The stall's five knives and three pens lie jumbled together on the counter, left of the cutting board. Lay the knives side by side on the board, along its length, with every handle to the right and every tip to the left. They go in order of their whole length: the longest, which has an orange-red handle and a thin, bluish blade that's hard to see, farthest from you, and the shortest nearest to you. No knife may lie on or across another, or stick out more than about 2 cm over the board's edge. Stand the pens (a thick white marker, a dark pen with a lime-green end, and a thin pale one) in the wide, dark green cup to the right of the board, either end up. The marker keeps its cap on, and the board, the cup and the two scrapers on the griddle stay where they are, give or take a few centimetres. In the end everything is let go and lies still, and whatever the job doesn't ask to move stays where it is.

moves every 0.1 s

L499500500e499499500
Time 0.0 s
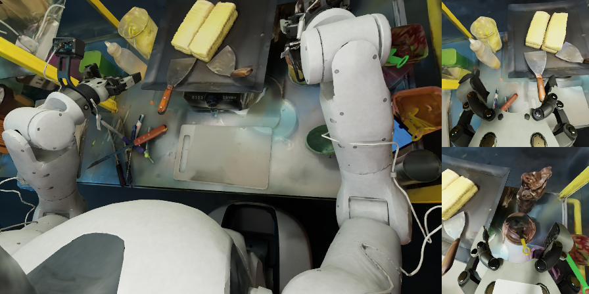C568 R519614353495557582600498507121e538629242 L398608335518557580597501477121e345622238

L496501502501501503500e494496498
L491503504502502506500e488492496
L488506505503503509500e482487493
L485507505503504511500e477482491
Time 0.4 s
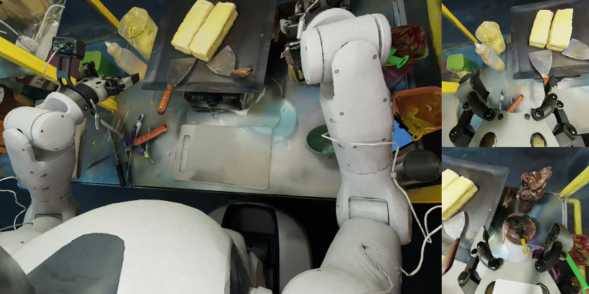C568 R519614353495557582600498507121e538629242 L395609336516555582596511474121e340618236

L483508505503505514500e473477490
L482509505504507516500e471471489
L483511504503509517500e469465488
L483514503502511518500e469459488
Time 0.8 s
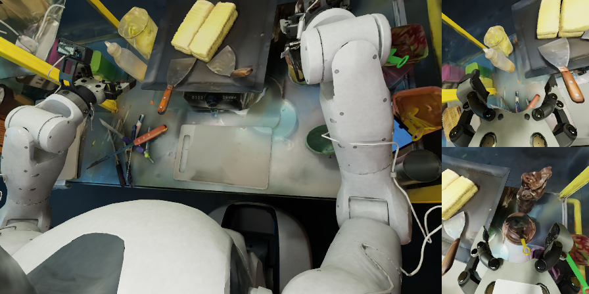C568 R519614353495557582600498507121e538629242 L389612338514554583587533464121e329606232

L484514501502513518500e470453489
L486517498500515518500e473447490
L488518495498516518500e477442493
L490520491497517517500e482438496
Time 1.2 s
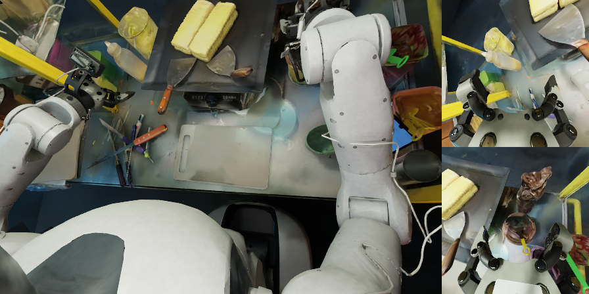C568 R519614353495557582600498507121e538629242 L385618337519557580566552446121e319585229

L492522487495519516500e488434499
L493524482492519515500e495432503
L493523479490519514500e502431507
L492520477489518512500e509431509
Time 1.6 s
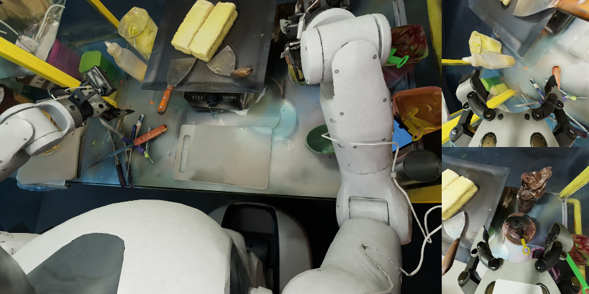C568 R519614353495557582600498507121e538629242 L383626329529570565538555425121e318558230

L495522473487518511500e516434515
L494521469485516510500e523439516
L494517469485515508500e528443518
L495514468484513507500e533448520
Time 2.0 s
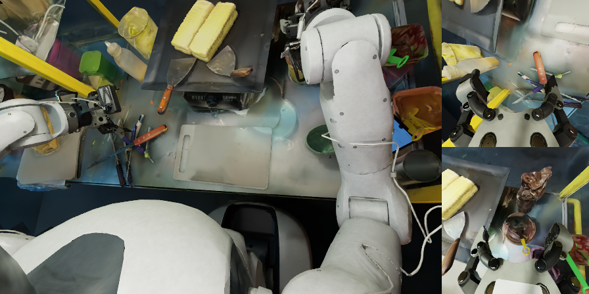C568 R519614353495557582600498507121e538629242 L383633316533584542513540409121e327534237

L495512469484511506500e537454521
L497508471484510505500e539461521
L498506472485508505500e539467520
L500503475486506504500e539473519
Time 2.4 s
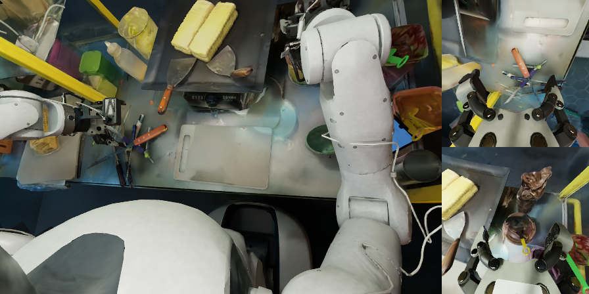C568 R519614353495557582600498507121e538629242 L383636304533593517499519402121e341519245

L501502477487505503500e537478517
L501501482489504503500e534483515
L501500485491503502500e529487513
L501500488493502502500e524491510
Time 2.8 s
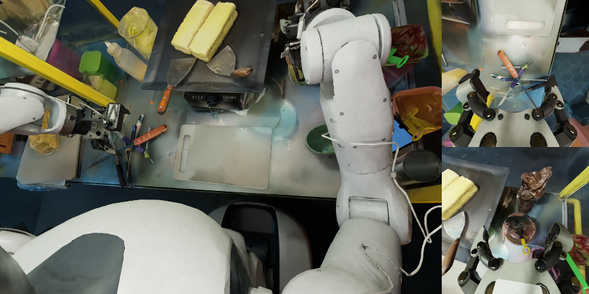C568 R519614353495557582600498507121e538629242 L384635297531595502493504400121e354512250

L500500491494501502500e518494507
L501500495496500501500e511497505
Le504499502
hold
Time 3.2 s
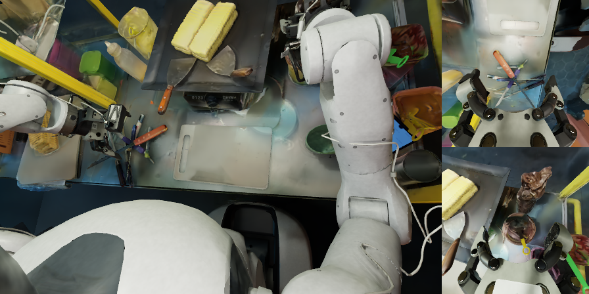C568 R519614353495557582600498507121e538629242 L385635295530595498493500400121e358511253

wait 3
L501505506500494499488
L501509512500488498488
L501518522500477498466
L502525530500469497473
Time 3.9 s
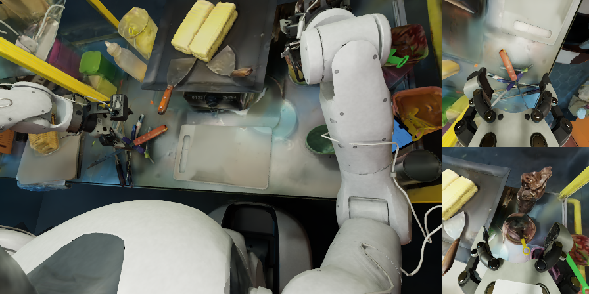C568 R519614353495557582600498507121e538629242 L386640303533594507519500402094e358514257

L501525527500471497465
L501522523501475498478
L501515516500483498481
L501510509500491499491
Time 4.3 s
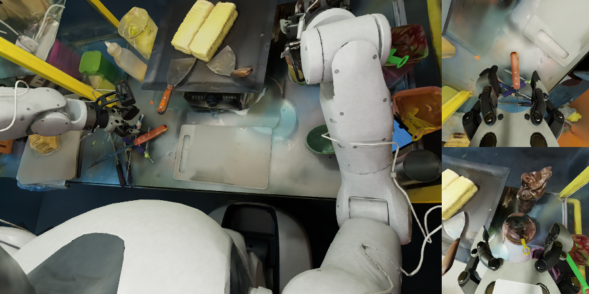C568 R519614353495557582600498507121e538629242 L386647311532593517548500412063e359519264

L500504505500496500500
hold
hold
hold
hold
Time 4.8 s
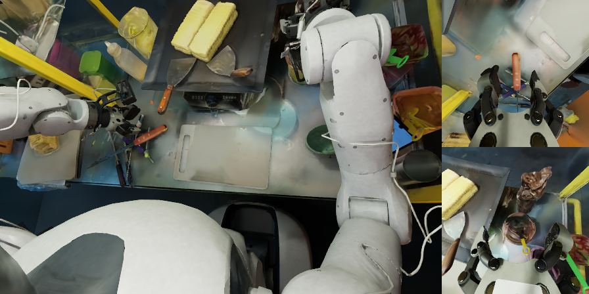C568 R519614353495557582600498507121e538629242 L386648312532593518550500413060e359520265

L500511500501499500489
L501522500501498499489
L502537497499499499484
L501546498499499499490
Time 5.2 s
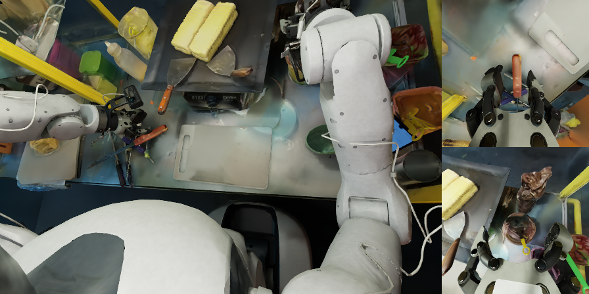C568 R519614353495557582600498507121e538629242 L387658313532593520551500414045e358526270

L501542497499499500494
L500534497
L501521500
L500513500
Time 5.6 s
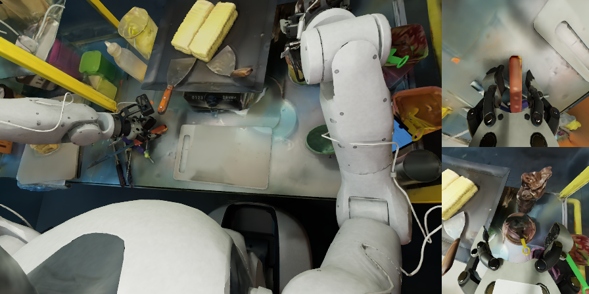C568 R519614353495557582600498507121e538629242 L387670312532593519552500415042e358536277

L500505500
hold
hold
hold
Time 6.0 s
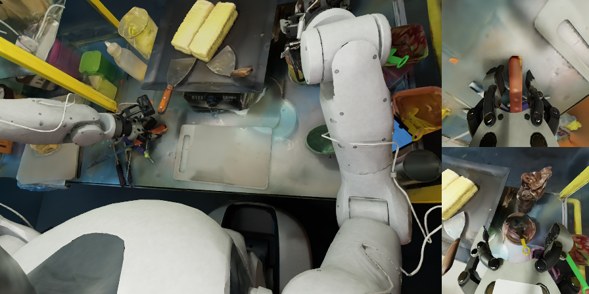C568 R519614353495557582600498507121e538629242 L387671312532593519552500414042e358537277

L500500501501500500460
L500500500501500500460
L500500499500500499471
L500500499500500499473
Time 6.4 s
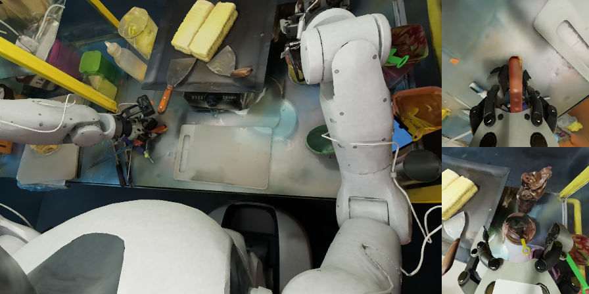C568 R519614353495557582600498507121e538629242 L387671312533592520552500414028e358537277

L499500500500500500473
L500500501500500500473
L500492501
L500484501
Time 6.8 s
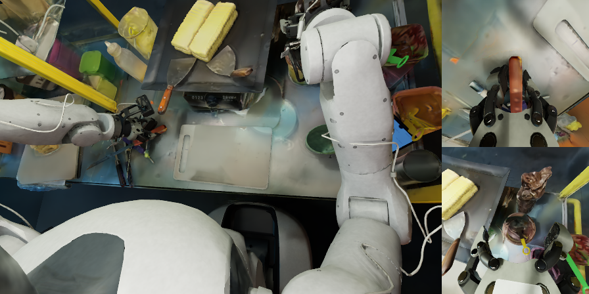C568 R519614353495557582600498507121e538629242 L387669312533593519552500414028e357535276

L500464502
L500449502
L501453504
L501465503
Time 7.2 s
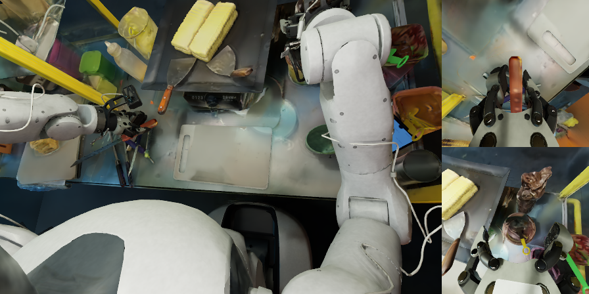C568 R519614353495557582600498507121e538629242 L387653312533593519552499414028e357524268

L500483501
L500493502
hold
hold
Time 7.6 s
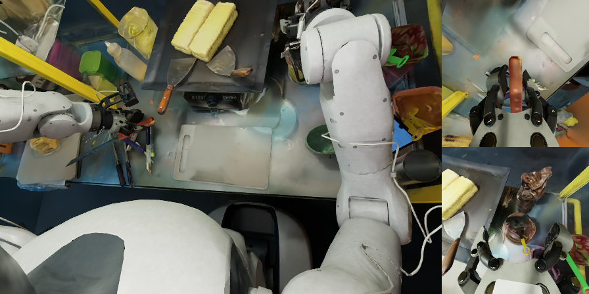C568 R519614353495557582600498507121e538629242 L387651312533592520552500414028e357521266

hold
hold
hold
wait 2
L510499494501502500490
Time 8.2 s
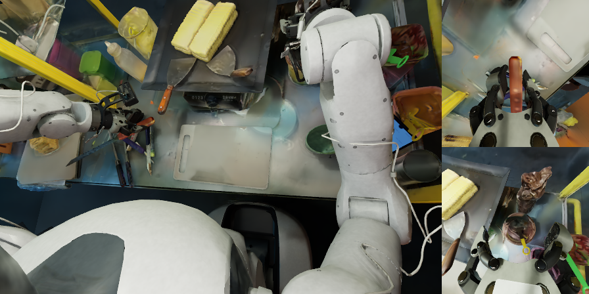C568 R519614353495557582600498507121e538629242 L387650312533592520552500414028e358521265

L519497488501504499490
L538495476502507497490
L550493470503509496490
L560498466502512495490
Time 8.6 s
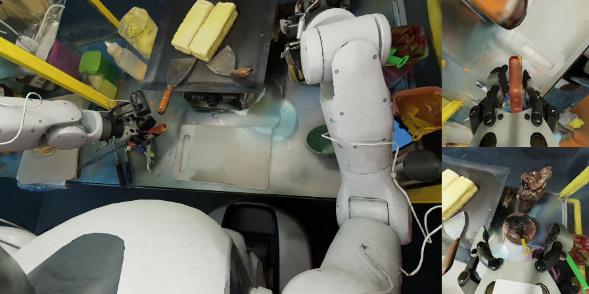C568 R519614353495557582600498507121e538629242 L403649303538591519543501410028e361519265

L561502470502512496490
L564507475501513496490
L566509481501514495490
L567507492500514495490
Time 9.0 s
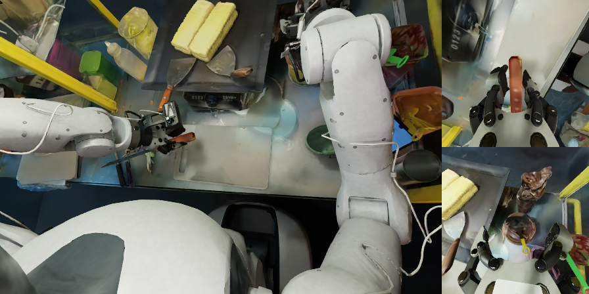C568 R519614353495557582600498507121e538629242 L428651295546588514526502403028e370523272

L568504499500515495490
L568500507501515495490
L567499509500515495490
L568498512500515495490
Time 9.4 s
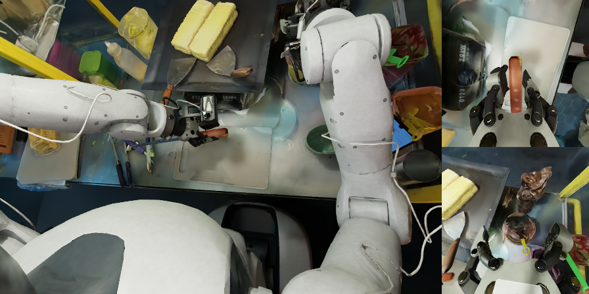C568 R519614353495557582600498507121e538629242 L454651298553585503505500400028e383530280

L567498513500514495490
L564507513500513495490
L560516512500513496490
L536536506499508497490
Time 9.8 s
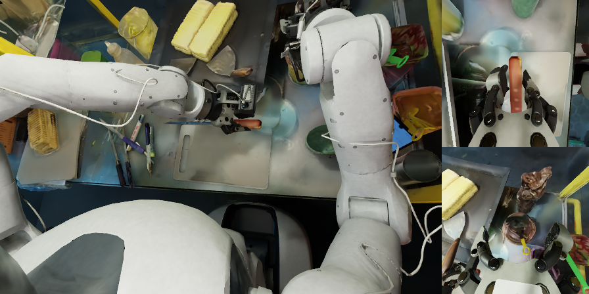C568 R519614353495557582600498507121e538629242 L477655303558581493487501401028e397541285

L515551502
L500545498
L500528497
L501513501
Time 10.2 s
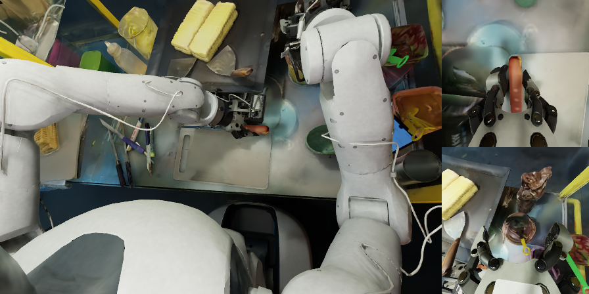C568 R519614353495557582600498507121e538629242 L479668303558581491485500401028e402553288

L500510502
L498506503
L500500500500500500490
L500500500
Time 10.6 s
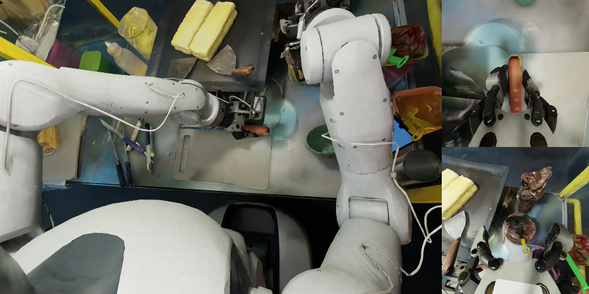C568 R519614353495557582600498507121e538629242 L479669302558581491485500401028e402554288

hold
hold
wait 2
L500501502504500500490
L500502503507500499490
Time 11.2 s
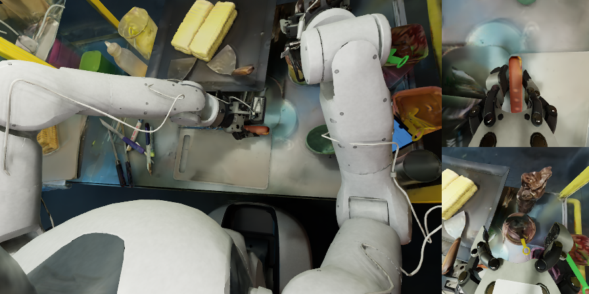C568 R519614353495557582600498507121e538629242 L479670303559581494485503401028e402553288

L500502501507500499490
L500502501506500499490
L501501500503501499514
L500500499501501500512
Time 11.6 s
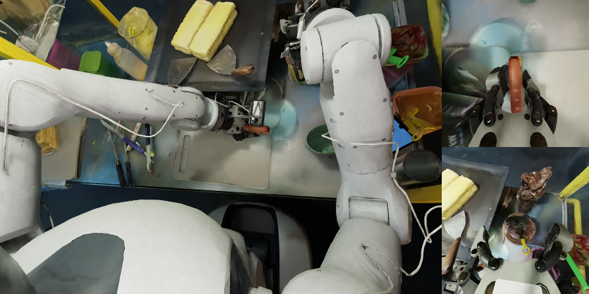C568 R519614353495557582600498507121e538629242 L479670303560580499485510402032e402553288

L500500500500500500510
hold
hold
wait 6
L500492499
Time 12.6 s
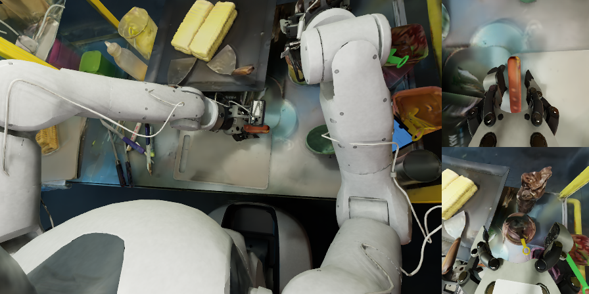C568 R519614353495557582600498507121e538629242 L479670303559580499485510402038e402551288

L500484500
L488465498
L475452494
L455463490501503504500
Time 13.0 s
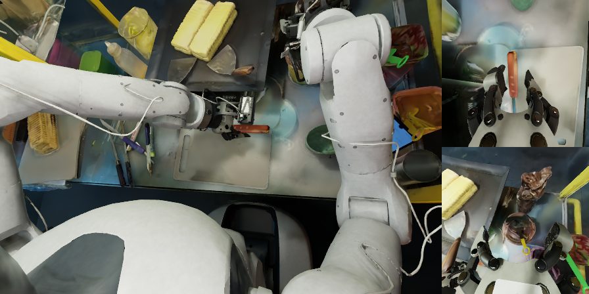C568 R519614353495557582600498507121e538629242 L472658301559581498484510402038e396540285

L441480486501505507500
L432495485501506509508
L431499485502507510508
L431501486502507510510
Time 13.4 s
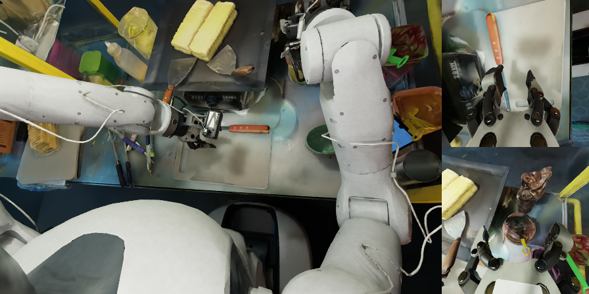C568 R519614353495557582600498507121e538629242 L445656294547588495473509404045e387529280

L431501487501506510506
L430500491502506510508
L430498494502507510505
L430495500502507510507
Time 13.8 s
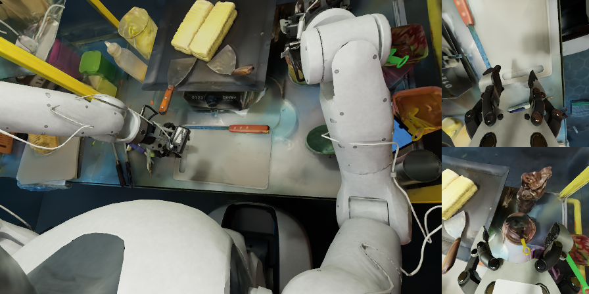C568 R519614353495557582600498507121e538629242 L417656290533594493462506408054e380522274

L430493505502506510505
L431491510503506510500
L432490513503506510500
L433488516504506509500
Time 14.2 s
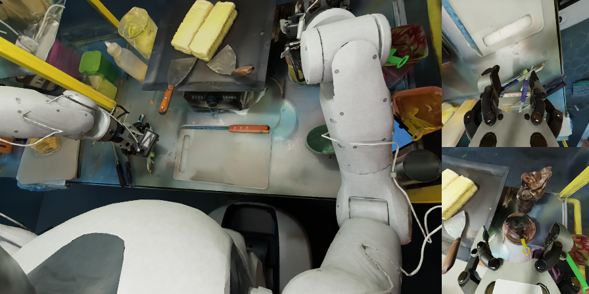C568 R519614353495557582600498507121e538629242 L389653293518598493452503412058e375518269

L432488517504506509500
L441489515503505508500
L450490513503504507500
L467493509502503505500
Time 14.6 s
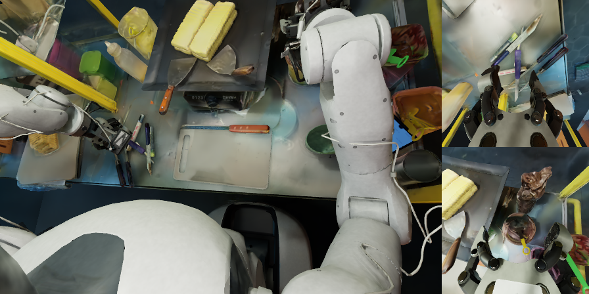C568 R519614353495557582600498507121e538629242 L367649298507600496445500416058e372516267

L479495506501502503500
L492497503
L497498501
hold
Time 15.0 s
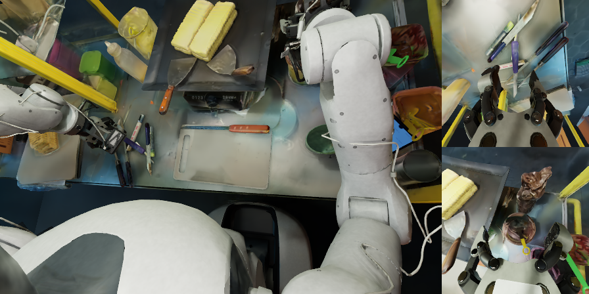C568 R519614353495557582600498507121e538629242 L363648299505600496444499417058e371516267

hold
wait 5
L502511499501500501488
L503522499502500502488
L505538495501501502480
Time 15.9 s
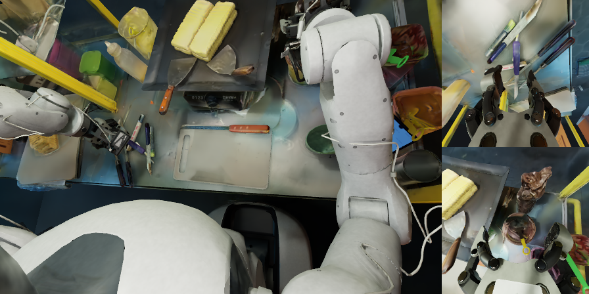C568 R519614353495557582600498507121e538629242 L363654299503600499444501417045e371519269

L504547495501501502486
L503542494499500501491
L501533496
L500522499
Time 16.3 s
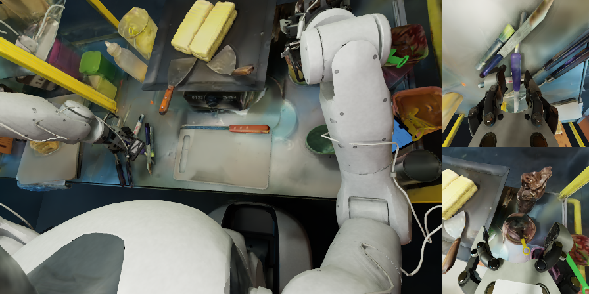C568 R519614353495557582600498507121e538629242 L364668298502600499443500418034e370529277

L500514499
L501507500
L500503500
hold
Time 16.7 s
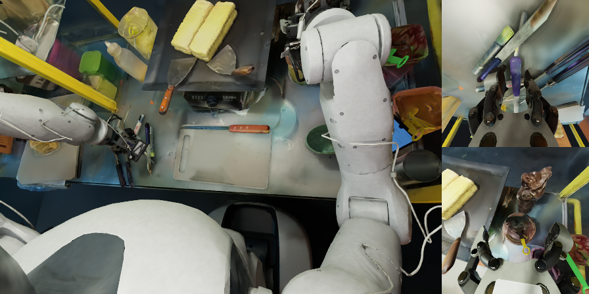C568 R519614353495557582600498507121e538629242 L364671298502600499443500418034e370531279

hold
hold
L500501500500500500465
L500501500500500500465
L500500500500500500478
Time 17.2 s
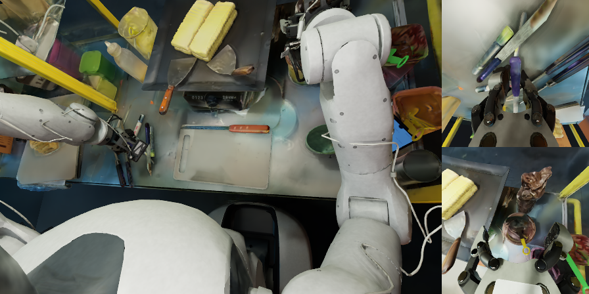C568 R519614353495557582600498507121e538629242 L364671298502600499443500418018e369531279

L500500500500500500482
L500500500500500500482
L500500500500500500482
L500494500
L500488500
L500473501
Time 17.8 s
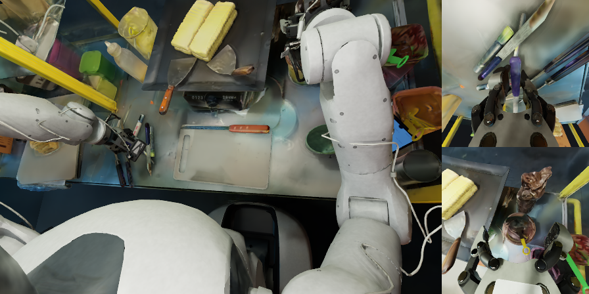C568 R519614353495557582600498507121e538629242 L364668298502600498443500417018e370529277

L500462501
L500466503
L499475502
L499487500
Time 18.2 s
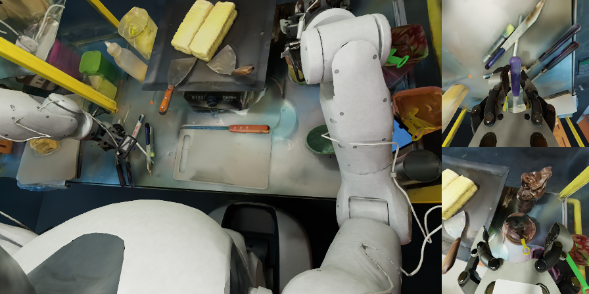C568 R519614353495557582600498507121e538629242 L364657298502600499443500418018e371520271

L499494500
L500498499
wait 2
L511498497500499500490
L522497494500497500490
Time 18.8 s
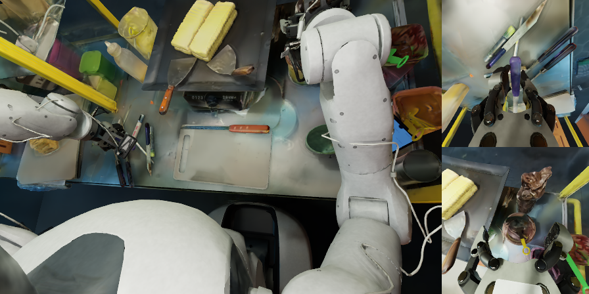C568 R519614353495557582600498507121e538629242 L367656297502600499445500417018e372519270

L544495489499495499490
L559493485499493498490
L567494483499493497490
L566497482498493497490
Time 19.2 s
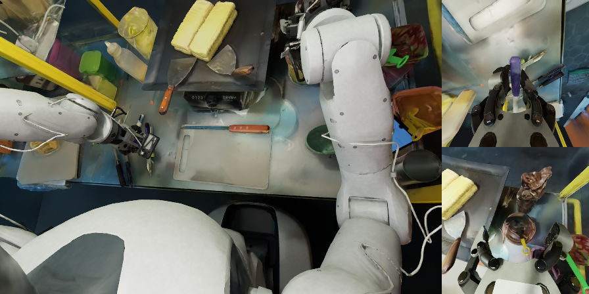C568 R519614353495557582600498507121e538629242 L390654292505600498455500411018e380516269

L567499481498493497490
L567501481499493497490
L567503480499493498490
L567503480498493498490
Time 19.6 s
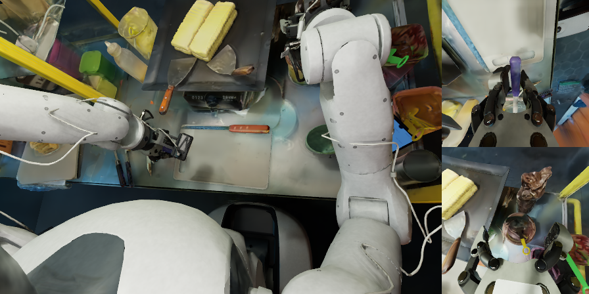C568 R519614353495557582600498507121e538629242 L416654285508600497467500405018e391517270

L567503481499493497490
L567503482499493497490
L567503480499493497490
L568502481499493497490
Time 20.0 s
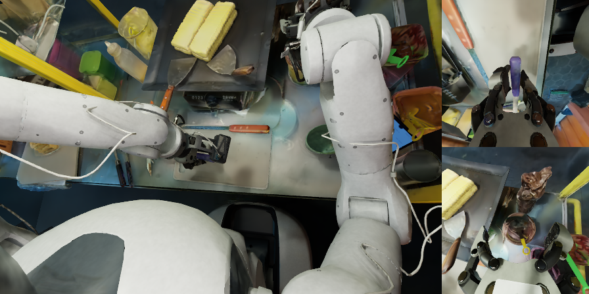C568 R519614353495557582600498507121e538629242 L443655279512599498479500402018e403521271

L567503480499493497490
L568505481499493497490
L547525485499496498490e521536517
L528543491500498499490e515549525
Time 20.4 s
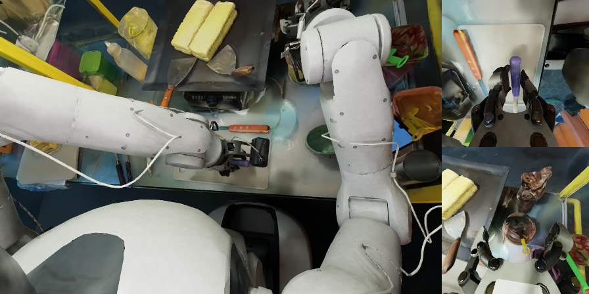C568 R519614353495557582600498507121e538629242 L465661275516599500488502401018e413530274

L509540492
L503526494
L500514500e493520513
L500509499e488518514
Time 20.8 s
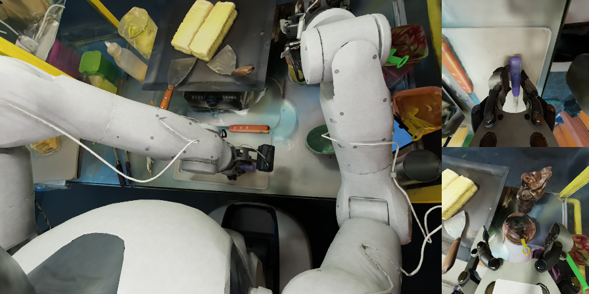C568 R519614353495557582600498507121e538629242 L466671273515599499488501401018e415541280

L502504498
L502502498
hold
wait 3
L500500500500500499514
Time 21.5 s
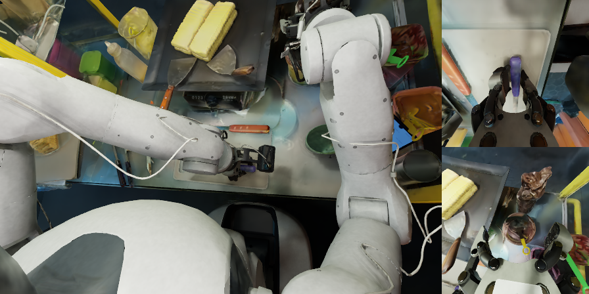C568 R519614353495557582600498507121e538629242 L467671273516599499488500401019e413543282

L500499500500500499512
L500499500500500500510
L500500500e494505504
Le494505504
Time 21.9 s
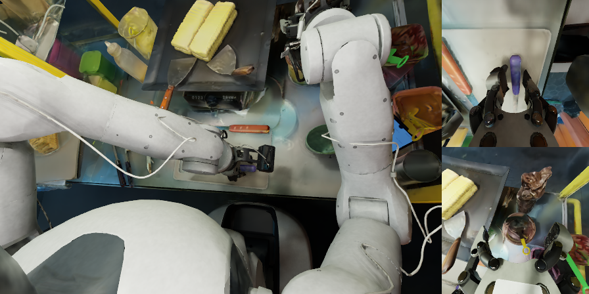C568 R519614353495557582600498507121e538629242 L467671273515599499488501401029e412544282

hold
hold
hold
hold
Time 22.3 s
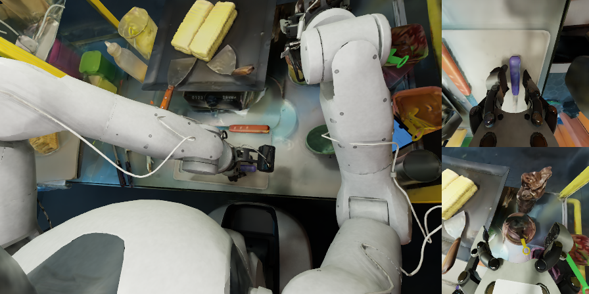C568 R519614353495557582600498507121e538629242 L467671273516599499488500401029e411543283

L499492500
L499484500
L488469504
L476458506e462466496
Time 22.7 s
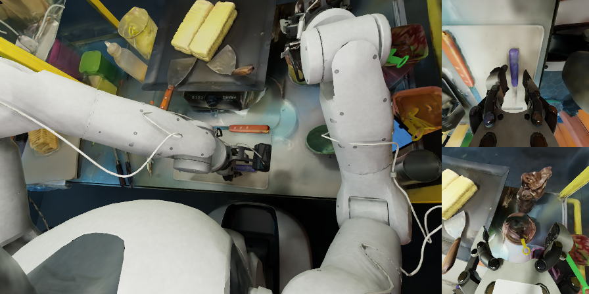C568 R519614353495557582600498507121e538629242 L463663273515599498488500401029e406538282

L456465508500507500500e453466494
L444477507500515499500
L433488507500517500508
L433492506500518500508
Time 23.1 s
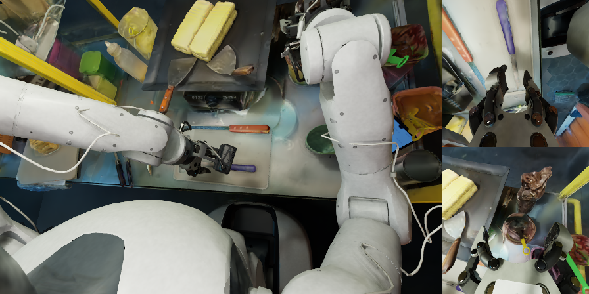C568 R519614353495557582600498507121e538629242 L441654275516599494466500406033e387526278

L432495505500519500509
L433495505500518500505
L433495505500518500507
L433495505500518500505
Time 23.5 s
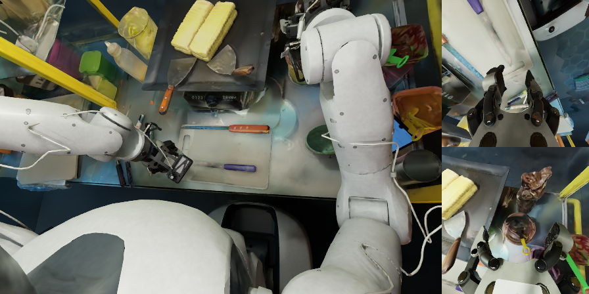C568 R519614353495557582600498507121e538629242 L414652276514598490440500420042e369521271

L433495505500518500507e460491476
L434495505500518500505e464493474
L433495505500518500507
L433495506500518500505
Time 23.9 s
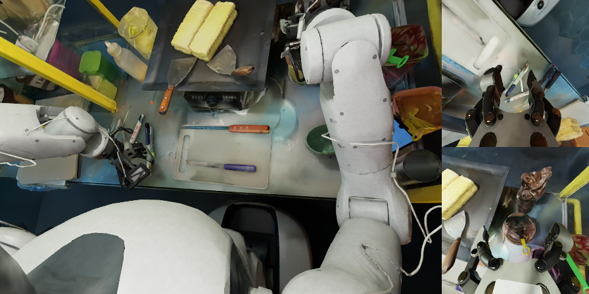C568 R519614353495557582600498507121e538629242 L387651277511598485419500442050e355519261

L433495506500518500507
L434495507500518500505
L441496505500515501506
L449496504500512501500
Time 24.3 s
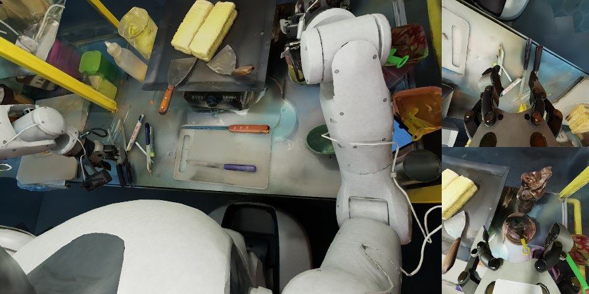C568 R519614353495557582600498507121e538629242 L362649278507598482407500464056e350517254

L466497503500508500500
L477498503501505501500
L490500501
L497500500
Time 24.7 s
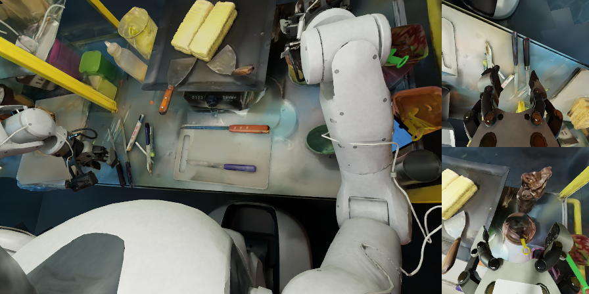C568 R519614353495557582600498507121e538629242 L355648279505598482404500471058e349517253

hold
hold
L499512502500500500487
L499524504500499500487
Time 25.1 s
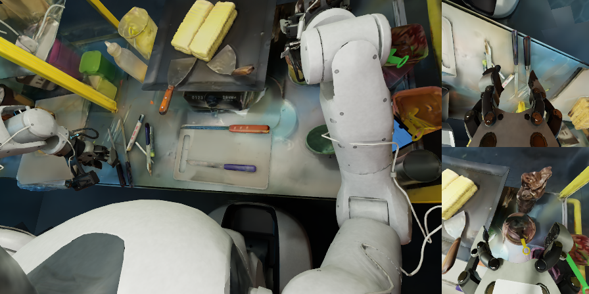C568 R519614353495557582600498507121e538629242 L354651280505598483404500470051e349519255

L499542502499499499474
L500554502499499499481
L500549498498499500488
L500537497
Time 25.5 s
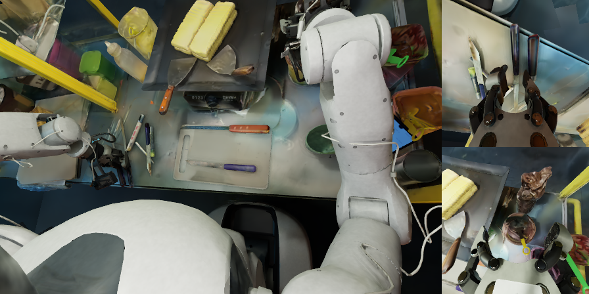C568 R519614353495557582600498507121e538629242 L354668281506598483405500469029e345532265

L500523498
L500515498
L501508499
L501503499
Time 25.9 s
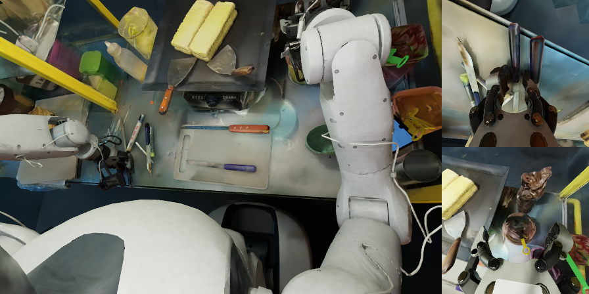C568 R519614353495557582600498507121e538629242 L354674281505598482405500469028e345537268

L500501500
hold
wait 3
L500501500500500500471
L500500500500500500471
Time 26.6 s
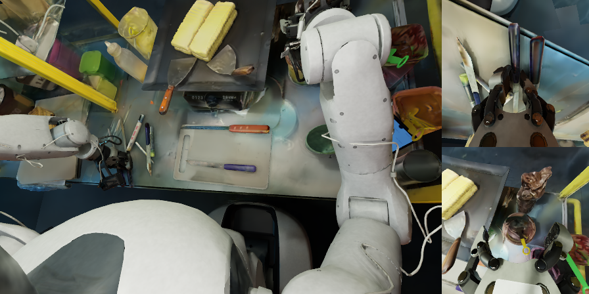C568 R519614353495557582600498507121e538629242 L354674281506598482405500469015e345537268

L500500500500500500483
L500500500500500500487
L500500500500500500487
L500500500500500500487
L500493500
L500485500
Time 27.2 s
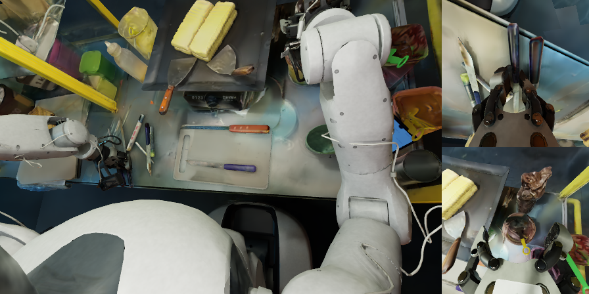C568 R519614353495557582600498507121e538629242 L354672280506598482405500469013e345535267

L500468501
L500456501
L500461503
L499471503
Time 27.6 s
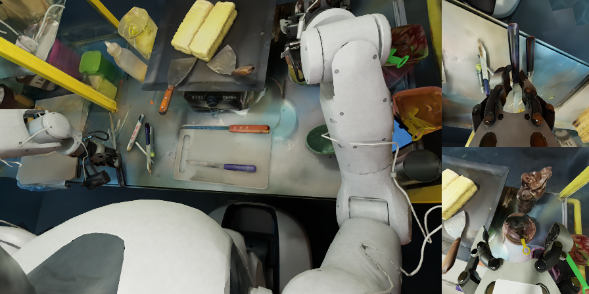C568 R519614353495557582600498507121e538629242 L354658280506598482405500469013e347525260

L499485501
L499494501
hold
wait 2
L512498501500497500490
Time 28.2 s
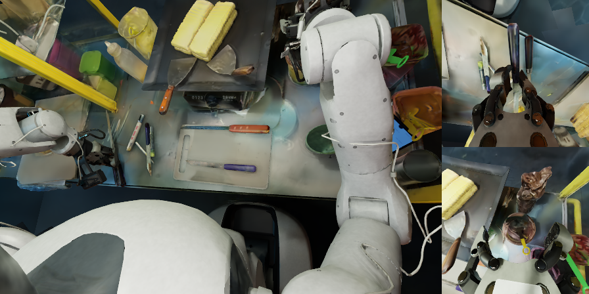C568 R519614353495557582600498507121e538629242 L355656281506598482405500468013e348523259

L524497502501493500490
L546496505501488500490
L562495507501484500490
L572497507501483499490
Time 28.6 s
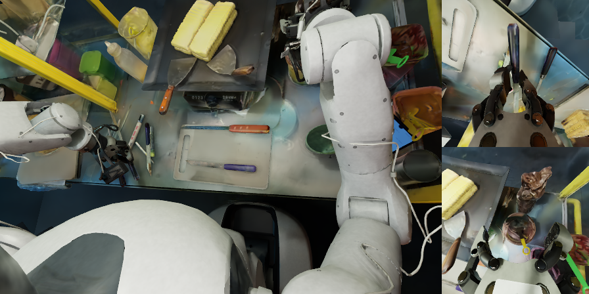C568 R519614353495557582600498507121e538629242 L374654284509599485414500448013e350523261

L572498505500482500490
L572500505500483500490
L571501505500483500490
L570503504499483500490
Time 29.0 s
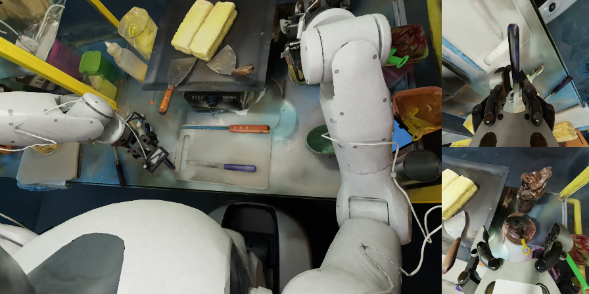C568 R519614353495557582600498507121e538629242 L403654287512599489433500426013e360526270

L571503505500483500490
L571503506500483500490
L571502505500483500490
L571502506500482500490
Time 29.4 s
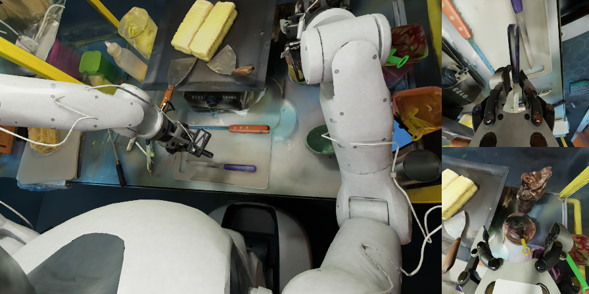C568 R519614353495557582600498507121e538629242 L432655290515599493456500410013e379528279

L571502506500482501490
L571503506500482501490
L572504505500483500490
L554522503500488499490
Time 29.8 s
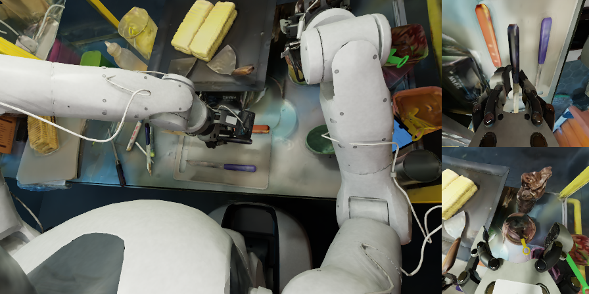C568 R519614353495557582600498507121e538629242 L459657294515599497481500402013e398535282

L536540502500492499490
L514539498499496501490e522532508
L504527497
L500515500
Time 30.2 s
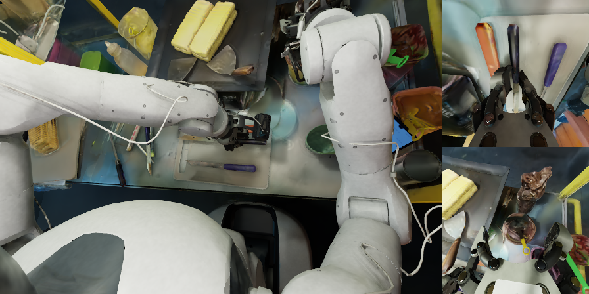C568 R519614353495557582600498507121e538629242 L465669294515599498486500401013e406545285

L500510500
L501505500
L500502499
Le496503502
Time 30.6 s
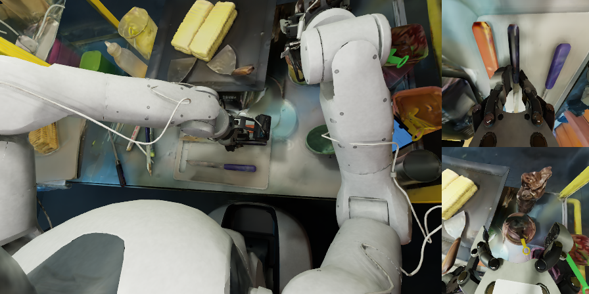C568 R519614353495557582600498507121e538629242 L465670294515599498486500401013e407547285

Le496503502
hold
hold
hold
L500500499500500500514
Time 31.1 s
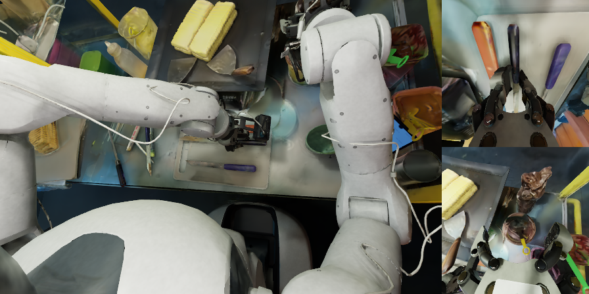C568 R519614353495557582600498507121e538629242 L465670294515599498486500401014e406547286

L500500500500500500512
L500500500500500500510
hold
hold
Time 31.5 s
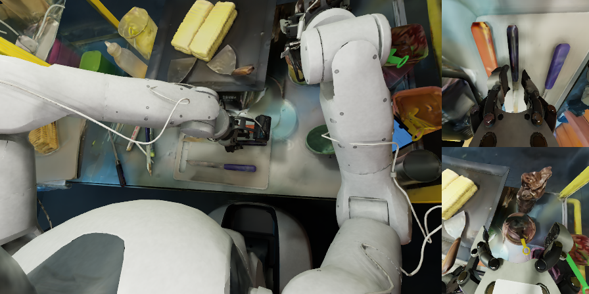C568 R519614353495557582600498507121e538629242 L465670294515599498486500401024e406547286

hold
L500492501
L500483501
L485467499
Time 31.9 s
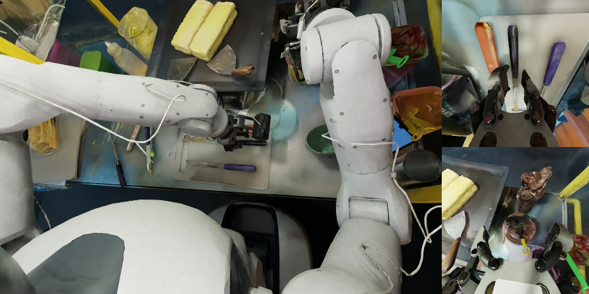C568 R519614353495557582600498507121e538629242 L464666293515599498486500401024e403544285

L469457497500502499500
L449466496500508499505
L437480494501513500505
L428491491500515501508
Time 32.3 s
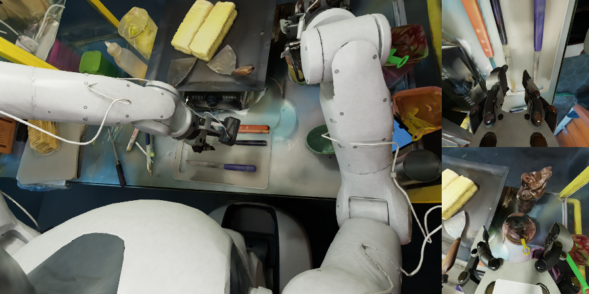C568 R519614353495557582600498507121e538629242 L444655291515599496471500404029e387531281

L429493491500516500506
L428494491500515500508
L429494490499515500505
L429494491499516500508
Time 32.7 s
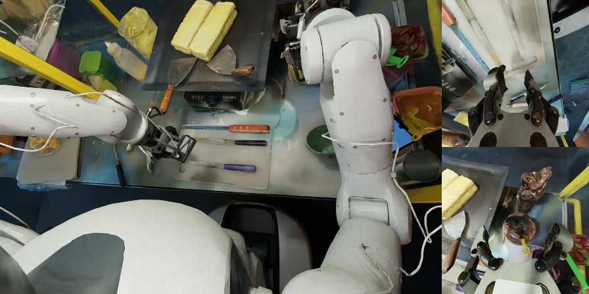C568 R519614353495557582600498507121e538629242 L415653286514599492448500415037e367525273

L430494492500515500506
L430494491500515500508e454493467
L430494491499515499506e458494464
L430494491499515500508
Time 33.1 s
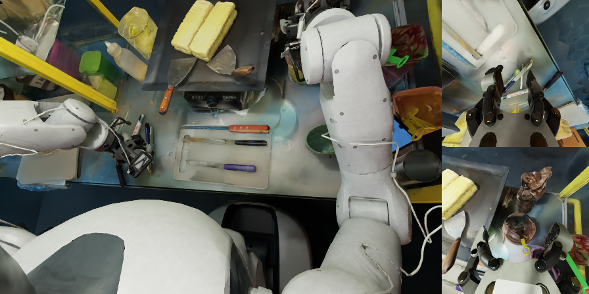C568 R519614353495557582600498507121e538629242 L386651282512598487428500431047e349523260

L430494492500514500505
L430494492500515500508
L429494493500515500506
L438495493500512501507
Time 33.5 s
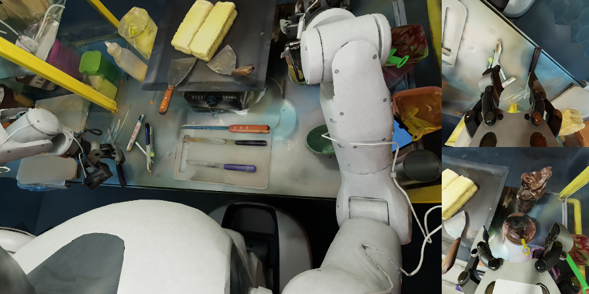C568 R519614353495557582600498507121e538629242 L359649278509598485414500450055e342521249

L445496494500510501500
L463496496500507500500
L475497498500504501500
L490498499
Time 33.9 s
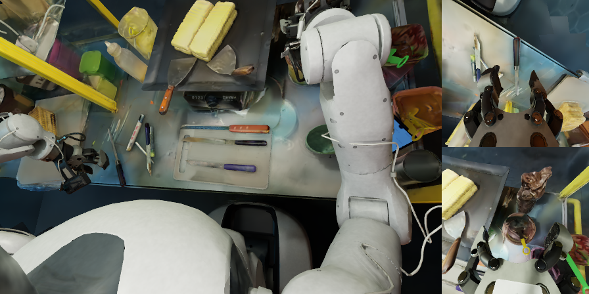C568 R519614353495557582600498507121e538629242 L346649276508598484409500458058e341519246

L496499500
hold
hold
L499511502500500500490
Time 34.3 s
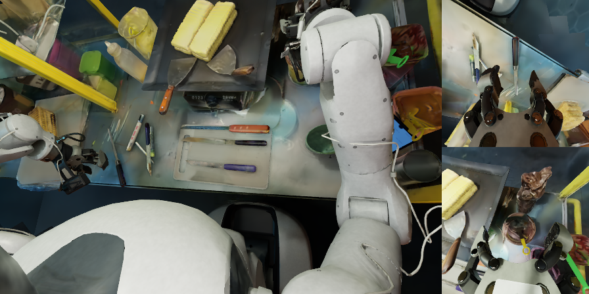C568 R519614353495557582600498507121e538629242 L345649277507598484409500458057e341520247

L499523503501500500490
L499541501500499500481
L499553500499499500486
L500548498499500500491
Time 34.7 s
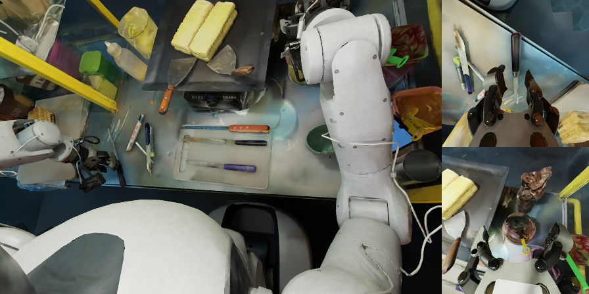C568 R519614353495557582600498507121e538629242 L344665278507599485409500458038e336531254

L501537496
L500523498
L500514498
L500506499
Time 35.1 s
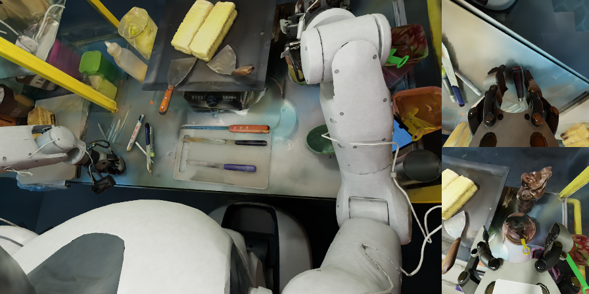C568 R519614353495557582600498507121e538629242 L345673278507599485409500458037e334538257

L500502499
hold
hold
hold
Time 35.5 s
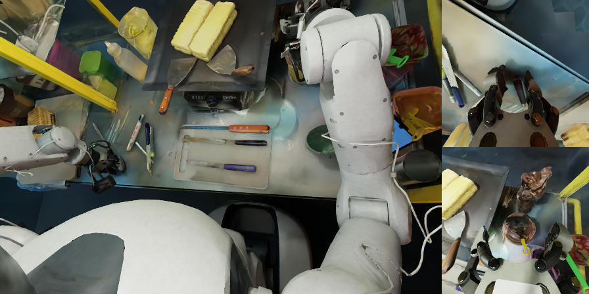C568 R519614353495557582600498507121e538629242 L345674278507599485409500458037e334538257

L499489501500499500500
L498477503
L482478526500488500500
L467486547500477500500
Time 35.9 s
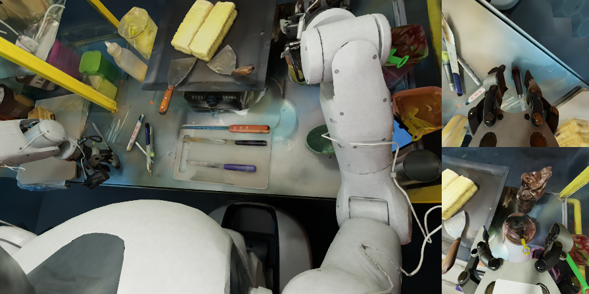C568 R519614353495557582600498507121e538629242 L340667283510598484415500448037e334536256

L470506540501482501500
L486522519501492500500
L497522502499497499500
L500514500
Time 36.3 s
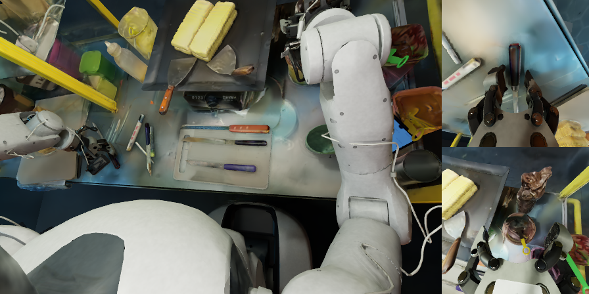C568 R519614353495557582600498507121e538629242 L334673291511598486422500438037e333543259

L501506500
L501502500
hold
hold
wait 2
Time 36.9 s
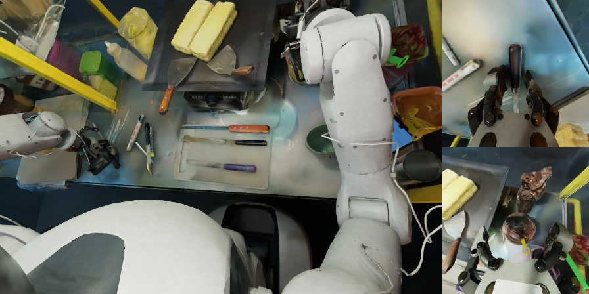C568 R519614353495557582600498507121e538629242 L335674291511598486422500438037e333544260

L500500501500500500463
L500500501500500500463
L500500500500500500476
L500500500500500500481
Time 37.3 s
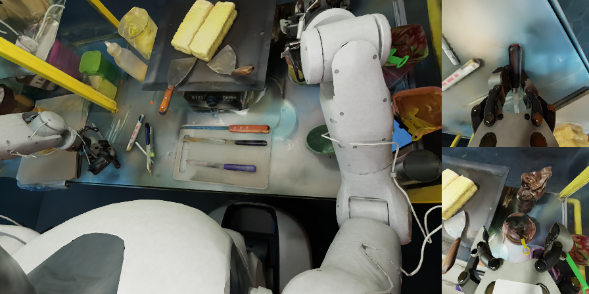C568 R519614353495557582600498507121e538629242 L334674291511598486422500438019e333544260

L500500500500500500481
L500500500500500500481
L500493500
L500485500
L500468501
L499455501
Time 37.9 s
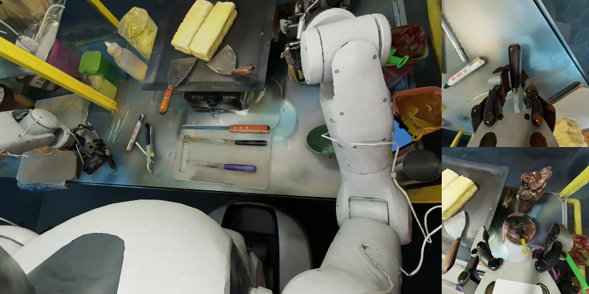C568 R519614353495557582600498507121e538629242 L335666290512598485422500437019e334539257

L499459503
L498470503
L499485501
L499495501
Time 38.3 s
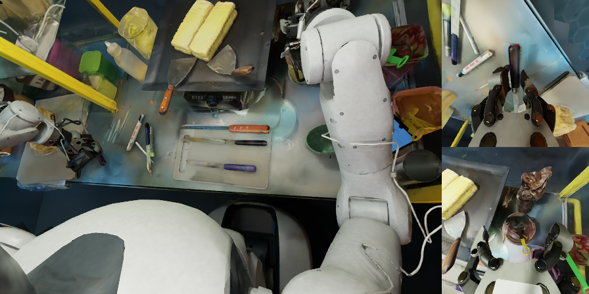C568 R519614353495557582600498507121e538629242 L335656291512598486422501438019e335531253

hold
hold
L512499498500498501490
L524499497500496501490
L549499497500493500490
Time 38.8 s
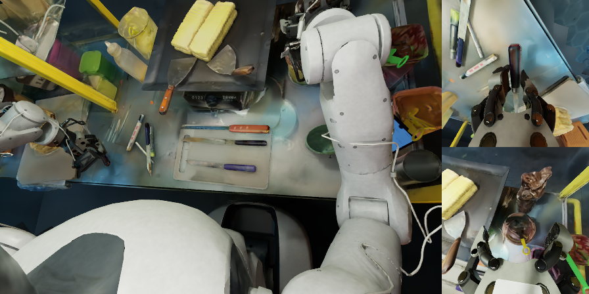C568 R519614353495557582600498507121e538629242 L341656290511599487426499433019e336530253

L565499497501490500490
L576498495501491498490
L576498495500491499490
L575500493499490499490
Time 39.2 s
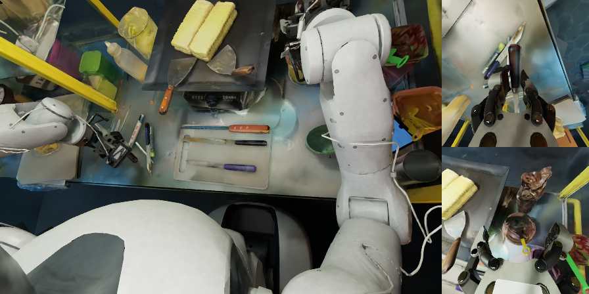C568 R519614353495557582600498507121e538629242 L370656290513599490438500422019e339530256

L575500492500491499490
L574501491500491500490e535496533
L574501491499491500490e546494536
L572501491499491501490
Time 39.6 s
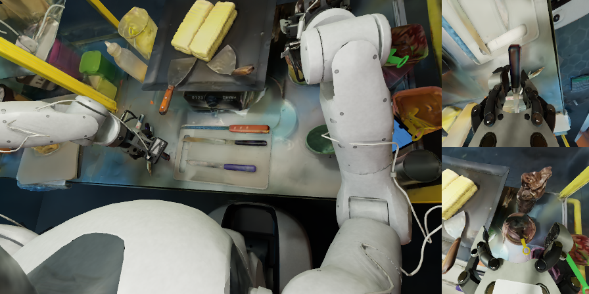C568 R519614353495557582600498507121e538629242 L400655288515599492452500412019e352530268

L573501492500491500490
L573501491500491500490
L573501492499491500490
L574500493500491500490
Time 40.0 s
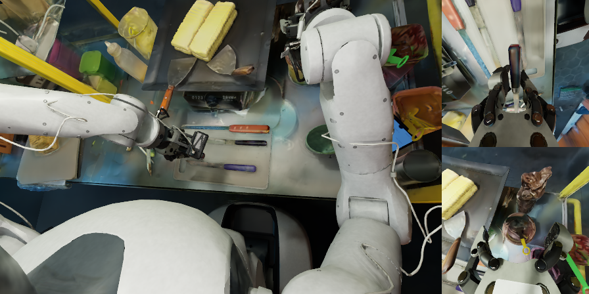C568 R519614353495557582600498507121e538629242 L429656286515599494467500406019e372531279

L575500494500491500490e560508514
L575501492500491500490e560510510
L574502494501490500490
L557521494500493500490
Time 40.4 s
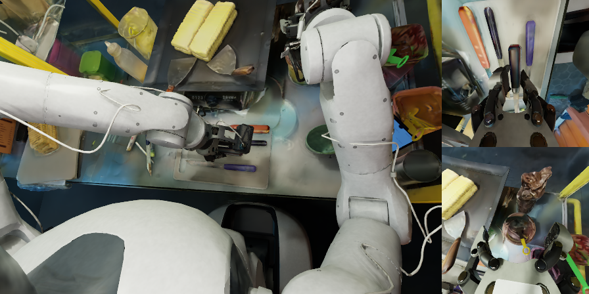C568 R519614353495557582600498507121e538629242 L458657284516599498481501402019e394536283

L541539495499496500490
L518538496
L506527497
L500516501
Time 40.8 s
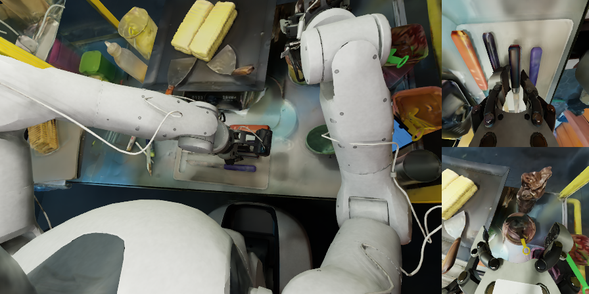C568 R519614353495557582600498507121e538629242 L466669284515599497484499401019e403547286

L500510500
L501504500
L500502500
hold
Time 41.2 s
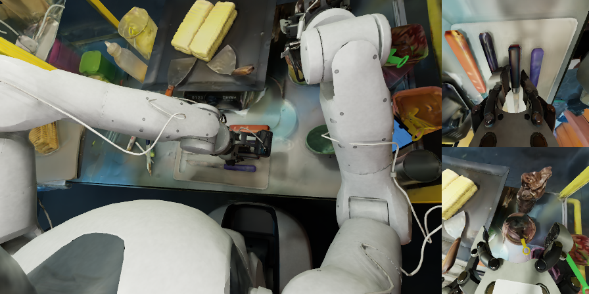C568 R519614353495557582600498507121e538629242 L466671283515599497484499401019e404548286

hold
L501500500501500500514
L501500500501500500512
L500500499500500500510
hold
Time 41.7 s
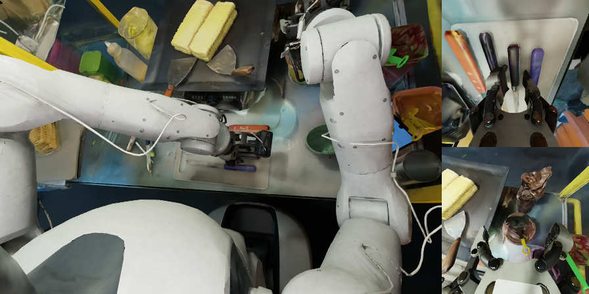C568 R519614353495557582600498507121e538629242 L466671283515599497484500401029e404548286

hold
hold
L500492501
L500484501
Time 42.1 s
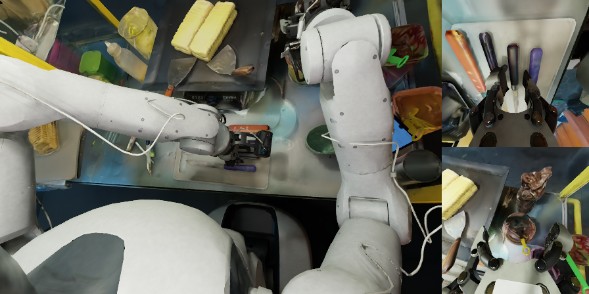C568 R519614353495557582600498507121e538629242 L466669283515599497484500401029e403546286

L488468502
L474457503500502500500
L455465508501512502500
L442478512503522504500
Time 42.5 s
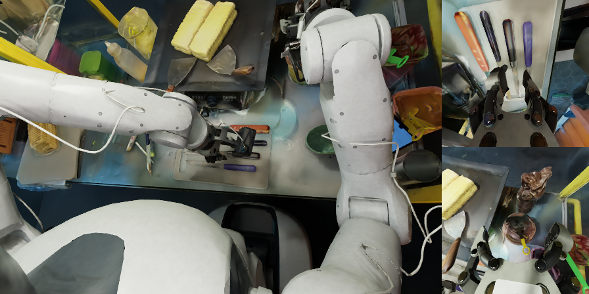C568 R519614353495557582600498507121e538629242 L453656284513599495471499404029e392535283

L434489513503526506508
L434493514503528506508
L434495513504528506509
L433494513505528505505e465484485
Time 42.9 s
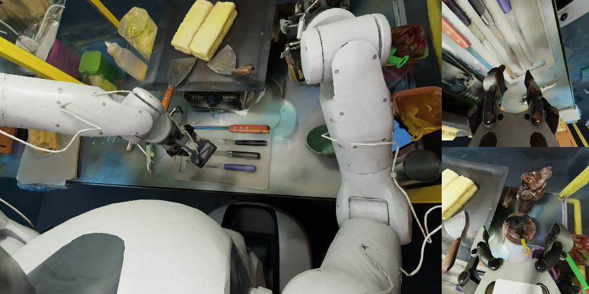C568 R519614353495557582600498507121e538629242 L426654289503600497434500425039e377528278

L434494512505529504507e462486482
L433494512505529505505
L434495511505528504507
L434494511506528503505
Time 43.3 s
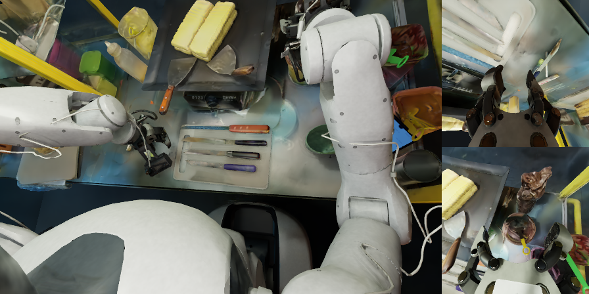C568 R519614353495557582600498507121e538629242 L399652294498600505408500462046e362524270

L433494510506528502507
L434494510506528501505
L432494511506528501507
L431494511507528501505
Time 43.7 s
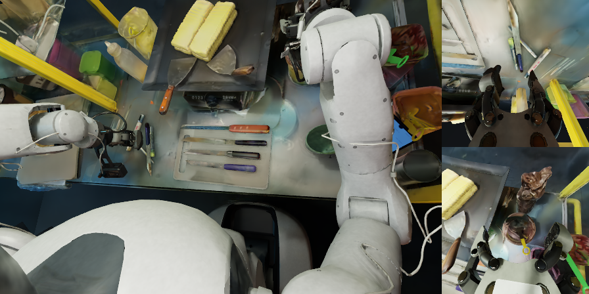C568 R519614353495557582600498507121e538629242 L373650298502599515400501506054e350519257

L439495510506523500506
L446496508505519500500
L463497506503513500500
L475497504502507501500
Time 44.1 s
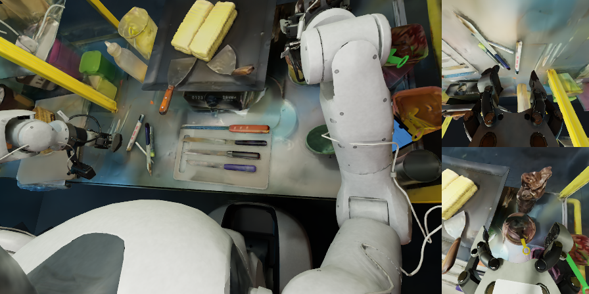C568 R519614353495557582600498507121e538629242 L356649301507598519405501532058e347517251

L489498503501503500500
L495499502
hold
hold
hold
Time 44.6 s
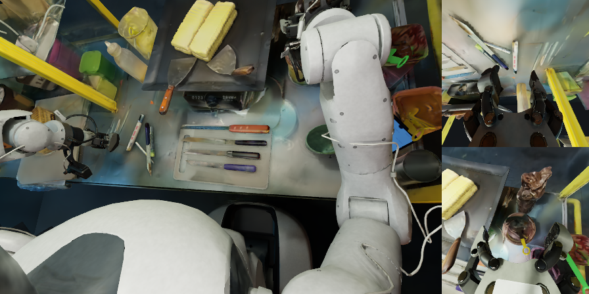C568 R519614353495557582600498507121e538629242 L354648301507598519406500533058e346518251

L500512500501500500487
L501524500501501500487
L502542497500501500474
L501554498500501500480
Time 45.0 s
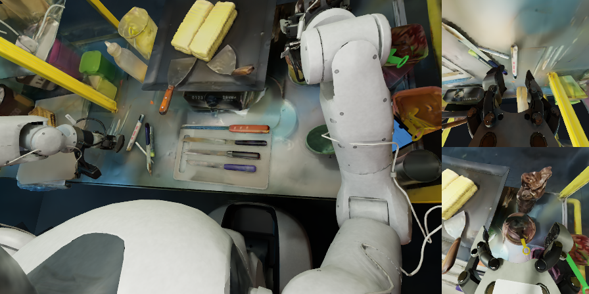C568 R519614353495557582600498507121e538629242 L354659302507597522406499534036e344524257

L501549496499500499487
L501538496
L501524499
L500516498
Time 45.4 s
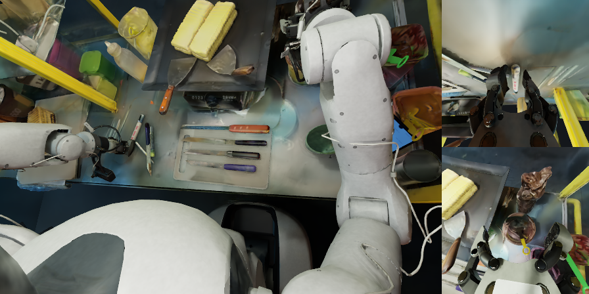C568 R519614353495557582600498507121e538629242 L354673301508597521406500534028e341535264

L500507499
L500503499
hold
hold
hold
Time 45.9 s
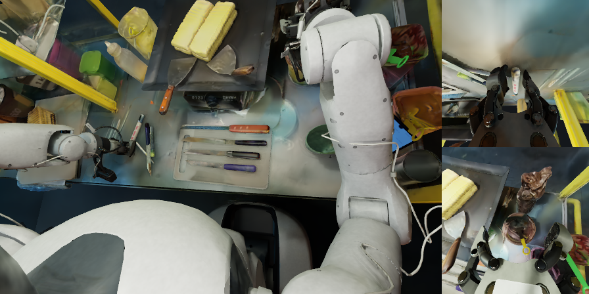C568 R519614353495557582600498507121e538629242 L354674301508597521406500534028e341537265

L500500500500501500472
L500500500500501500472
L500500500500500500483
L500500500500500500485
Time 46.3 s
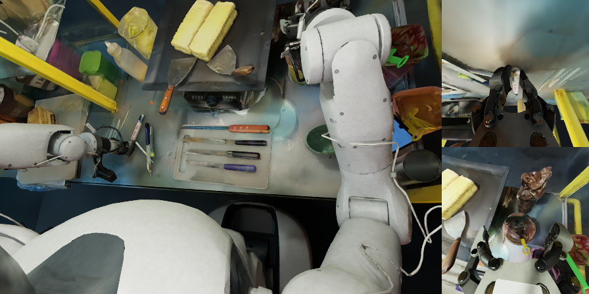C568 R519614353495557582600498507121e538629242 L354674301508597521406500534015e341536264

L500500500500500500485
L500500500500500500485
L500493500
L500485500
L500468501
L500455502
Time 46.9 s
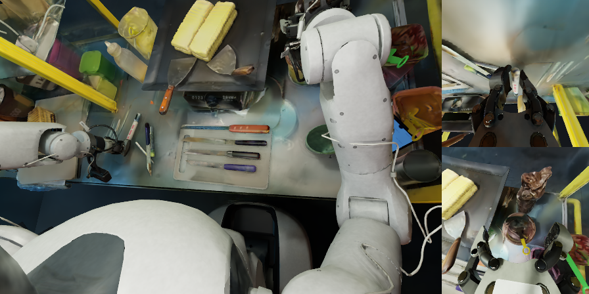C568 R519614353495557582600498507121e538629242 L354666300508598520406501534015e343530261

L500459504
L500469503
L500485501
L500494501
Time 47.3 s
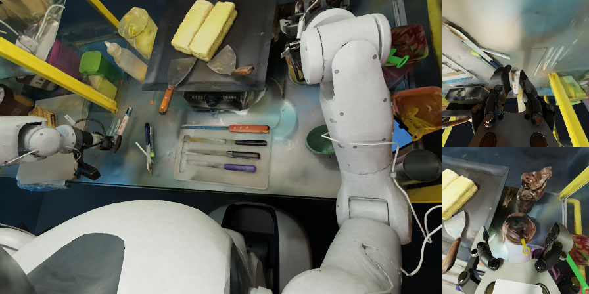C568 R519614353495557582600498507121e538629242 L354656301508597521406500534015e346522256

hold
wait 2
R499499500501499503500 L512496499497496501490
R499497501502499505500 L524493497495492502490
R500495501504498510500 L548486496490486502490
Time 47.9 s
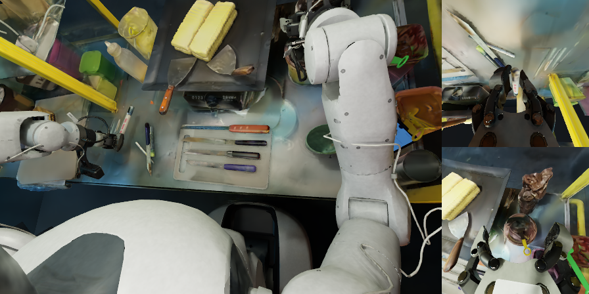C568 R518613353491555583600504509121e537630241 L360654300504599515403500524015e349520257

R499494501506497514500e506503488 L563482492486480503490
R505494498507498518500e505506482 L573479494485480502490
R511494495507499520500 L573479493485480500490
R517495491508500522500 L572479495485480499490
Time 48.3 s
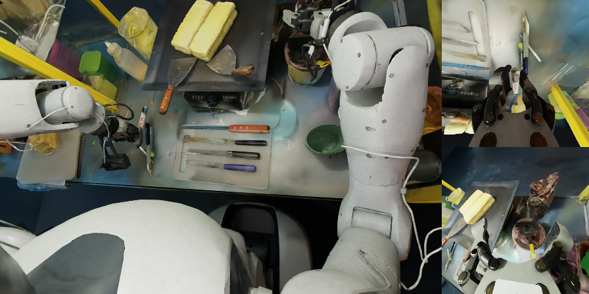C568 R520609352474541588595529514121e537633235 L387645297500600493400500491015e361518264

R519496489508500523500 L572479494485479498490
R524500485507502521500 L572480494485479496490
R527502482507503520500 L572480494485479495490
R525504480506503518500 L571480495486478494490
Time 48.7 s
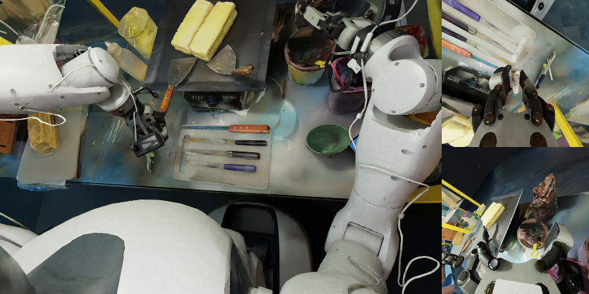C568 R528608346466522591582554518121e531638226 L416636294512595473409500459015e373520271

R524506481505503515500 L571480494487478493490
R518505485503502510500 L570480494487478491490e536498504
R513505489501502507500 L569480494487478491490e540495500
R506503495501501503500 L566480496489478491490
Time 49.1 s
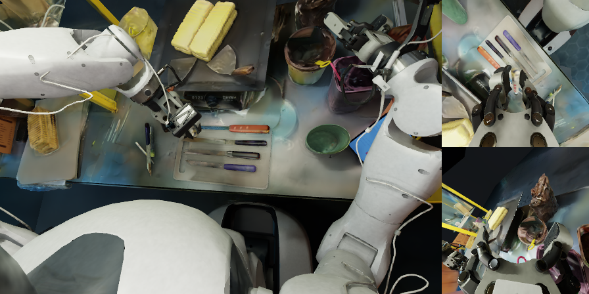C568 R535609341466514593575563518121e528640220 L446628291536586463428500431015e385520273

R502501498 L567480495490478490490
L568479494491478488490
L568479494492478488490
L567479492493478487490e527493489
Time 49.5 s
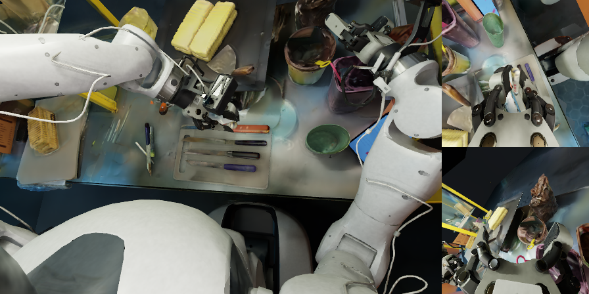C568 R535609341466514593575563518121e527640220 L475619290563572469456500410015e395519271

L567480491494479486490
L566481490495479486490
L567480490495479486490
L568484488497484489490
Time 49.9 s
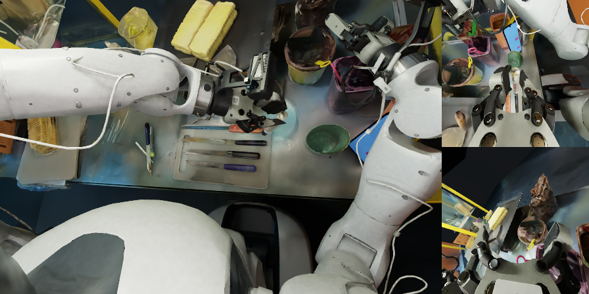C568 R535610341466513593575563518121e527640220 L503610289583555489487500401015e405519269

L570488488498487491490
L571497490499493494490e530526509
L570505490e531536514
L547523494
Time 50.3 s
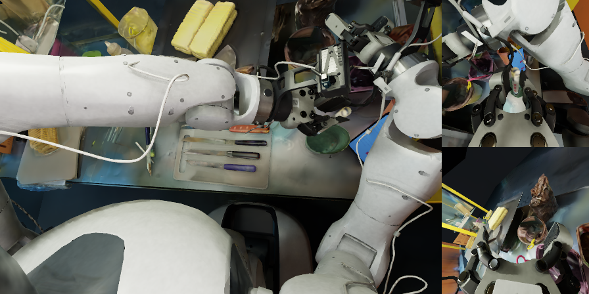C568 R535609341466513593575563518121e527640220 L530610286587549497496501400015e417528271

L523540495
L505553498e509543520
L501553499e502546522
L500545499
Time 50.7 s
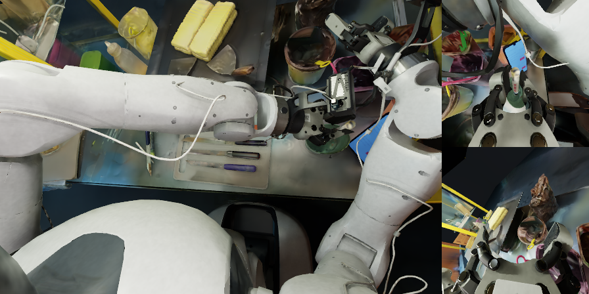C568 R535609341466513593575563518121e527640220 L533629286587549497496501400015e422544278

L500538499
L500526499e496529511
L500517500e491525512
L501505501
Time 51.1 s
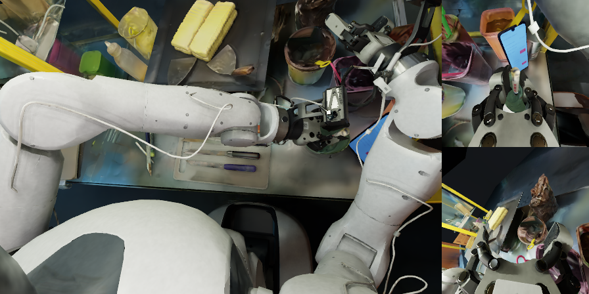C568 R535609341466513593575563518121e527640220 L533639286587549496495500400015e421553281

hold
hold
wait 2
L500500500500500500514
L500500500500500500512
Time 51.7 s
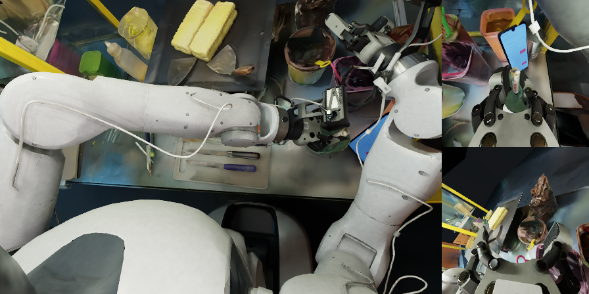C568 R535609341466513593575563518121e527640220 L534639286587549496496500400020e421554282

L500500500500500500510
Le495505504
Le495505504
hold
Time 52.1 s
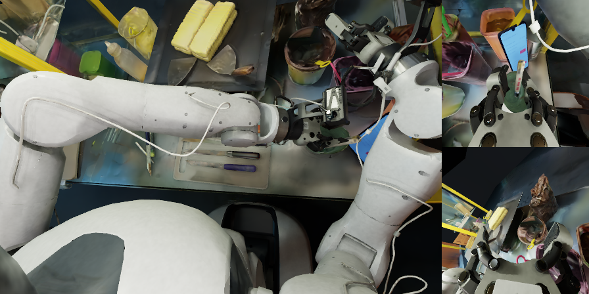C568 R535609341466513593575563518121e527640220 L533639286587549496496500400026e420555282

hold
hold
hold
hold
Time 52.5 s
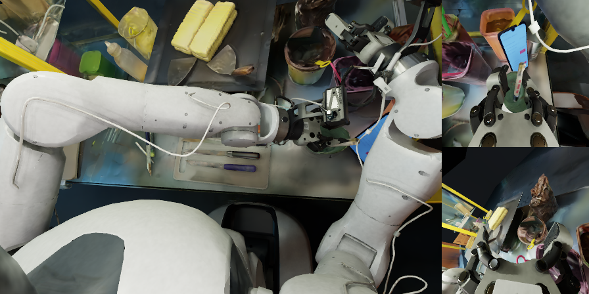C568 R535609341466513593575563518121e527640220 L534639285587549496496500400026e419555282

hold
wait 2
L497493501
L494485501
L485469502
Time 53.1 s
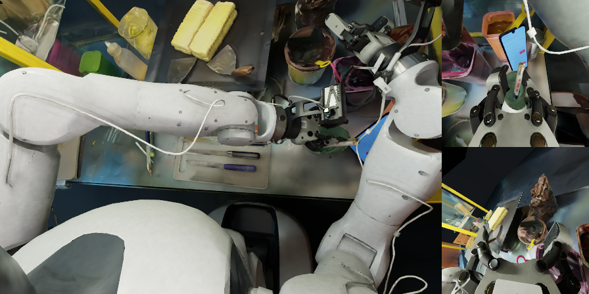C568 R535609341466513593575563518121e527640220 L531635285587549496496499400026e416552283

L477459502e466471506
L465452504e454464505
L456451503
L445463506500494503500
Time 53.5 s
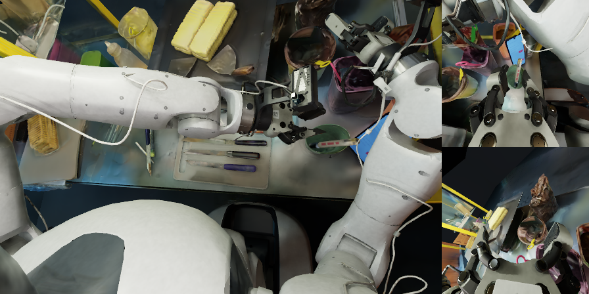C568 R535609341466513593575563518121e527640220 L516618287587550498498500400026e399538283

L438475508500488506500
L433492509500483510508
L432504511499480512508
L431510510498479513510
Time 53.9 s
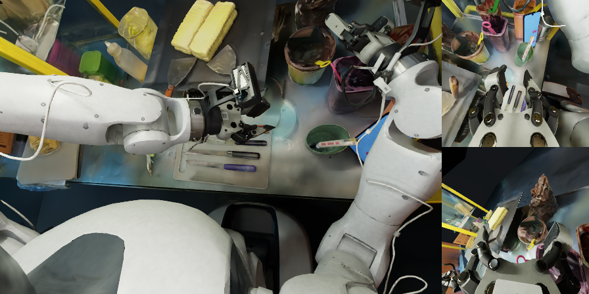C568 R535609341466513593575563518121e527640220 L490616291576562519524500403034e381526277

L432510511497478513506
L432509511496478512508
L432509511495478511506
L432510511493478511508
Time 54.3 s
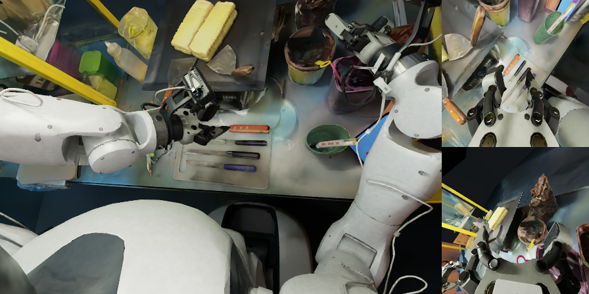C568 R535609341466513593575563518121e527640220 L462621296555576535553500415043e368520269

L433510512493477511506
L433511513492477510509
L433512511491478509506
L433514512490477509508e479496481
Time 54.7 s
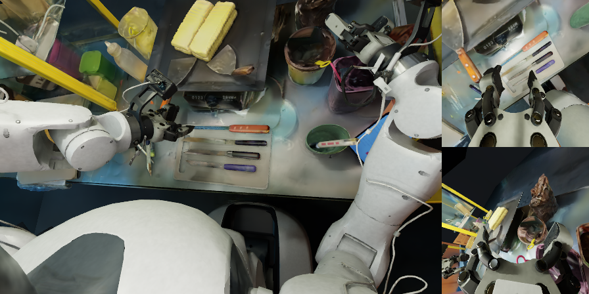C568 R535609341466513593575563518121e527640220 L435626300531587538578500437052e357518262

L434515513490477508506e482497483
L434516516490477507506
L434518517489477506500
L436520520489476505500
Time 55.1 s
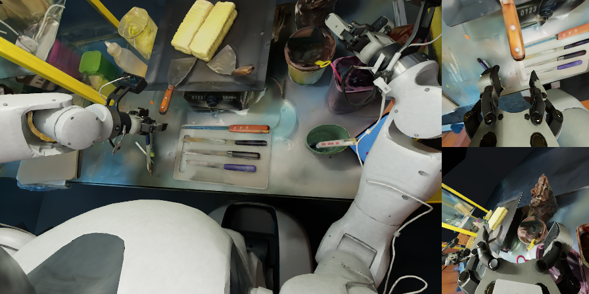C568 R535609341466513593575563518121e527640220 L408633305511595530594500465058e350520258

L437522523488476504500
L439525525487476502500
L441526527488476501500
L450524525489479501500
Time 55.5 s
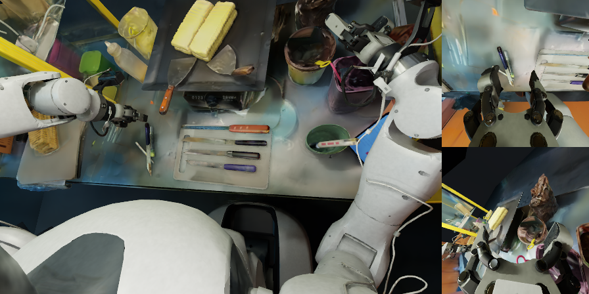C568 R535609341466513593575563518121e527640220 L385643315501599515600500497058e347525261

L457521523490483501500
L472515516494489500500
L481510510496493500500
L493505503498497499500
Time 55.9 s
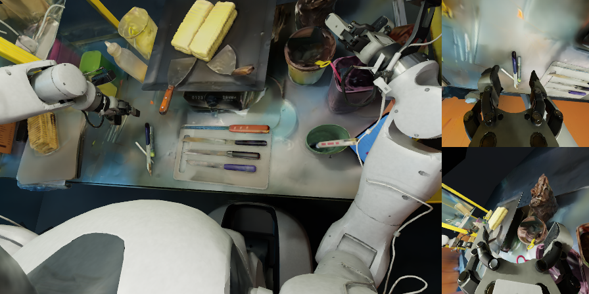C568 R535609341466513593575563518121e527640220 L374648321499600507599500512058e347530265

L497502502
hold
hold
hold
L500512498499499500485
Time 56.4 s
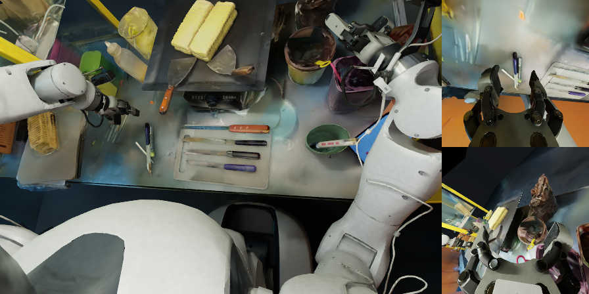C568 R535609341466513593575563518121e527640220 L374649321499600507599500513056e347531266

L499524497499499500485
L498542495498499500470
L499553495498499500478
L499548495498500500486
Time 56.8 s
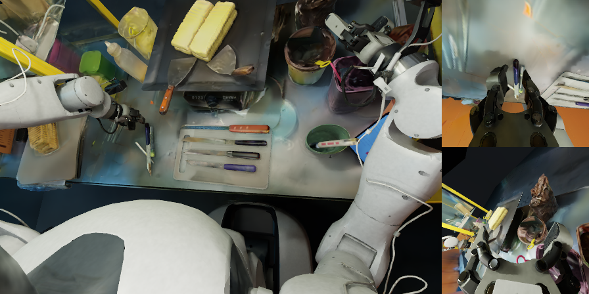C568 R535609341466513593575563518121e527640220 L373665320499600505599500514026e348539272

L500537497
L500523500
L501515499
L502506500
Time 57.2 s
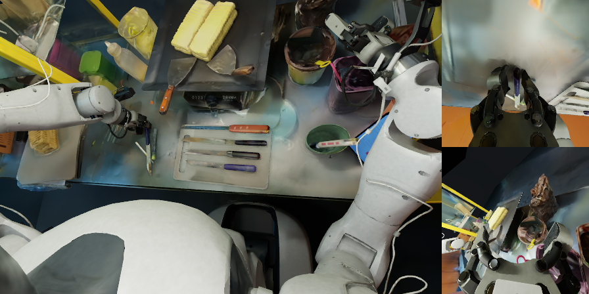C568 R535609341466513593575563518121e527640220 L373674319499600504599500514024e350546276

L501501501
hold
hold
hold
hold
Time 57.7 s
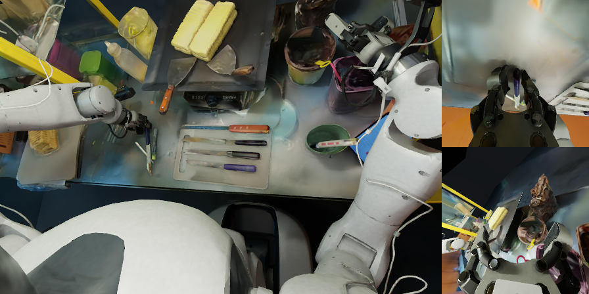C568 R535609341466513593575563518121e527640220 L373674320500600505599500514024e350546276

L501500500500500500476
L501500500500500500476
L501500500500500500486
L500500500500500500487
L500500500500500500487
L500493500
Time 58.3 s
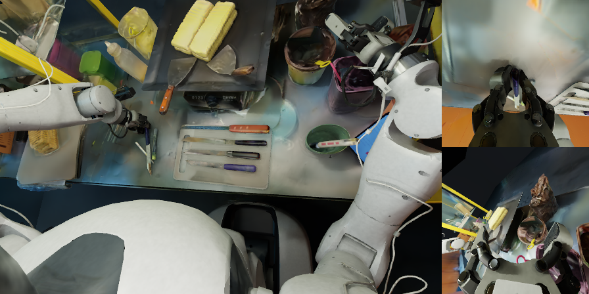C568 R535609341466513593575563518121e527640220 L373674319500600504599500514014e350545276

L500485500
L499468501
L499455502
L500459504
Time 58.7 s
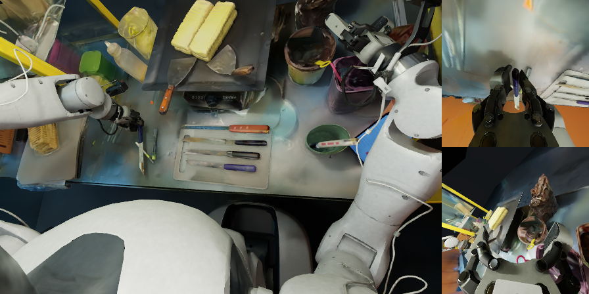C568 R535609341466513593575563518121e527640220 L373661319500600504599500514014e348538272

L499470503
L498485500
L499494501
hold
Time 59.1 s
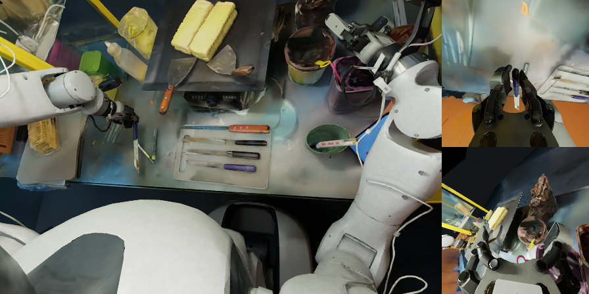C568 R535609341466513593575563518121e527640220 L373656320500600505599500514014e348534268

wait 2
L508495495502506500490
L517491490503512500490
L536483479506523499490
L548478472508532498490
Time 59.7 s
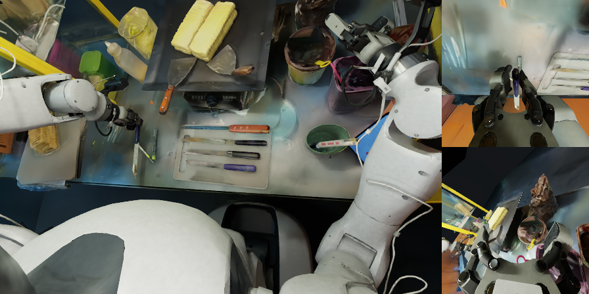C568 R535609341466513593575563518121e527640220 L383652314502599511599499490014e349529266

L557478465506536497490
L557480465505536497490
L560486462504536498490
L561491460502536498490
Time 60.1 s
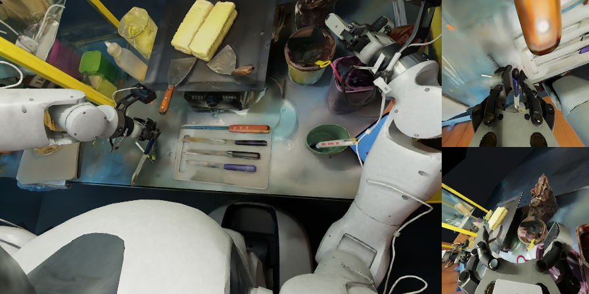C568 R535609341466513593575563518121e527640220 L406645299512598514581498442014e356522264

L562499458500535500490
L561505459499534501490
L562511457498533502490
L561513458498532503490
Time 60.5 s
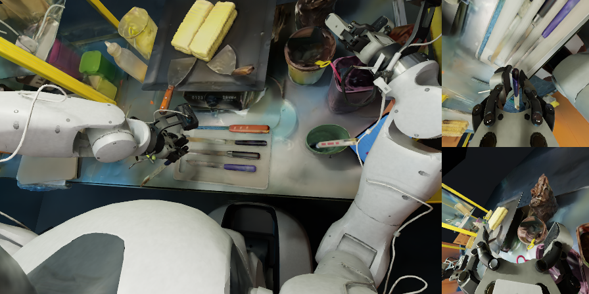C568 R535609341466513593575563518121e527640220 L431647283515599506546499411014e374521272

L562515460499531505490
L563516462499530505490
L564517462499530505490
L564517463500530505490
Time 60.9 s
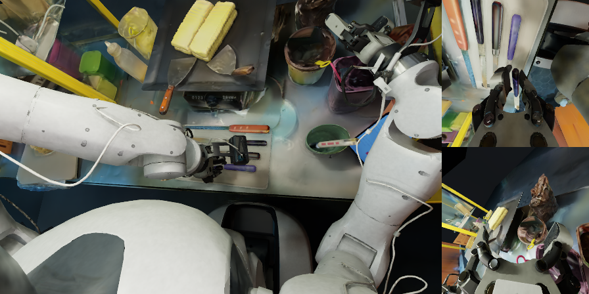C568 R535609341466513593575563518121e527640220 L455653269508600501505500400014e401527277

L549532473500522504490
L532547482500514502490
L512542490499506502490
L503529494e503534514
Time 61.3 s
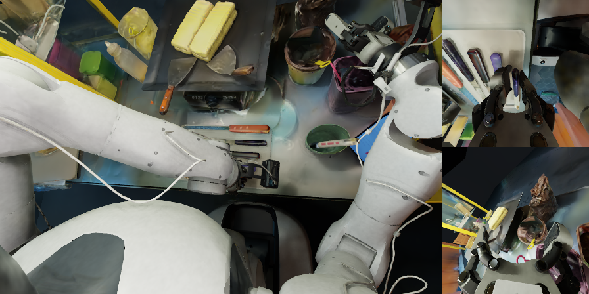C568 R535609341466513593575563518121e527640220 L466668263504600500488501401014e419539277

L501516500e491528517
L501510496
L502504498
Le497505503
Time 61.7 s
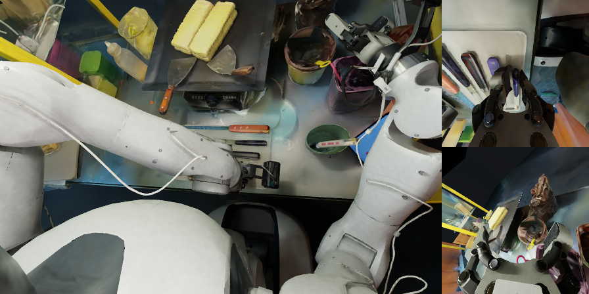C568 R535609341466513593575563518121e527640220 L466671263504600499488500401014e417546281

Le497504503
hold
hold
hold
hold
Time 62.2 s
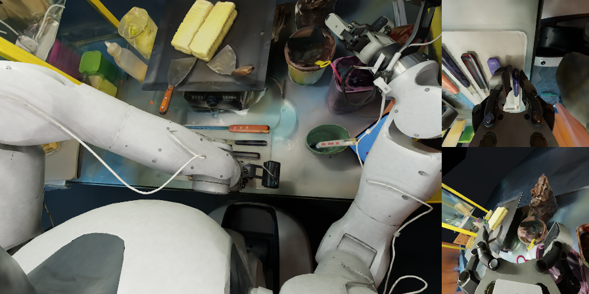C568 R535609341466513593575563518121e527640220 L466671263504600499488500401014e416546282

L501500499500500500514
L500499500500500500512
L500499500500500500510e494505505
Le494506505
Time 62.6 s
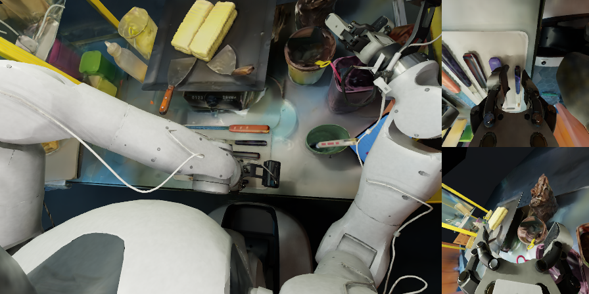C568 R535609341466513593575563518121e527640220 L466671263504600500488500401024e415547282

L500501498
hold
hold
hold
hold
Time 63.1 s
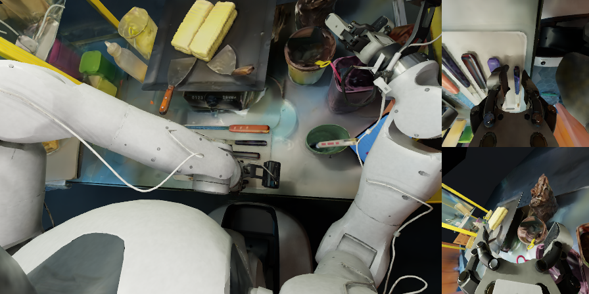C568 R535609341466513593575563518121e527640220 L466671263504600499488500401024e415548283

hold
hold
hold
L500491500
L500483500
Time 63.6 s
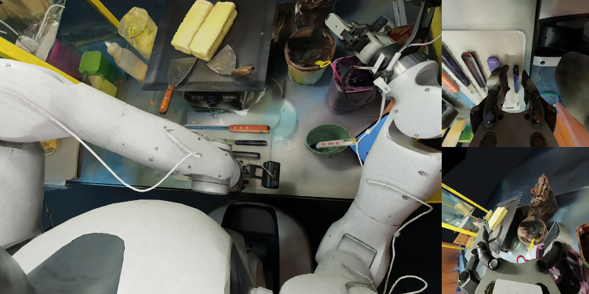C568 R535609341466513593575563518121e527640220 L466669263504600499488500401024e413546283

L487468506501502500500
L472457512501503500500e459466500
L453465521501513502506e452464498
L442478524501522503506
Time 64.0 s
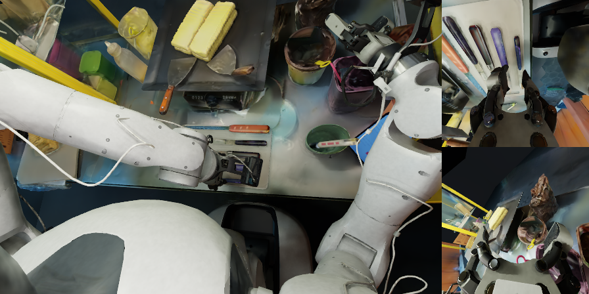C568 R535609341466513593575563518121e527640220 L452656267503600499473499404027e399535282

L434488527503527505510
L434491527504528506507
L433493527504529506511
L433493526504529505508
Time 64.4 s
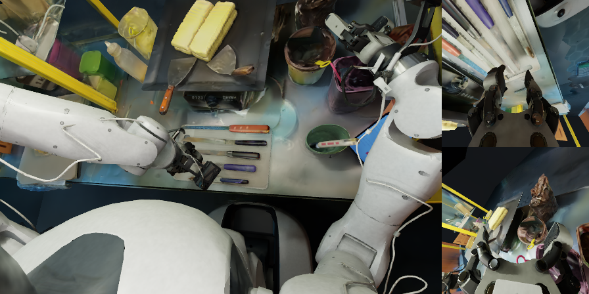C568 R535609341466513593575563518121e527640220 L425653277496600504434500425039e383525277

L432492526504528504511
L432492524505528504507e455483477
L433493524505528503510e455485473
L432493523505528504507
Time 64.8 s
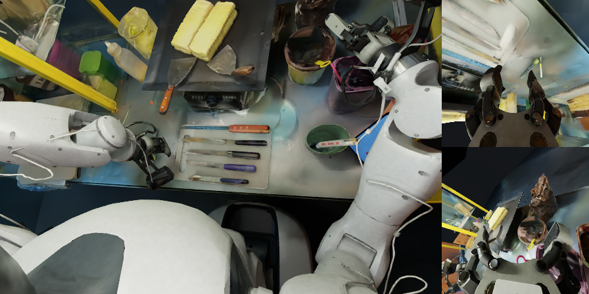C568 R535609341466513593575563518121e527640220 L399650287495599513408501460051e366519268

L439493522505524503509
L445494518504521502505
L463495513503513501505
L476496509502507501500
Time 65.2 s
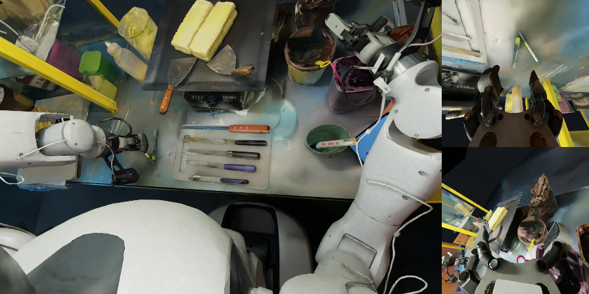C568 R535609341466513593575563518121e527640220 L381649293498598519401500486058e356516259

L489498505501503500500
L494499502
hold
hold
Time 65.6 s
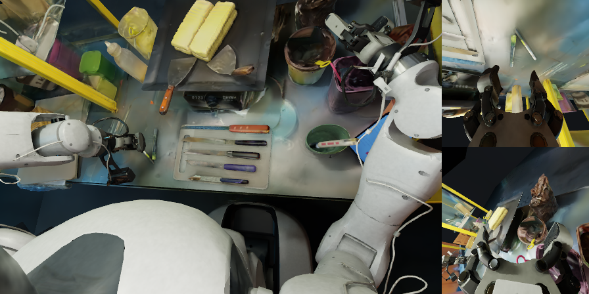C568 R535609341466513593575563518121e527640220 L379649294498598520401500488059e356516258

hold
hold
L502511500501503500484
L504524499501507500484
L506543495500509501471
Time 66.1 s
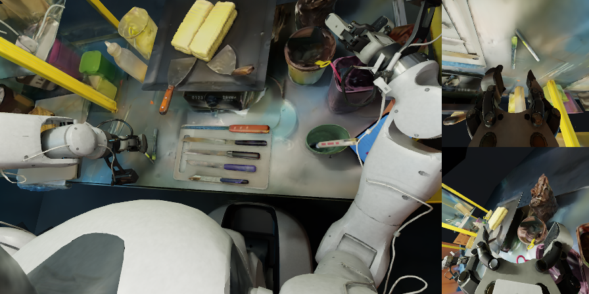C568 R535609341466513593575563518121e527640220 L380655295499597522400500494042e356520263

L506554495500509501479
L504549493499505500487
L501538494
L500524497
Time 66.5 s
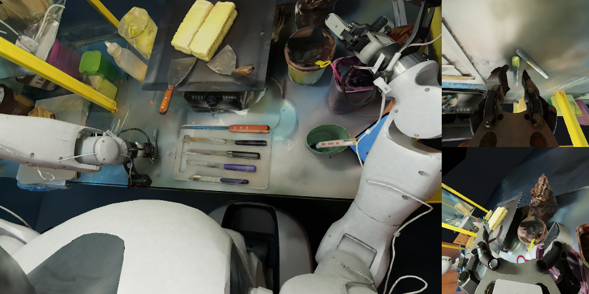C568 R535609341466513593575563518121e527640220 L382671294500597523400500500025e358534275

L500516498
L500507499
L501503499
hold
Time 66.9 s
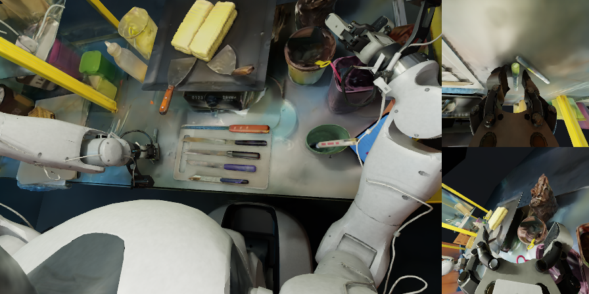C568 R535609341466513593575563518121e527640220 L382674293500598522400500500025e358537277

hold
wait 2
L500500500500501500474
L500500500500500500474
L499500500499500500486
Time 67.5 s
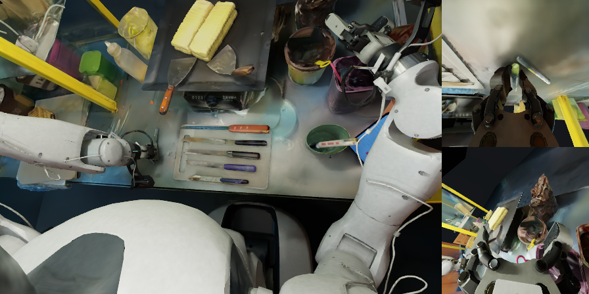C568 R535609341466513593575563518121e527640220 L382674293500598522400500500013e358537277

L499500500499500500487
L500500501500500500487
L500500501500500500487
L500492500
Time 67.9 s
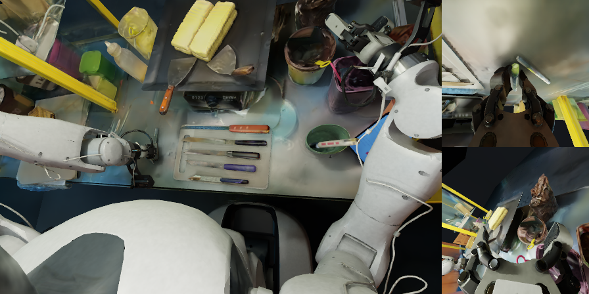C568 R535609341466513593575563518121e527640220 L382674293500598522400500500013e358535277

L500485500
L500468501
L500456501
L500460503
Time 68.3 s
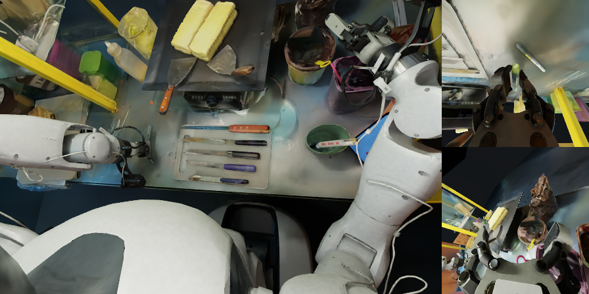C568 R535609341466513593575563518121e527640220 L382661293501598521400500501013e358526270

L500470503
L500485501
L500494501
hold
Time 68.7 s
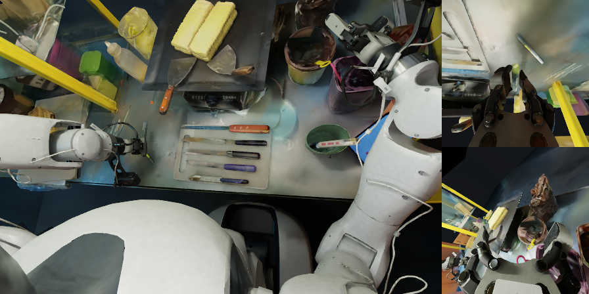C568 R535609341466513593575563518121e527640220 L382656294501598522400501500013e358520265

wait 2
L511496498497496500490
L522493498494492500490
L546485499488486499490
L561481497483481498490
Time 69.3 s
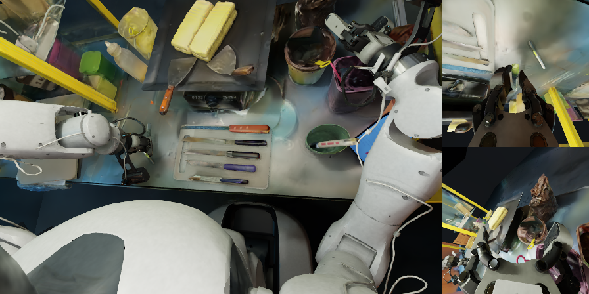C568 R535609341466513593575563518121e527640220 L393652291498600507402499482013e363520267

L572478499484480495490
L571478498484479494490
L571478497483479492490
L570478497484479490490
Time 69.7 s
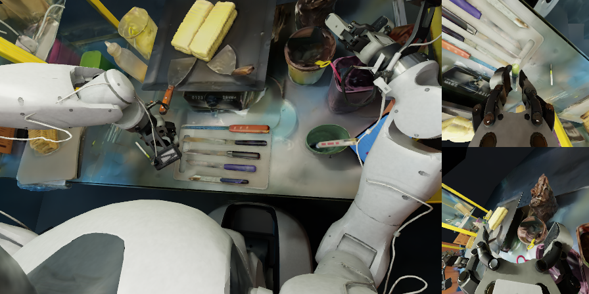C568 R535609341466513593575563518121e527640220 L421642290509598483412500452013e373521272

L569479497484478489490e532501507
L569479497485478489490e534499504
L567479499487478489490
L566479497487478487490
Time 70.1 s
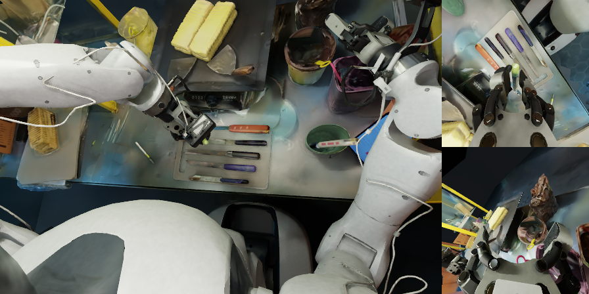C568 R535609341466513593575563518121e527640220 L450633288534589469433500426013e384522274

L566479496488478485490
L567479496489478485490
L566479495491478484490e518501500
L566479494492479483490e517502500
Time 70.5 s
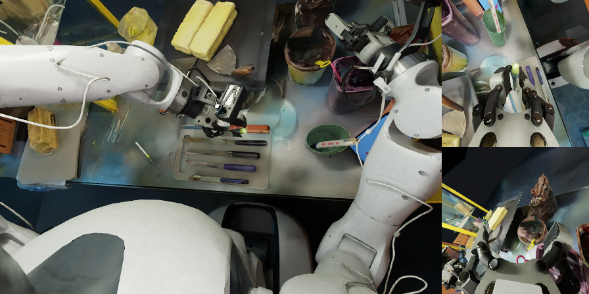C568 R535609341466513593575563518121e527640220 L478624288564573474462501408013e390523276

L564480492493479483490
L566479493494479482490
L567483490495483485490
L568486490497486487490
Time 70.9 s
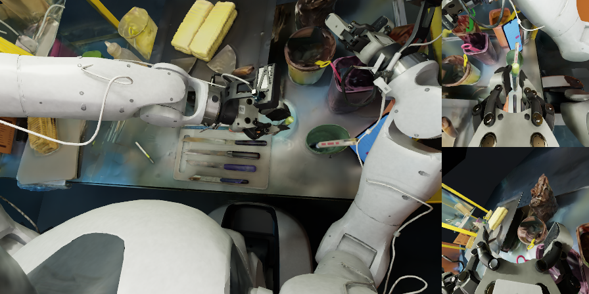C568 R535609341466513593575563518121e527640220 L505616287584554492491501400013e399527277

L570493490499492492490
L570499490499497496490
L551518494
L530536497
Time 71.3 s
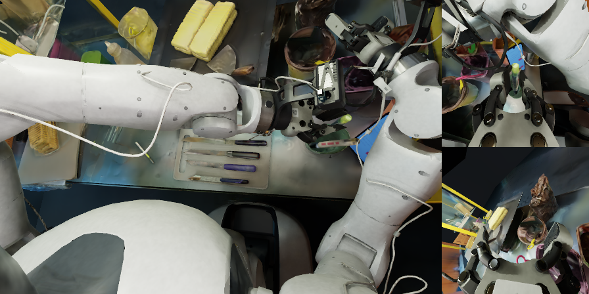C568 R535609341466513593575563518121e527640220 L529619285587549497496501400013e413536278

L511549499e513545514
L504550500e505546516
L500544499
L500538499
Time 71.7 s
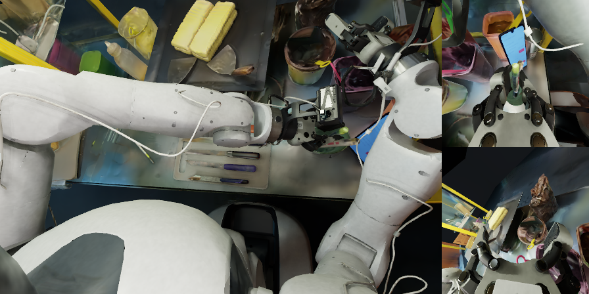C568 R535609341466513593575563518121e527640220 L530637285587549497496500400013e417551283

L500525500
L500517499e497520505
L501507499e495513505
L500502500
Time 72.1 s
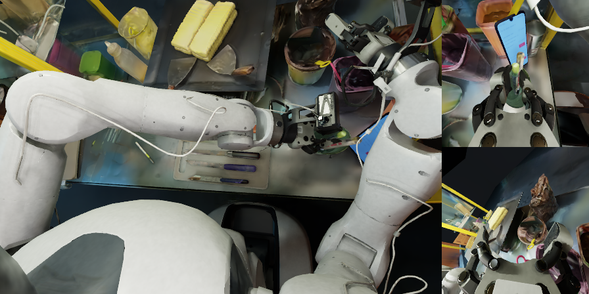C568 R535609341466513593575563518121e527640220 L530642285587549496496500400013e417558284

L500501500
hold
L500501500500500500514
L500501500500500500512
L500500500500500500510
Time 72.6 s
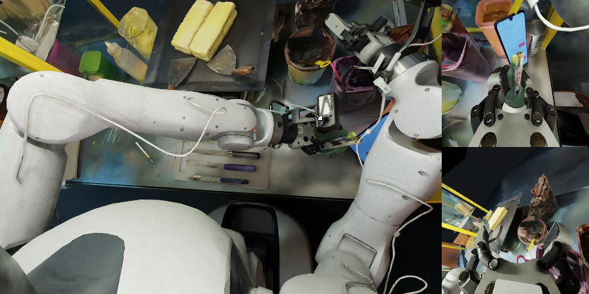C568 R535609341466513593575563518121e527640220 L530643285587549496496500400023e417558284

hold
hold
hold
hold
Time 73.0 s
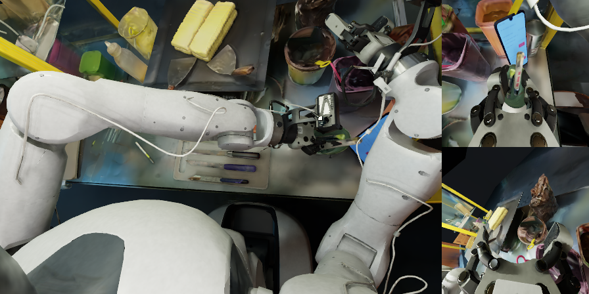C568 R535609341466513593575563518121e527640220 L530643285587549496496500400024e417558284

hold
L496493501
L493486501
L485470502
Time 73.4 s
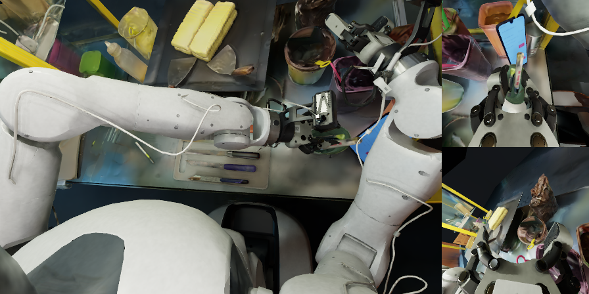C568 R535609341466513593575563518121e527640220 L528639285587549496496500400024e414554284

L478459502
L466453504e458462503
L456453503500501501500e450460500
L444467503500503506500
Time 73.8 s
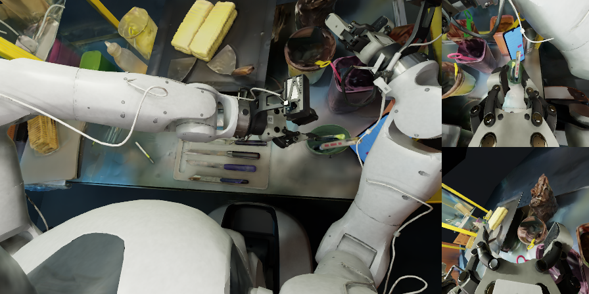C568 R535609341466513593575563518121e527640220 L513622285586551495494499400024e399540284

L437479503501506509500
L432497503503508514507
L432507504504509516507
L433513503504510517508
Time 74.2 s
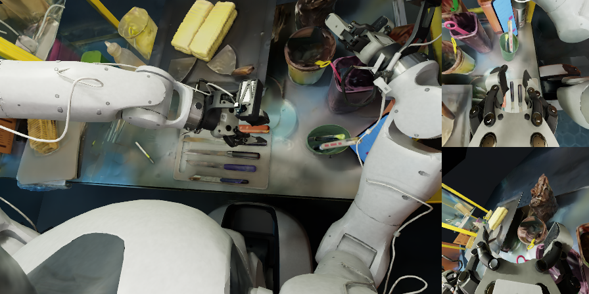C568 R535609341466513593575563518121e527640220 L486622285573567486481500402030e384527278

L432515504504510518505
L432516504505510518507
L433516504506510518505
L433516503506510517507
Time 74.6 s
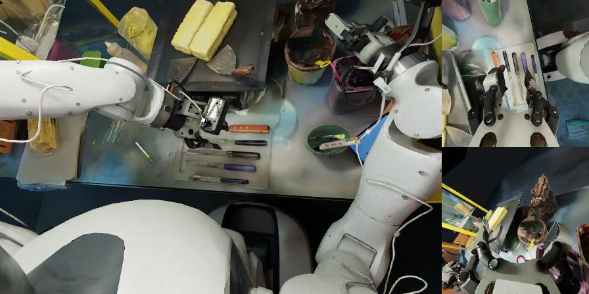C568 R535609341466513593575563518121e527640220 L458629285550585482466500406038e377520272

L433516502507510517505
L433516502508510517506e492486484
L433515501508511516500e493487484
L432515502508510516507
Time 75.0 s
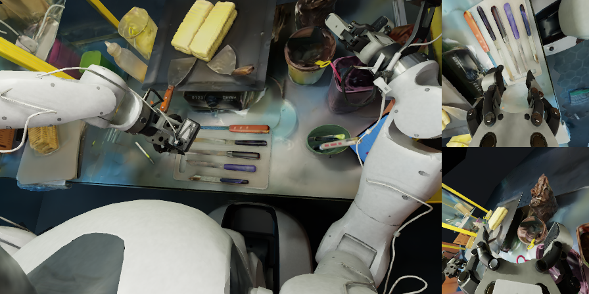C568 R535609341466513593575563518121e527640220 L431636286526596486451501413044e373515266

L432516501509510516505
L432516500510510516507
L433515500510510515505
L433515500510510514507
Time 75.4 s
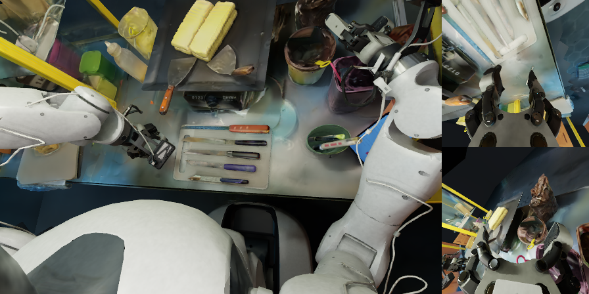C568 R535609341466513593575563518121e527640220 L403642287502600499438501422052e368513262

L434516500511510514505
L442514498510508512506
L450512496508507510500
L465508497505504506500
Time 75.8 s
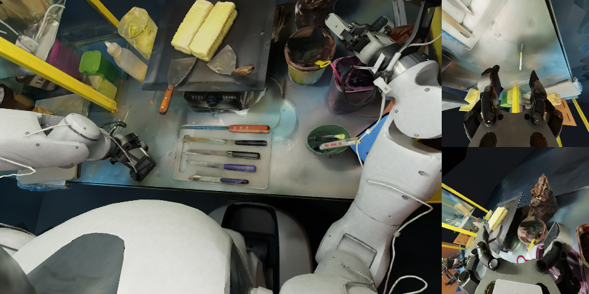C568 R535609341466513593575563518121e527640220 L382648287487598514428501430058e365513260

L478505497502502504500
L490502499
L496500499
hold
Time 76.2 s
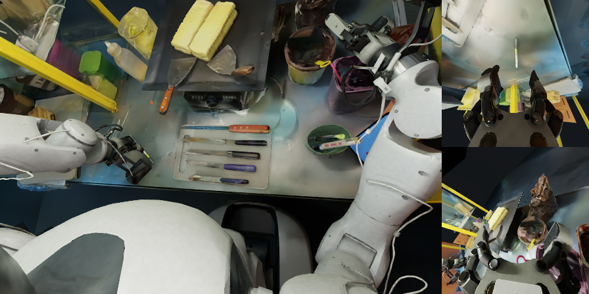C568 R535609341466513593575563518121e527640220 L378648287485598516428500431058e364513261

hold
hold
L500512499500500500484
L500525498500500500484
L499543496499499500469
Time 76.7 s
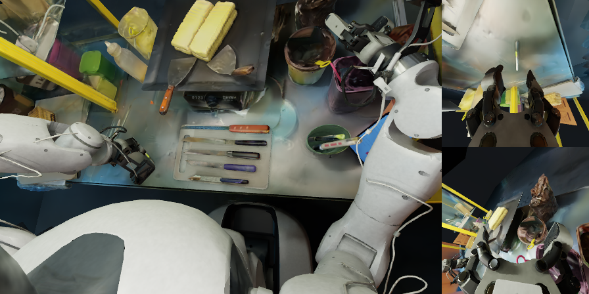C568 R535609341466513593575563518121e527640220 L378655287485597517428501431041e365518266

L499554496499499501478
L499549494498500501486
L500539494
L500524498
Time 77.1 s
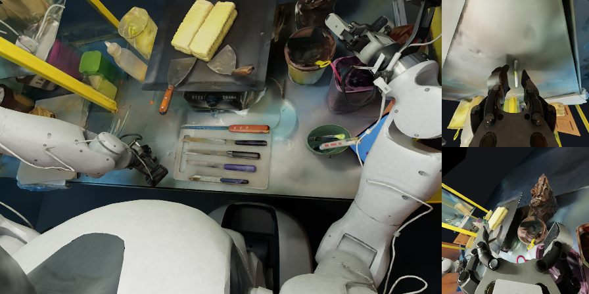C568 R535609341466513593575563518121e527640220 L378671286485598516428500430023e366533279

L500515498
L501507499
L500503499
hold
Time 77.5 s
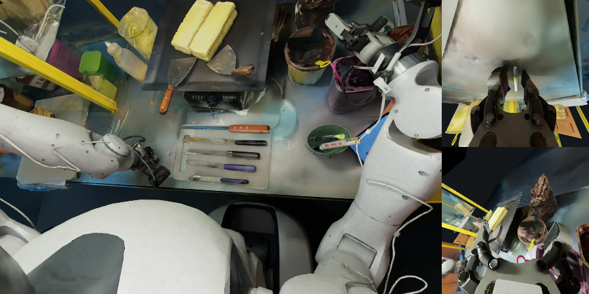C568 R535609341466513593575563518121e527640220 L378674286485598515428500431023e367536280

hold
L500501501501500500477
L500501500501500500477
L500500499500500500488
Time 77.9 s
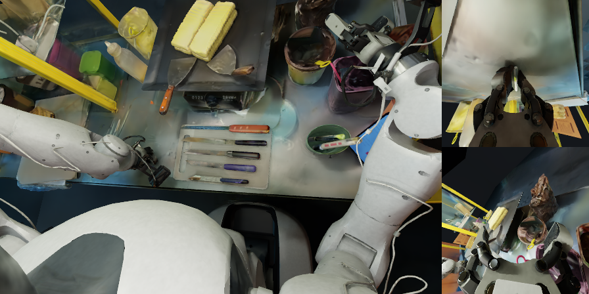C568 R535609341466513593575563518121e527640220 L378674286485597516428500431007e367536280

L500500499499500500494
L500500499499500500494
L500500500500500500494
L500493500
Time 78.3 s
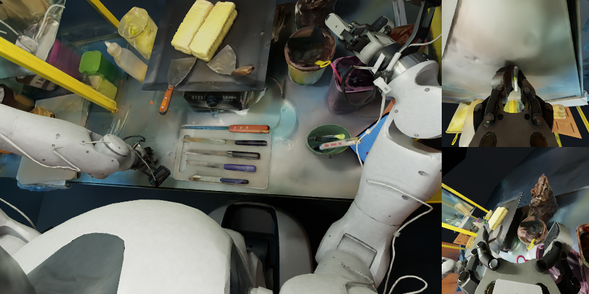C568 R535609341466513593575563518121e527640220 L378674286485598516428500431007e367535280

L500485500
L500468501
L500455502
L501459504
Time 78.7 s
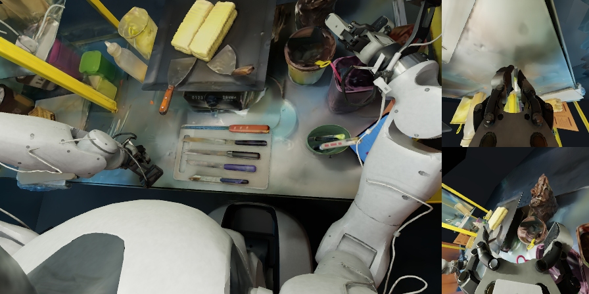C568 R535609341466513593575563518121e527640220 L378662285485598515428499431007e366525273

L500469505
L500484503
L500494503
hold
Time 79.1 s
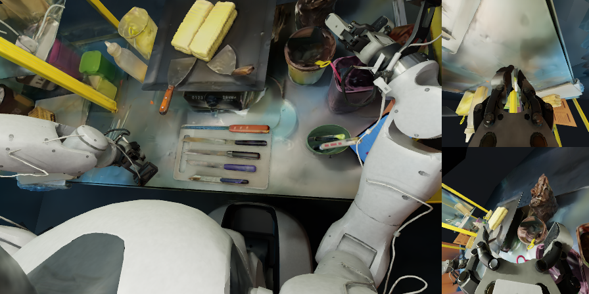C568 R535609341466513593575563518121e527640220 L378656286485598516428500431007e365519267

hold
L511496501498498498494
L523492502495497496494
L547484507492496491494
L563479509490494487494
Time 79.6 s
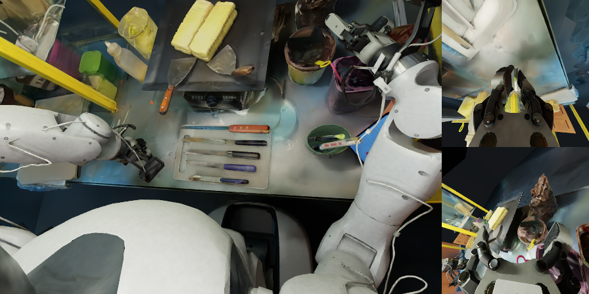C568 R535609341466513593575563518121e527640220 L390652285493600504432498426007e366518267

L571476512490494486494
L570476510490493486494
L571476509490493485494
L571477508489493485494
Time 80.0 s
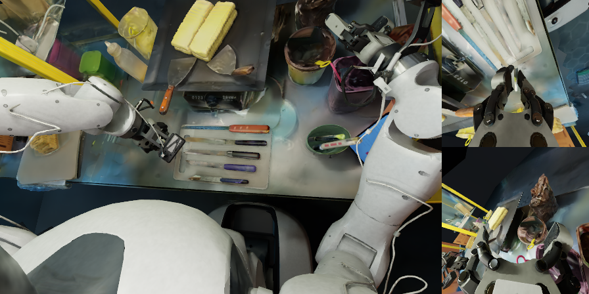C568 R535609341466513593575563518121e527640220 L419642289514598488441499419007e371518269

L571477508490494485494
L570478507490494485494
L570478506490493484494
L570478506491493484494
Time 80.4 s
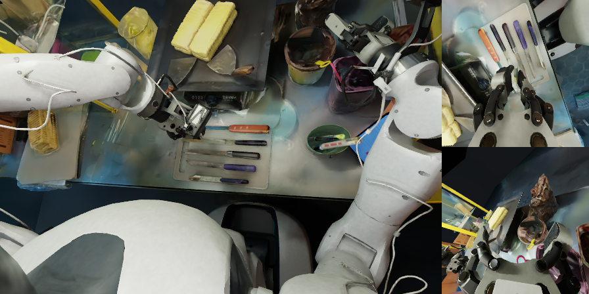C568 R535609341466513593575563518121e527640220 L447633292538590477449500414007e377522274

L569478506491493484494e524510511
L570477506491493484494e526511511
L569478506492493484494
L569478505492493483494
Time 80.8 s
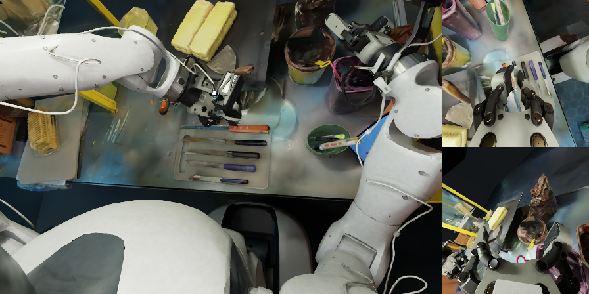C568 R535609341466513593575563518121e527640220 L476623294560575473459500409007e386527279

L569478505492493482494
L570478505493493482494
L571480501494494485494
L571483497495495487494
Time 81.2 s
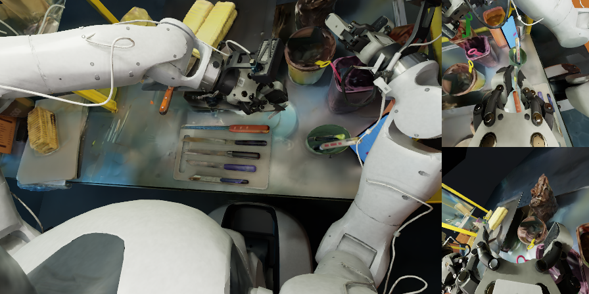C568 R535609341466513593575563518121e527640220 L504614297578556474468500405007e397536283

L571490489497497491494
L570497482498499495494
L553517482
L535534488
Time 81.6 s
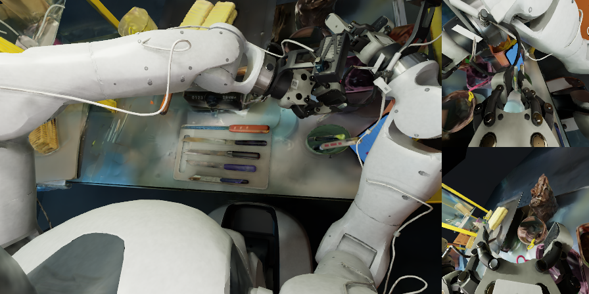C568 R535609341466513593575563518121e527640220 L528616292582550474470500405007e412545283

L515547495
L505550498
L500546501e504536505
L500540500e503533504
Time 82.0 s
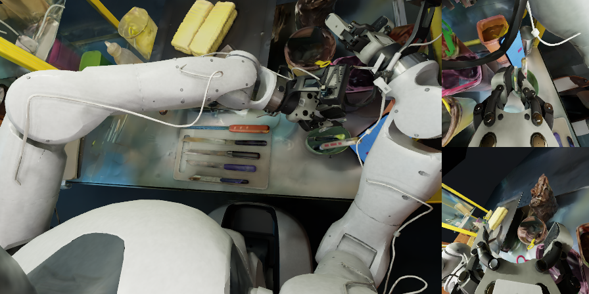C568 R535609341466513593575563518121e527640220 L530635291582551474470500405007e418558284

L501525500
L500516500
L500507501
L500503500
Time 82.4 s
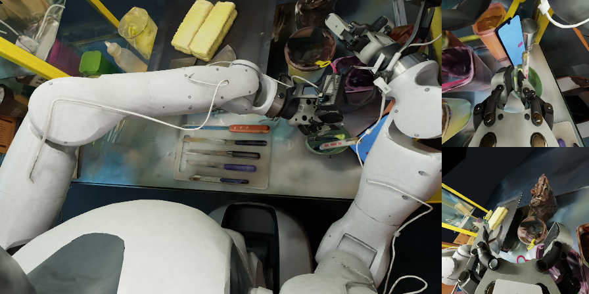C568 R535609341466513593575563518121e527640220 L530640291582550474470500405007e418563284

hold
hold
L501500500500500500514
L501500500500500500512
L500500500500500500509
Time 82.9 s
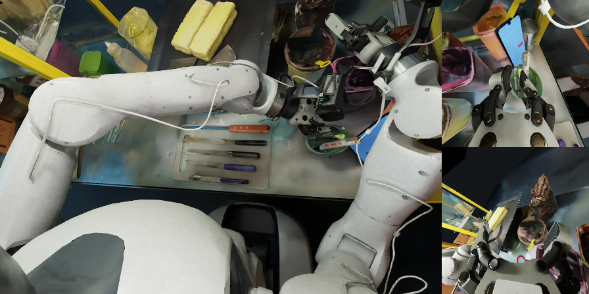C568 R535609341466513593575563518121e527640220 L531640291582550474470500405017e419564284

hold
hold
hold
hold
L497493502
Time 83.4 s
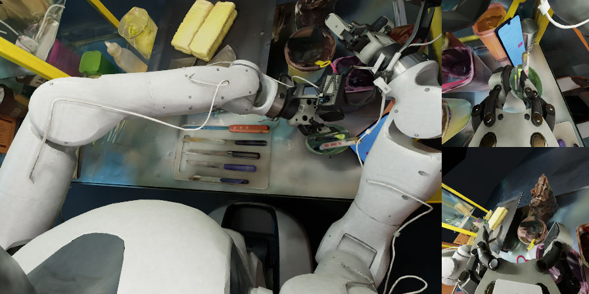C568 R535609341466513593575563518121e527640220 L530640291582550474470500405017e418563284

L494487503
L488473506
L483464507
L474457511
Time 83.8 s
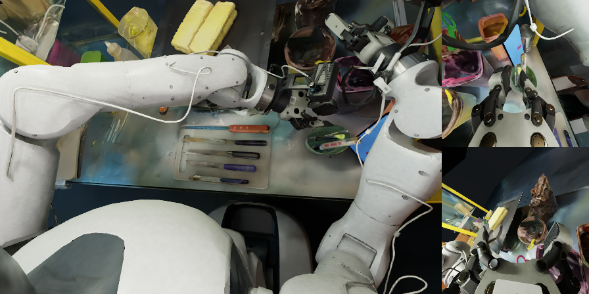C568 R535609341466513593575563518121e527640220 L525630292582550474470499405017e412554285

L466455513
L466460513
L470466512
L479477507
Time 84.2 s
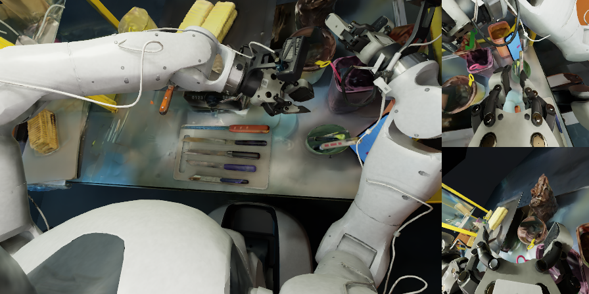C568 R535609341466513593575563518121e527640220 L512616297582550474470499405017e400543285

L487485506
L494493501
L498497501
hold
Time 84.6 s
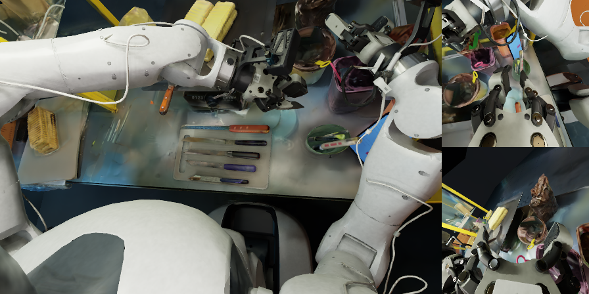C568 R535609341466513593575563518121e527640220 L510613297582550474470500405017e398540285

hold
hold
hold
hold
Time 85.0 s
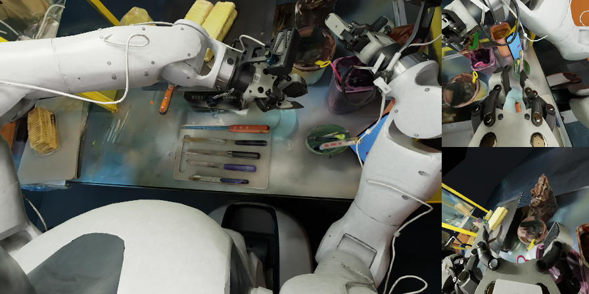C568 R535609341466513593575563518121e527640220 L510613297582550474470500405017e398540285

hold
hold
hold
hold
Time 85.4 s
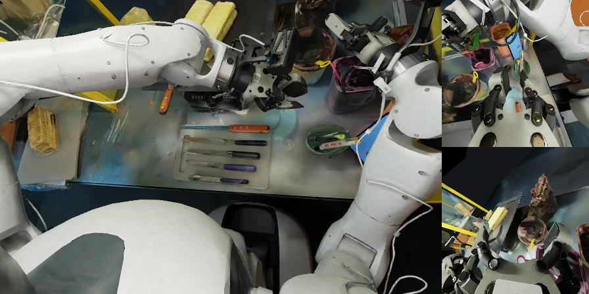C568 R535609341466513593575563518121e527640220 L510613297582550474470500405017e398540285

hold
hold
hold
hold
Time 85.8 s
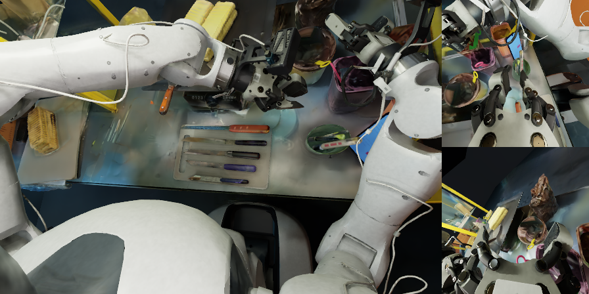C568 R535609341466513593575563518121e527640220 L510613297582550474470500405017e398540285

done
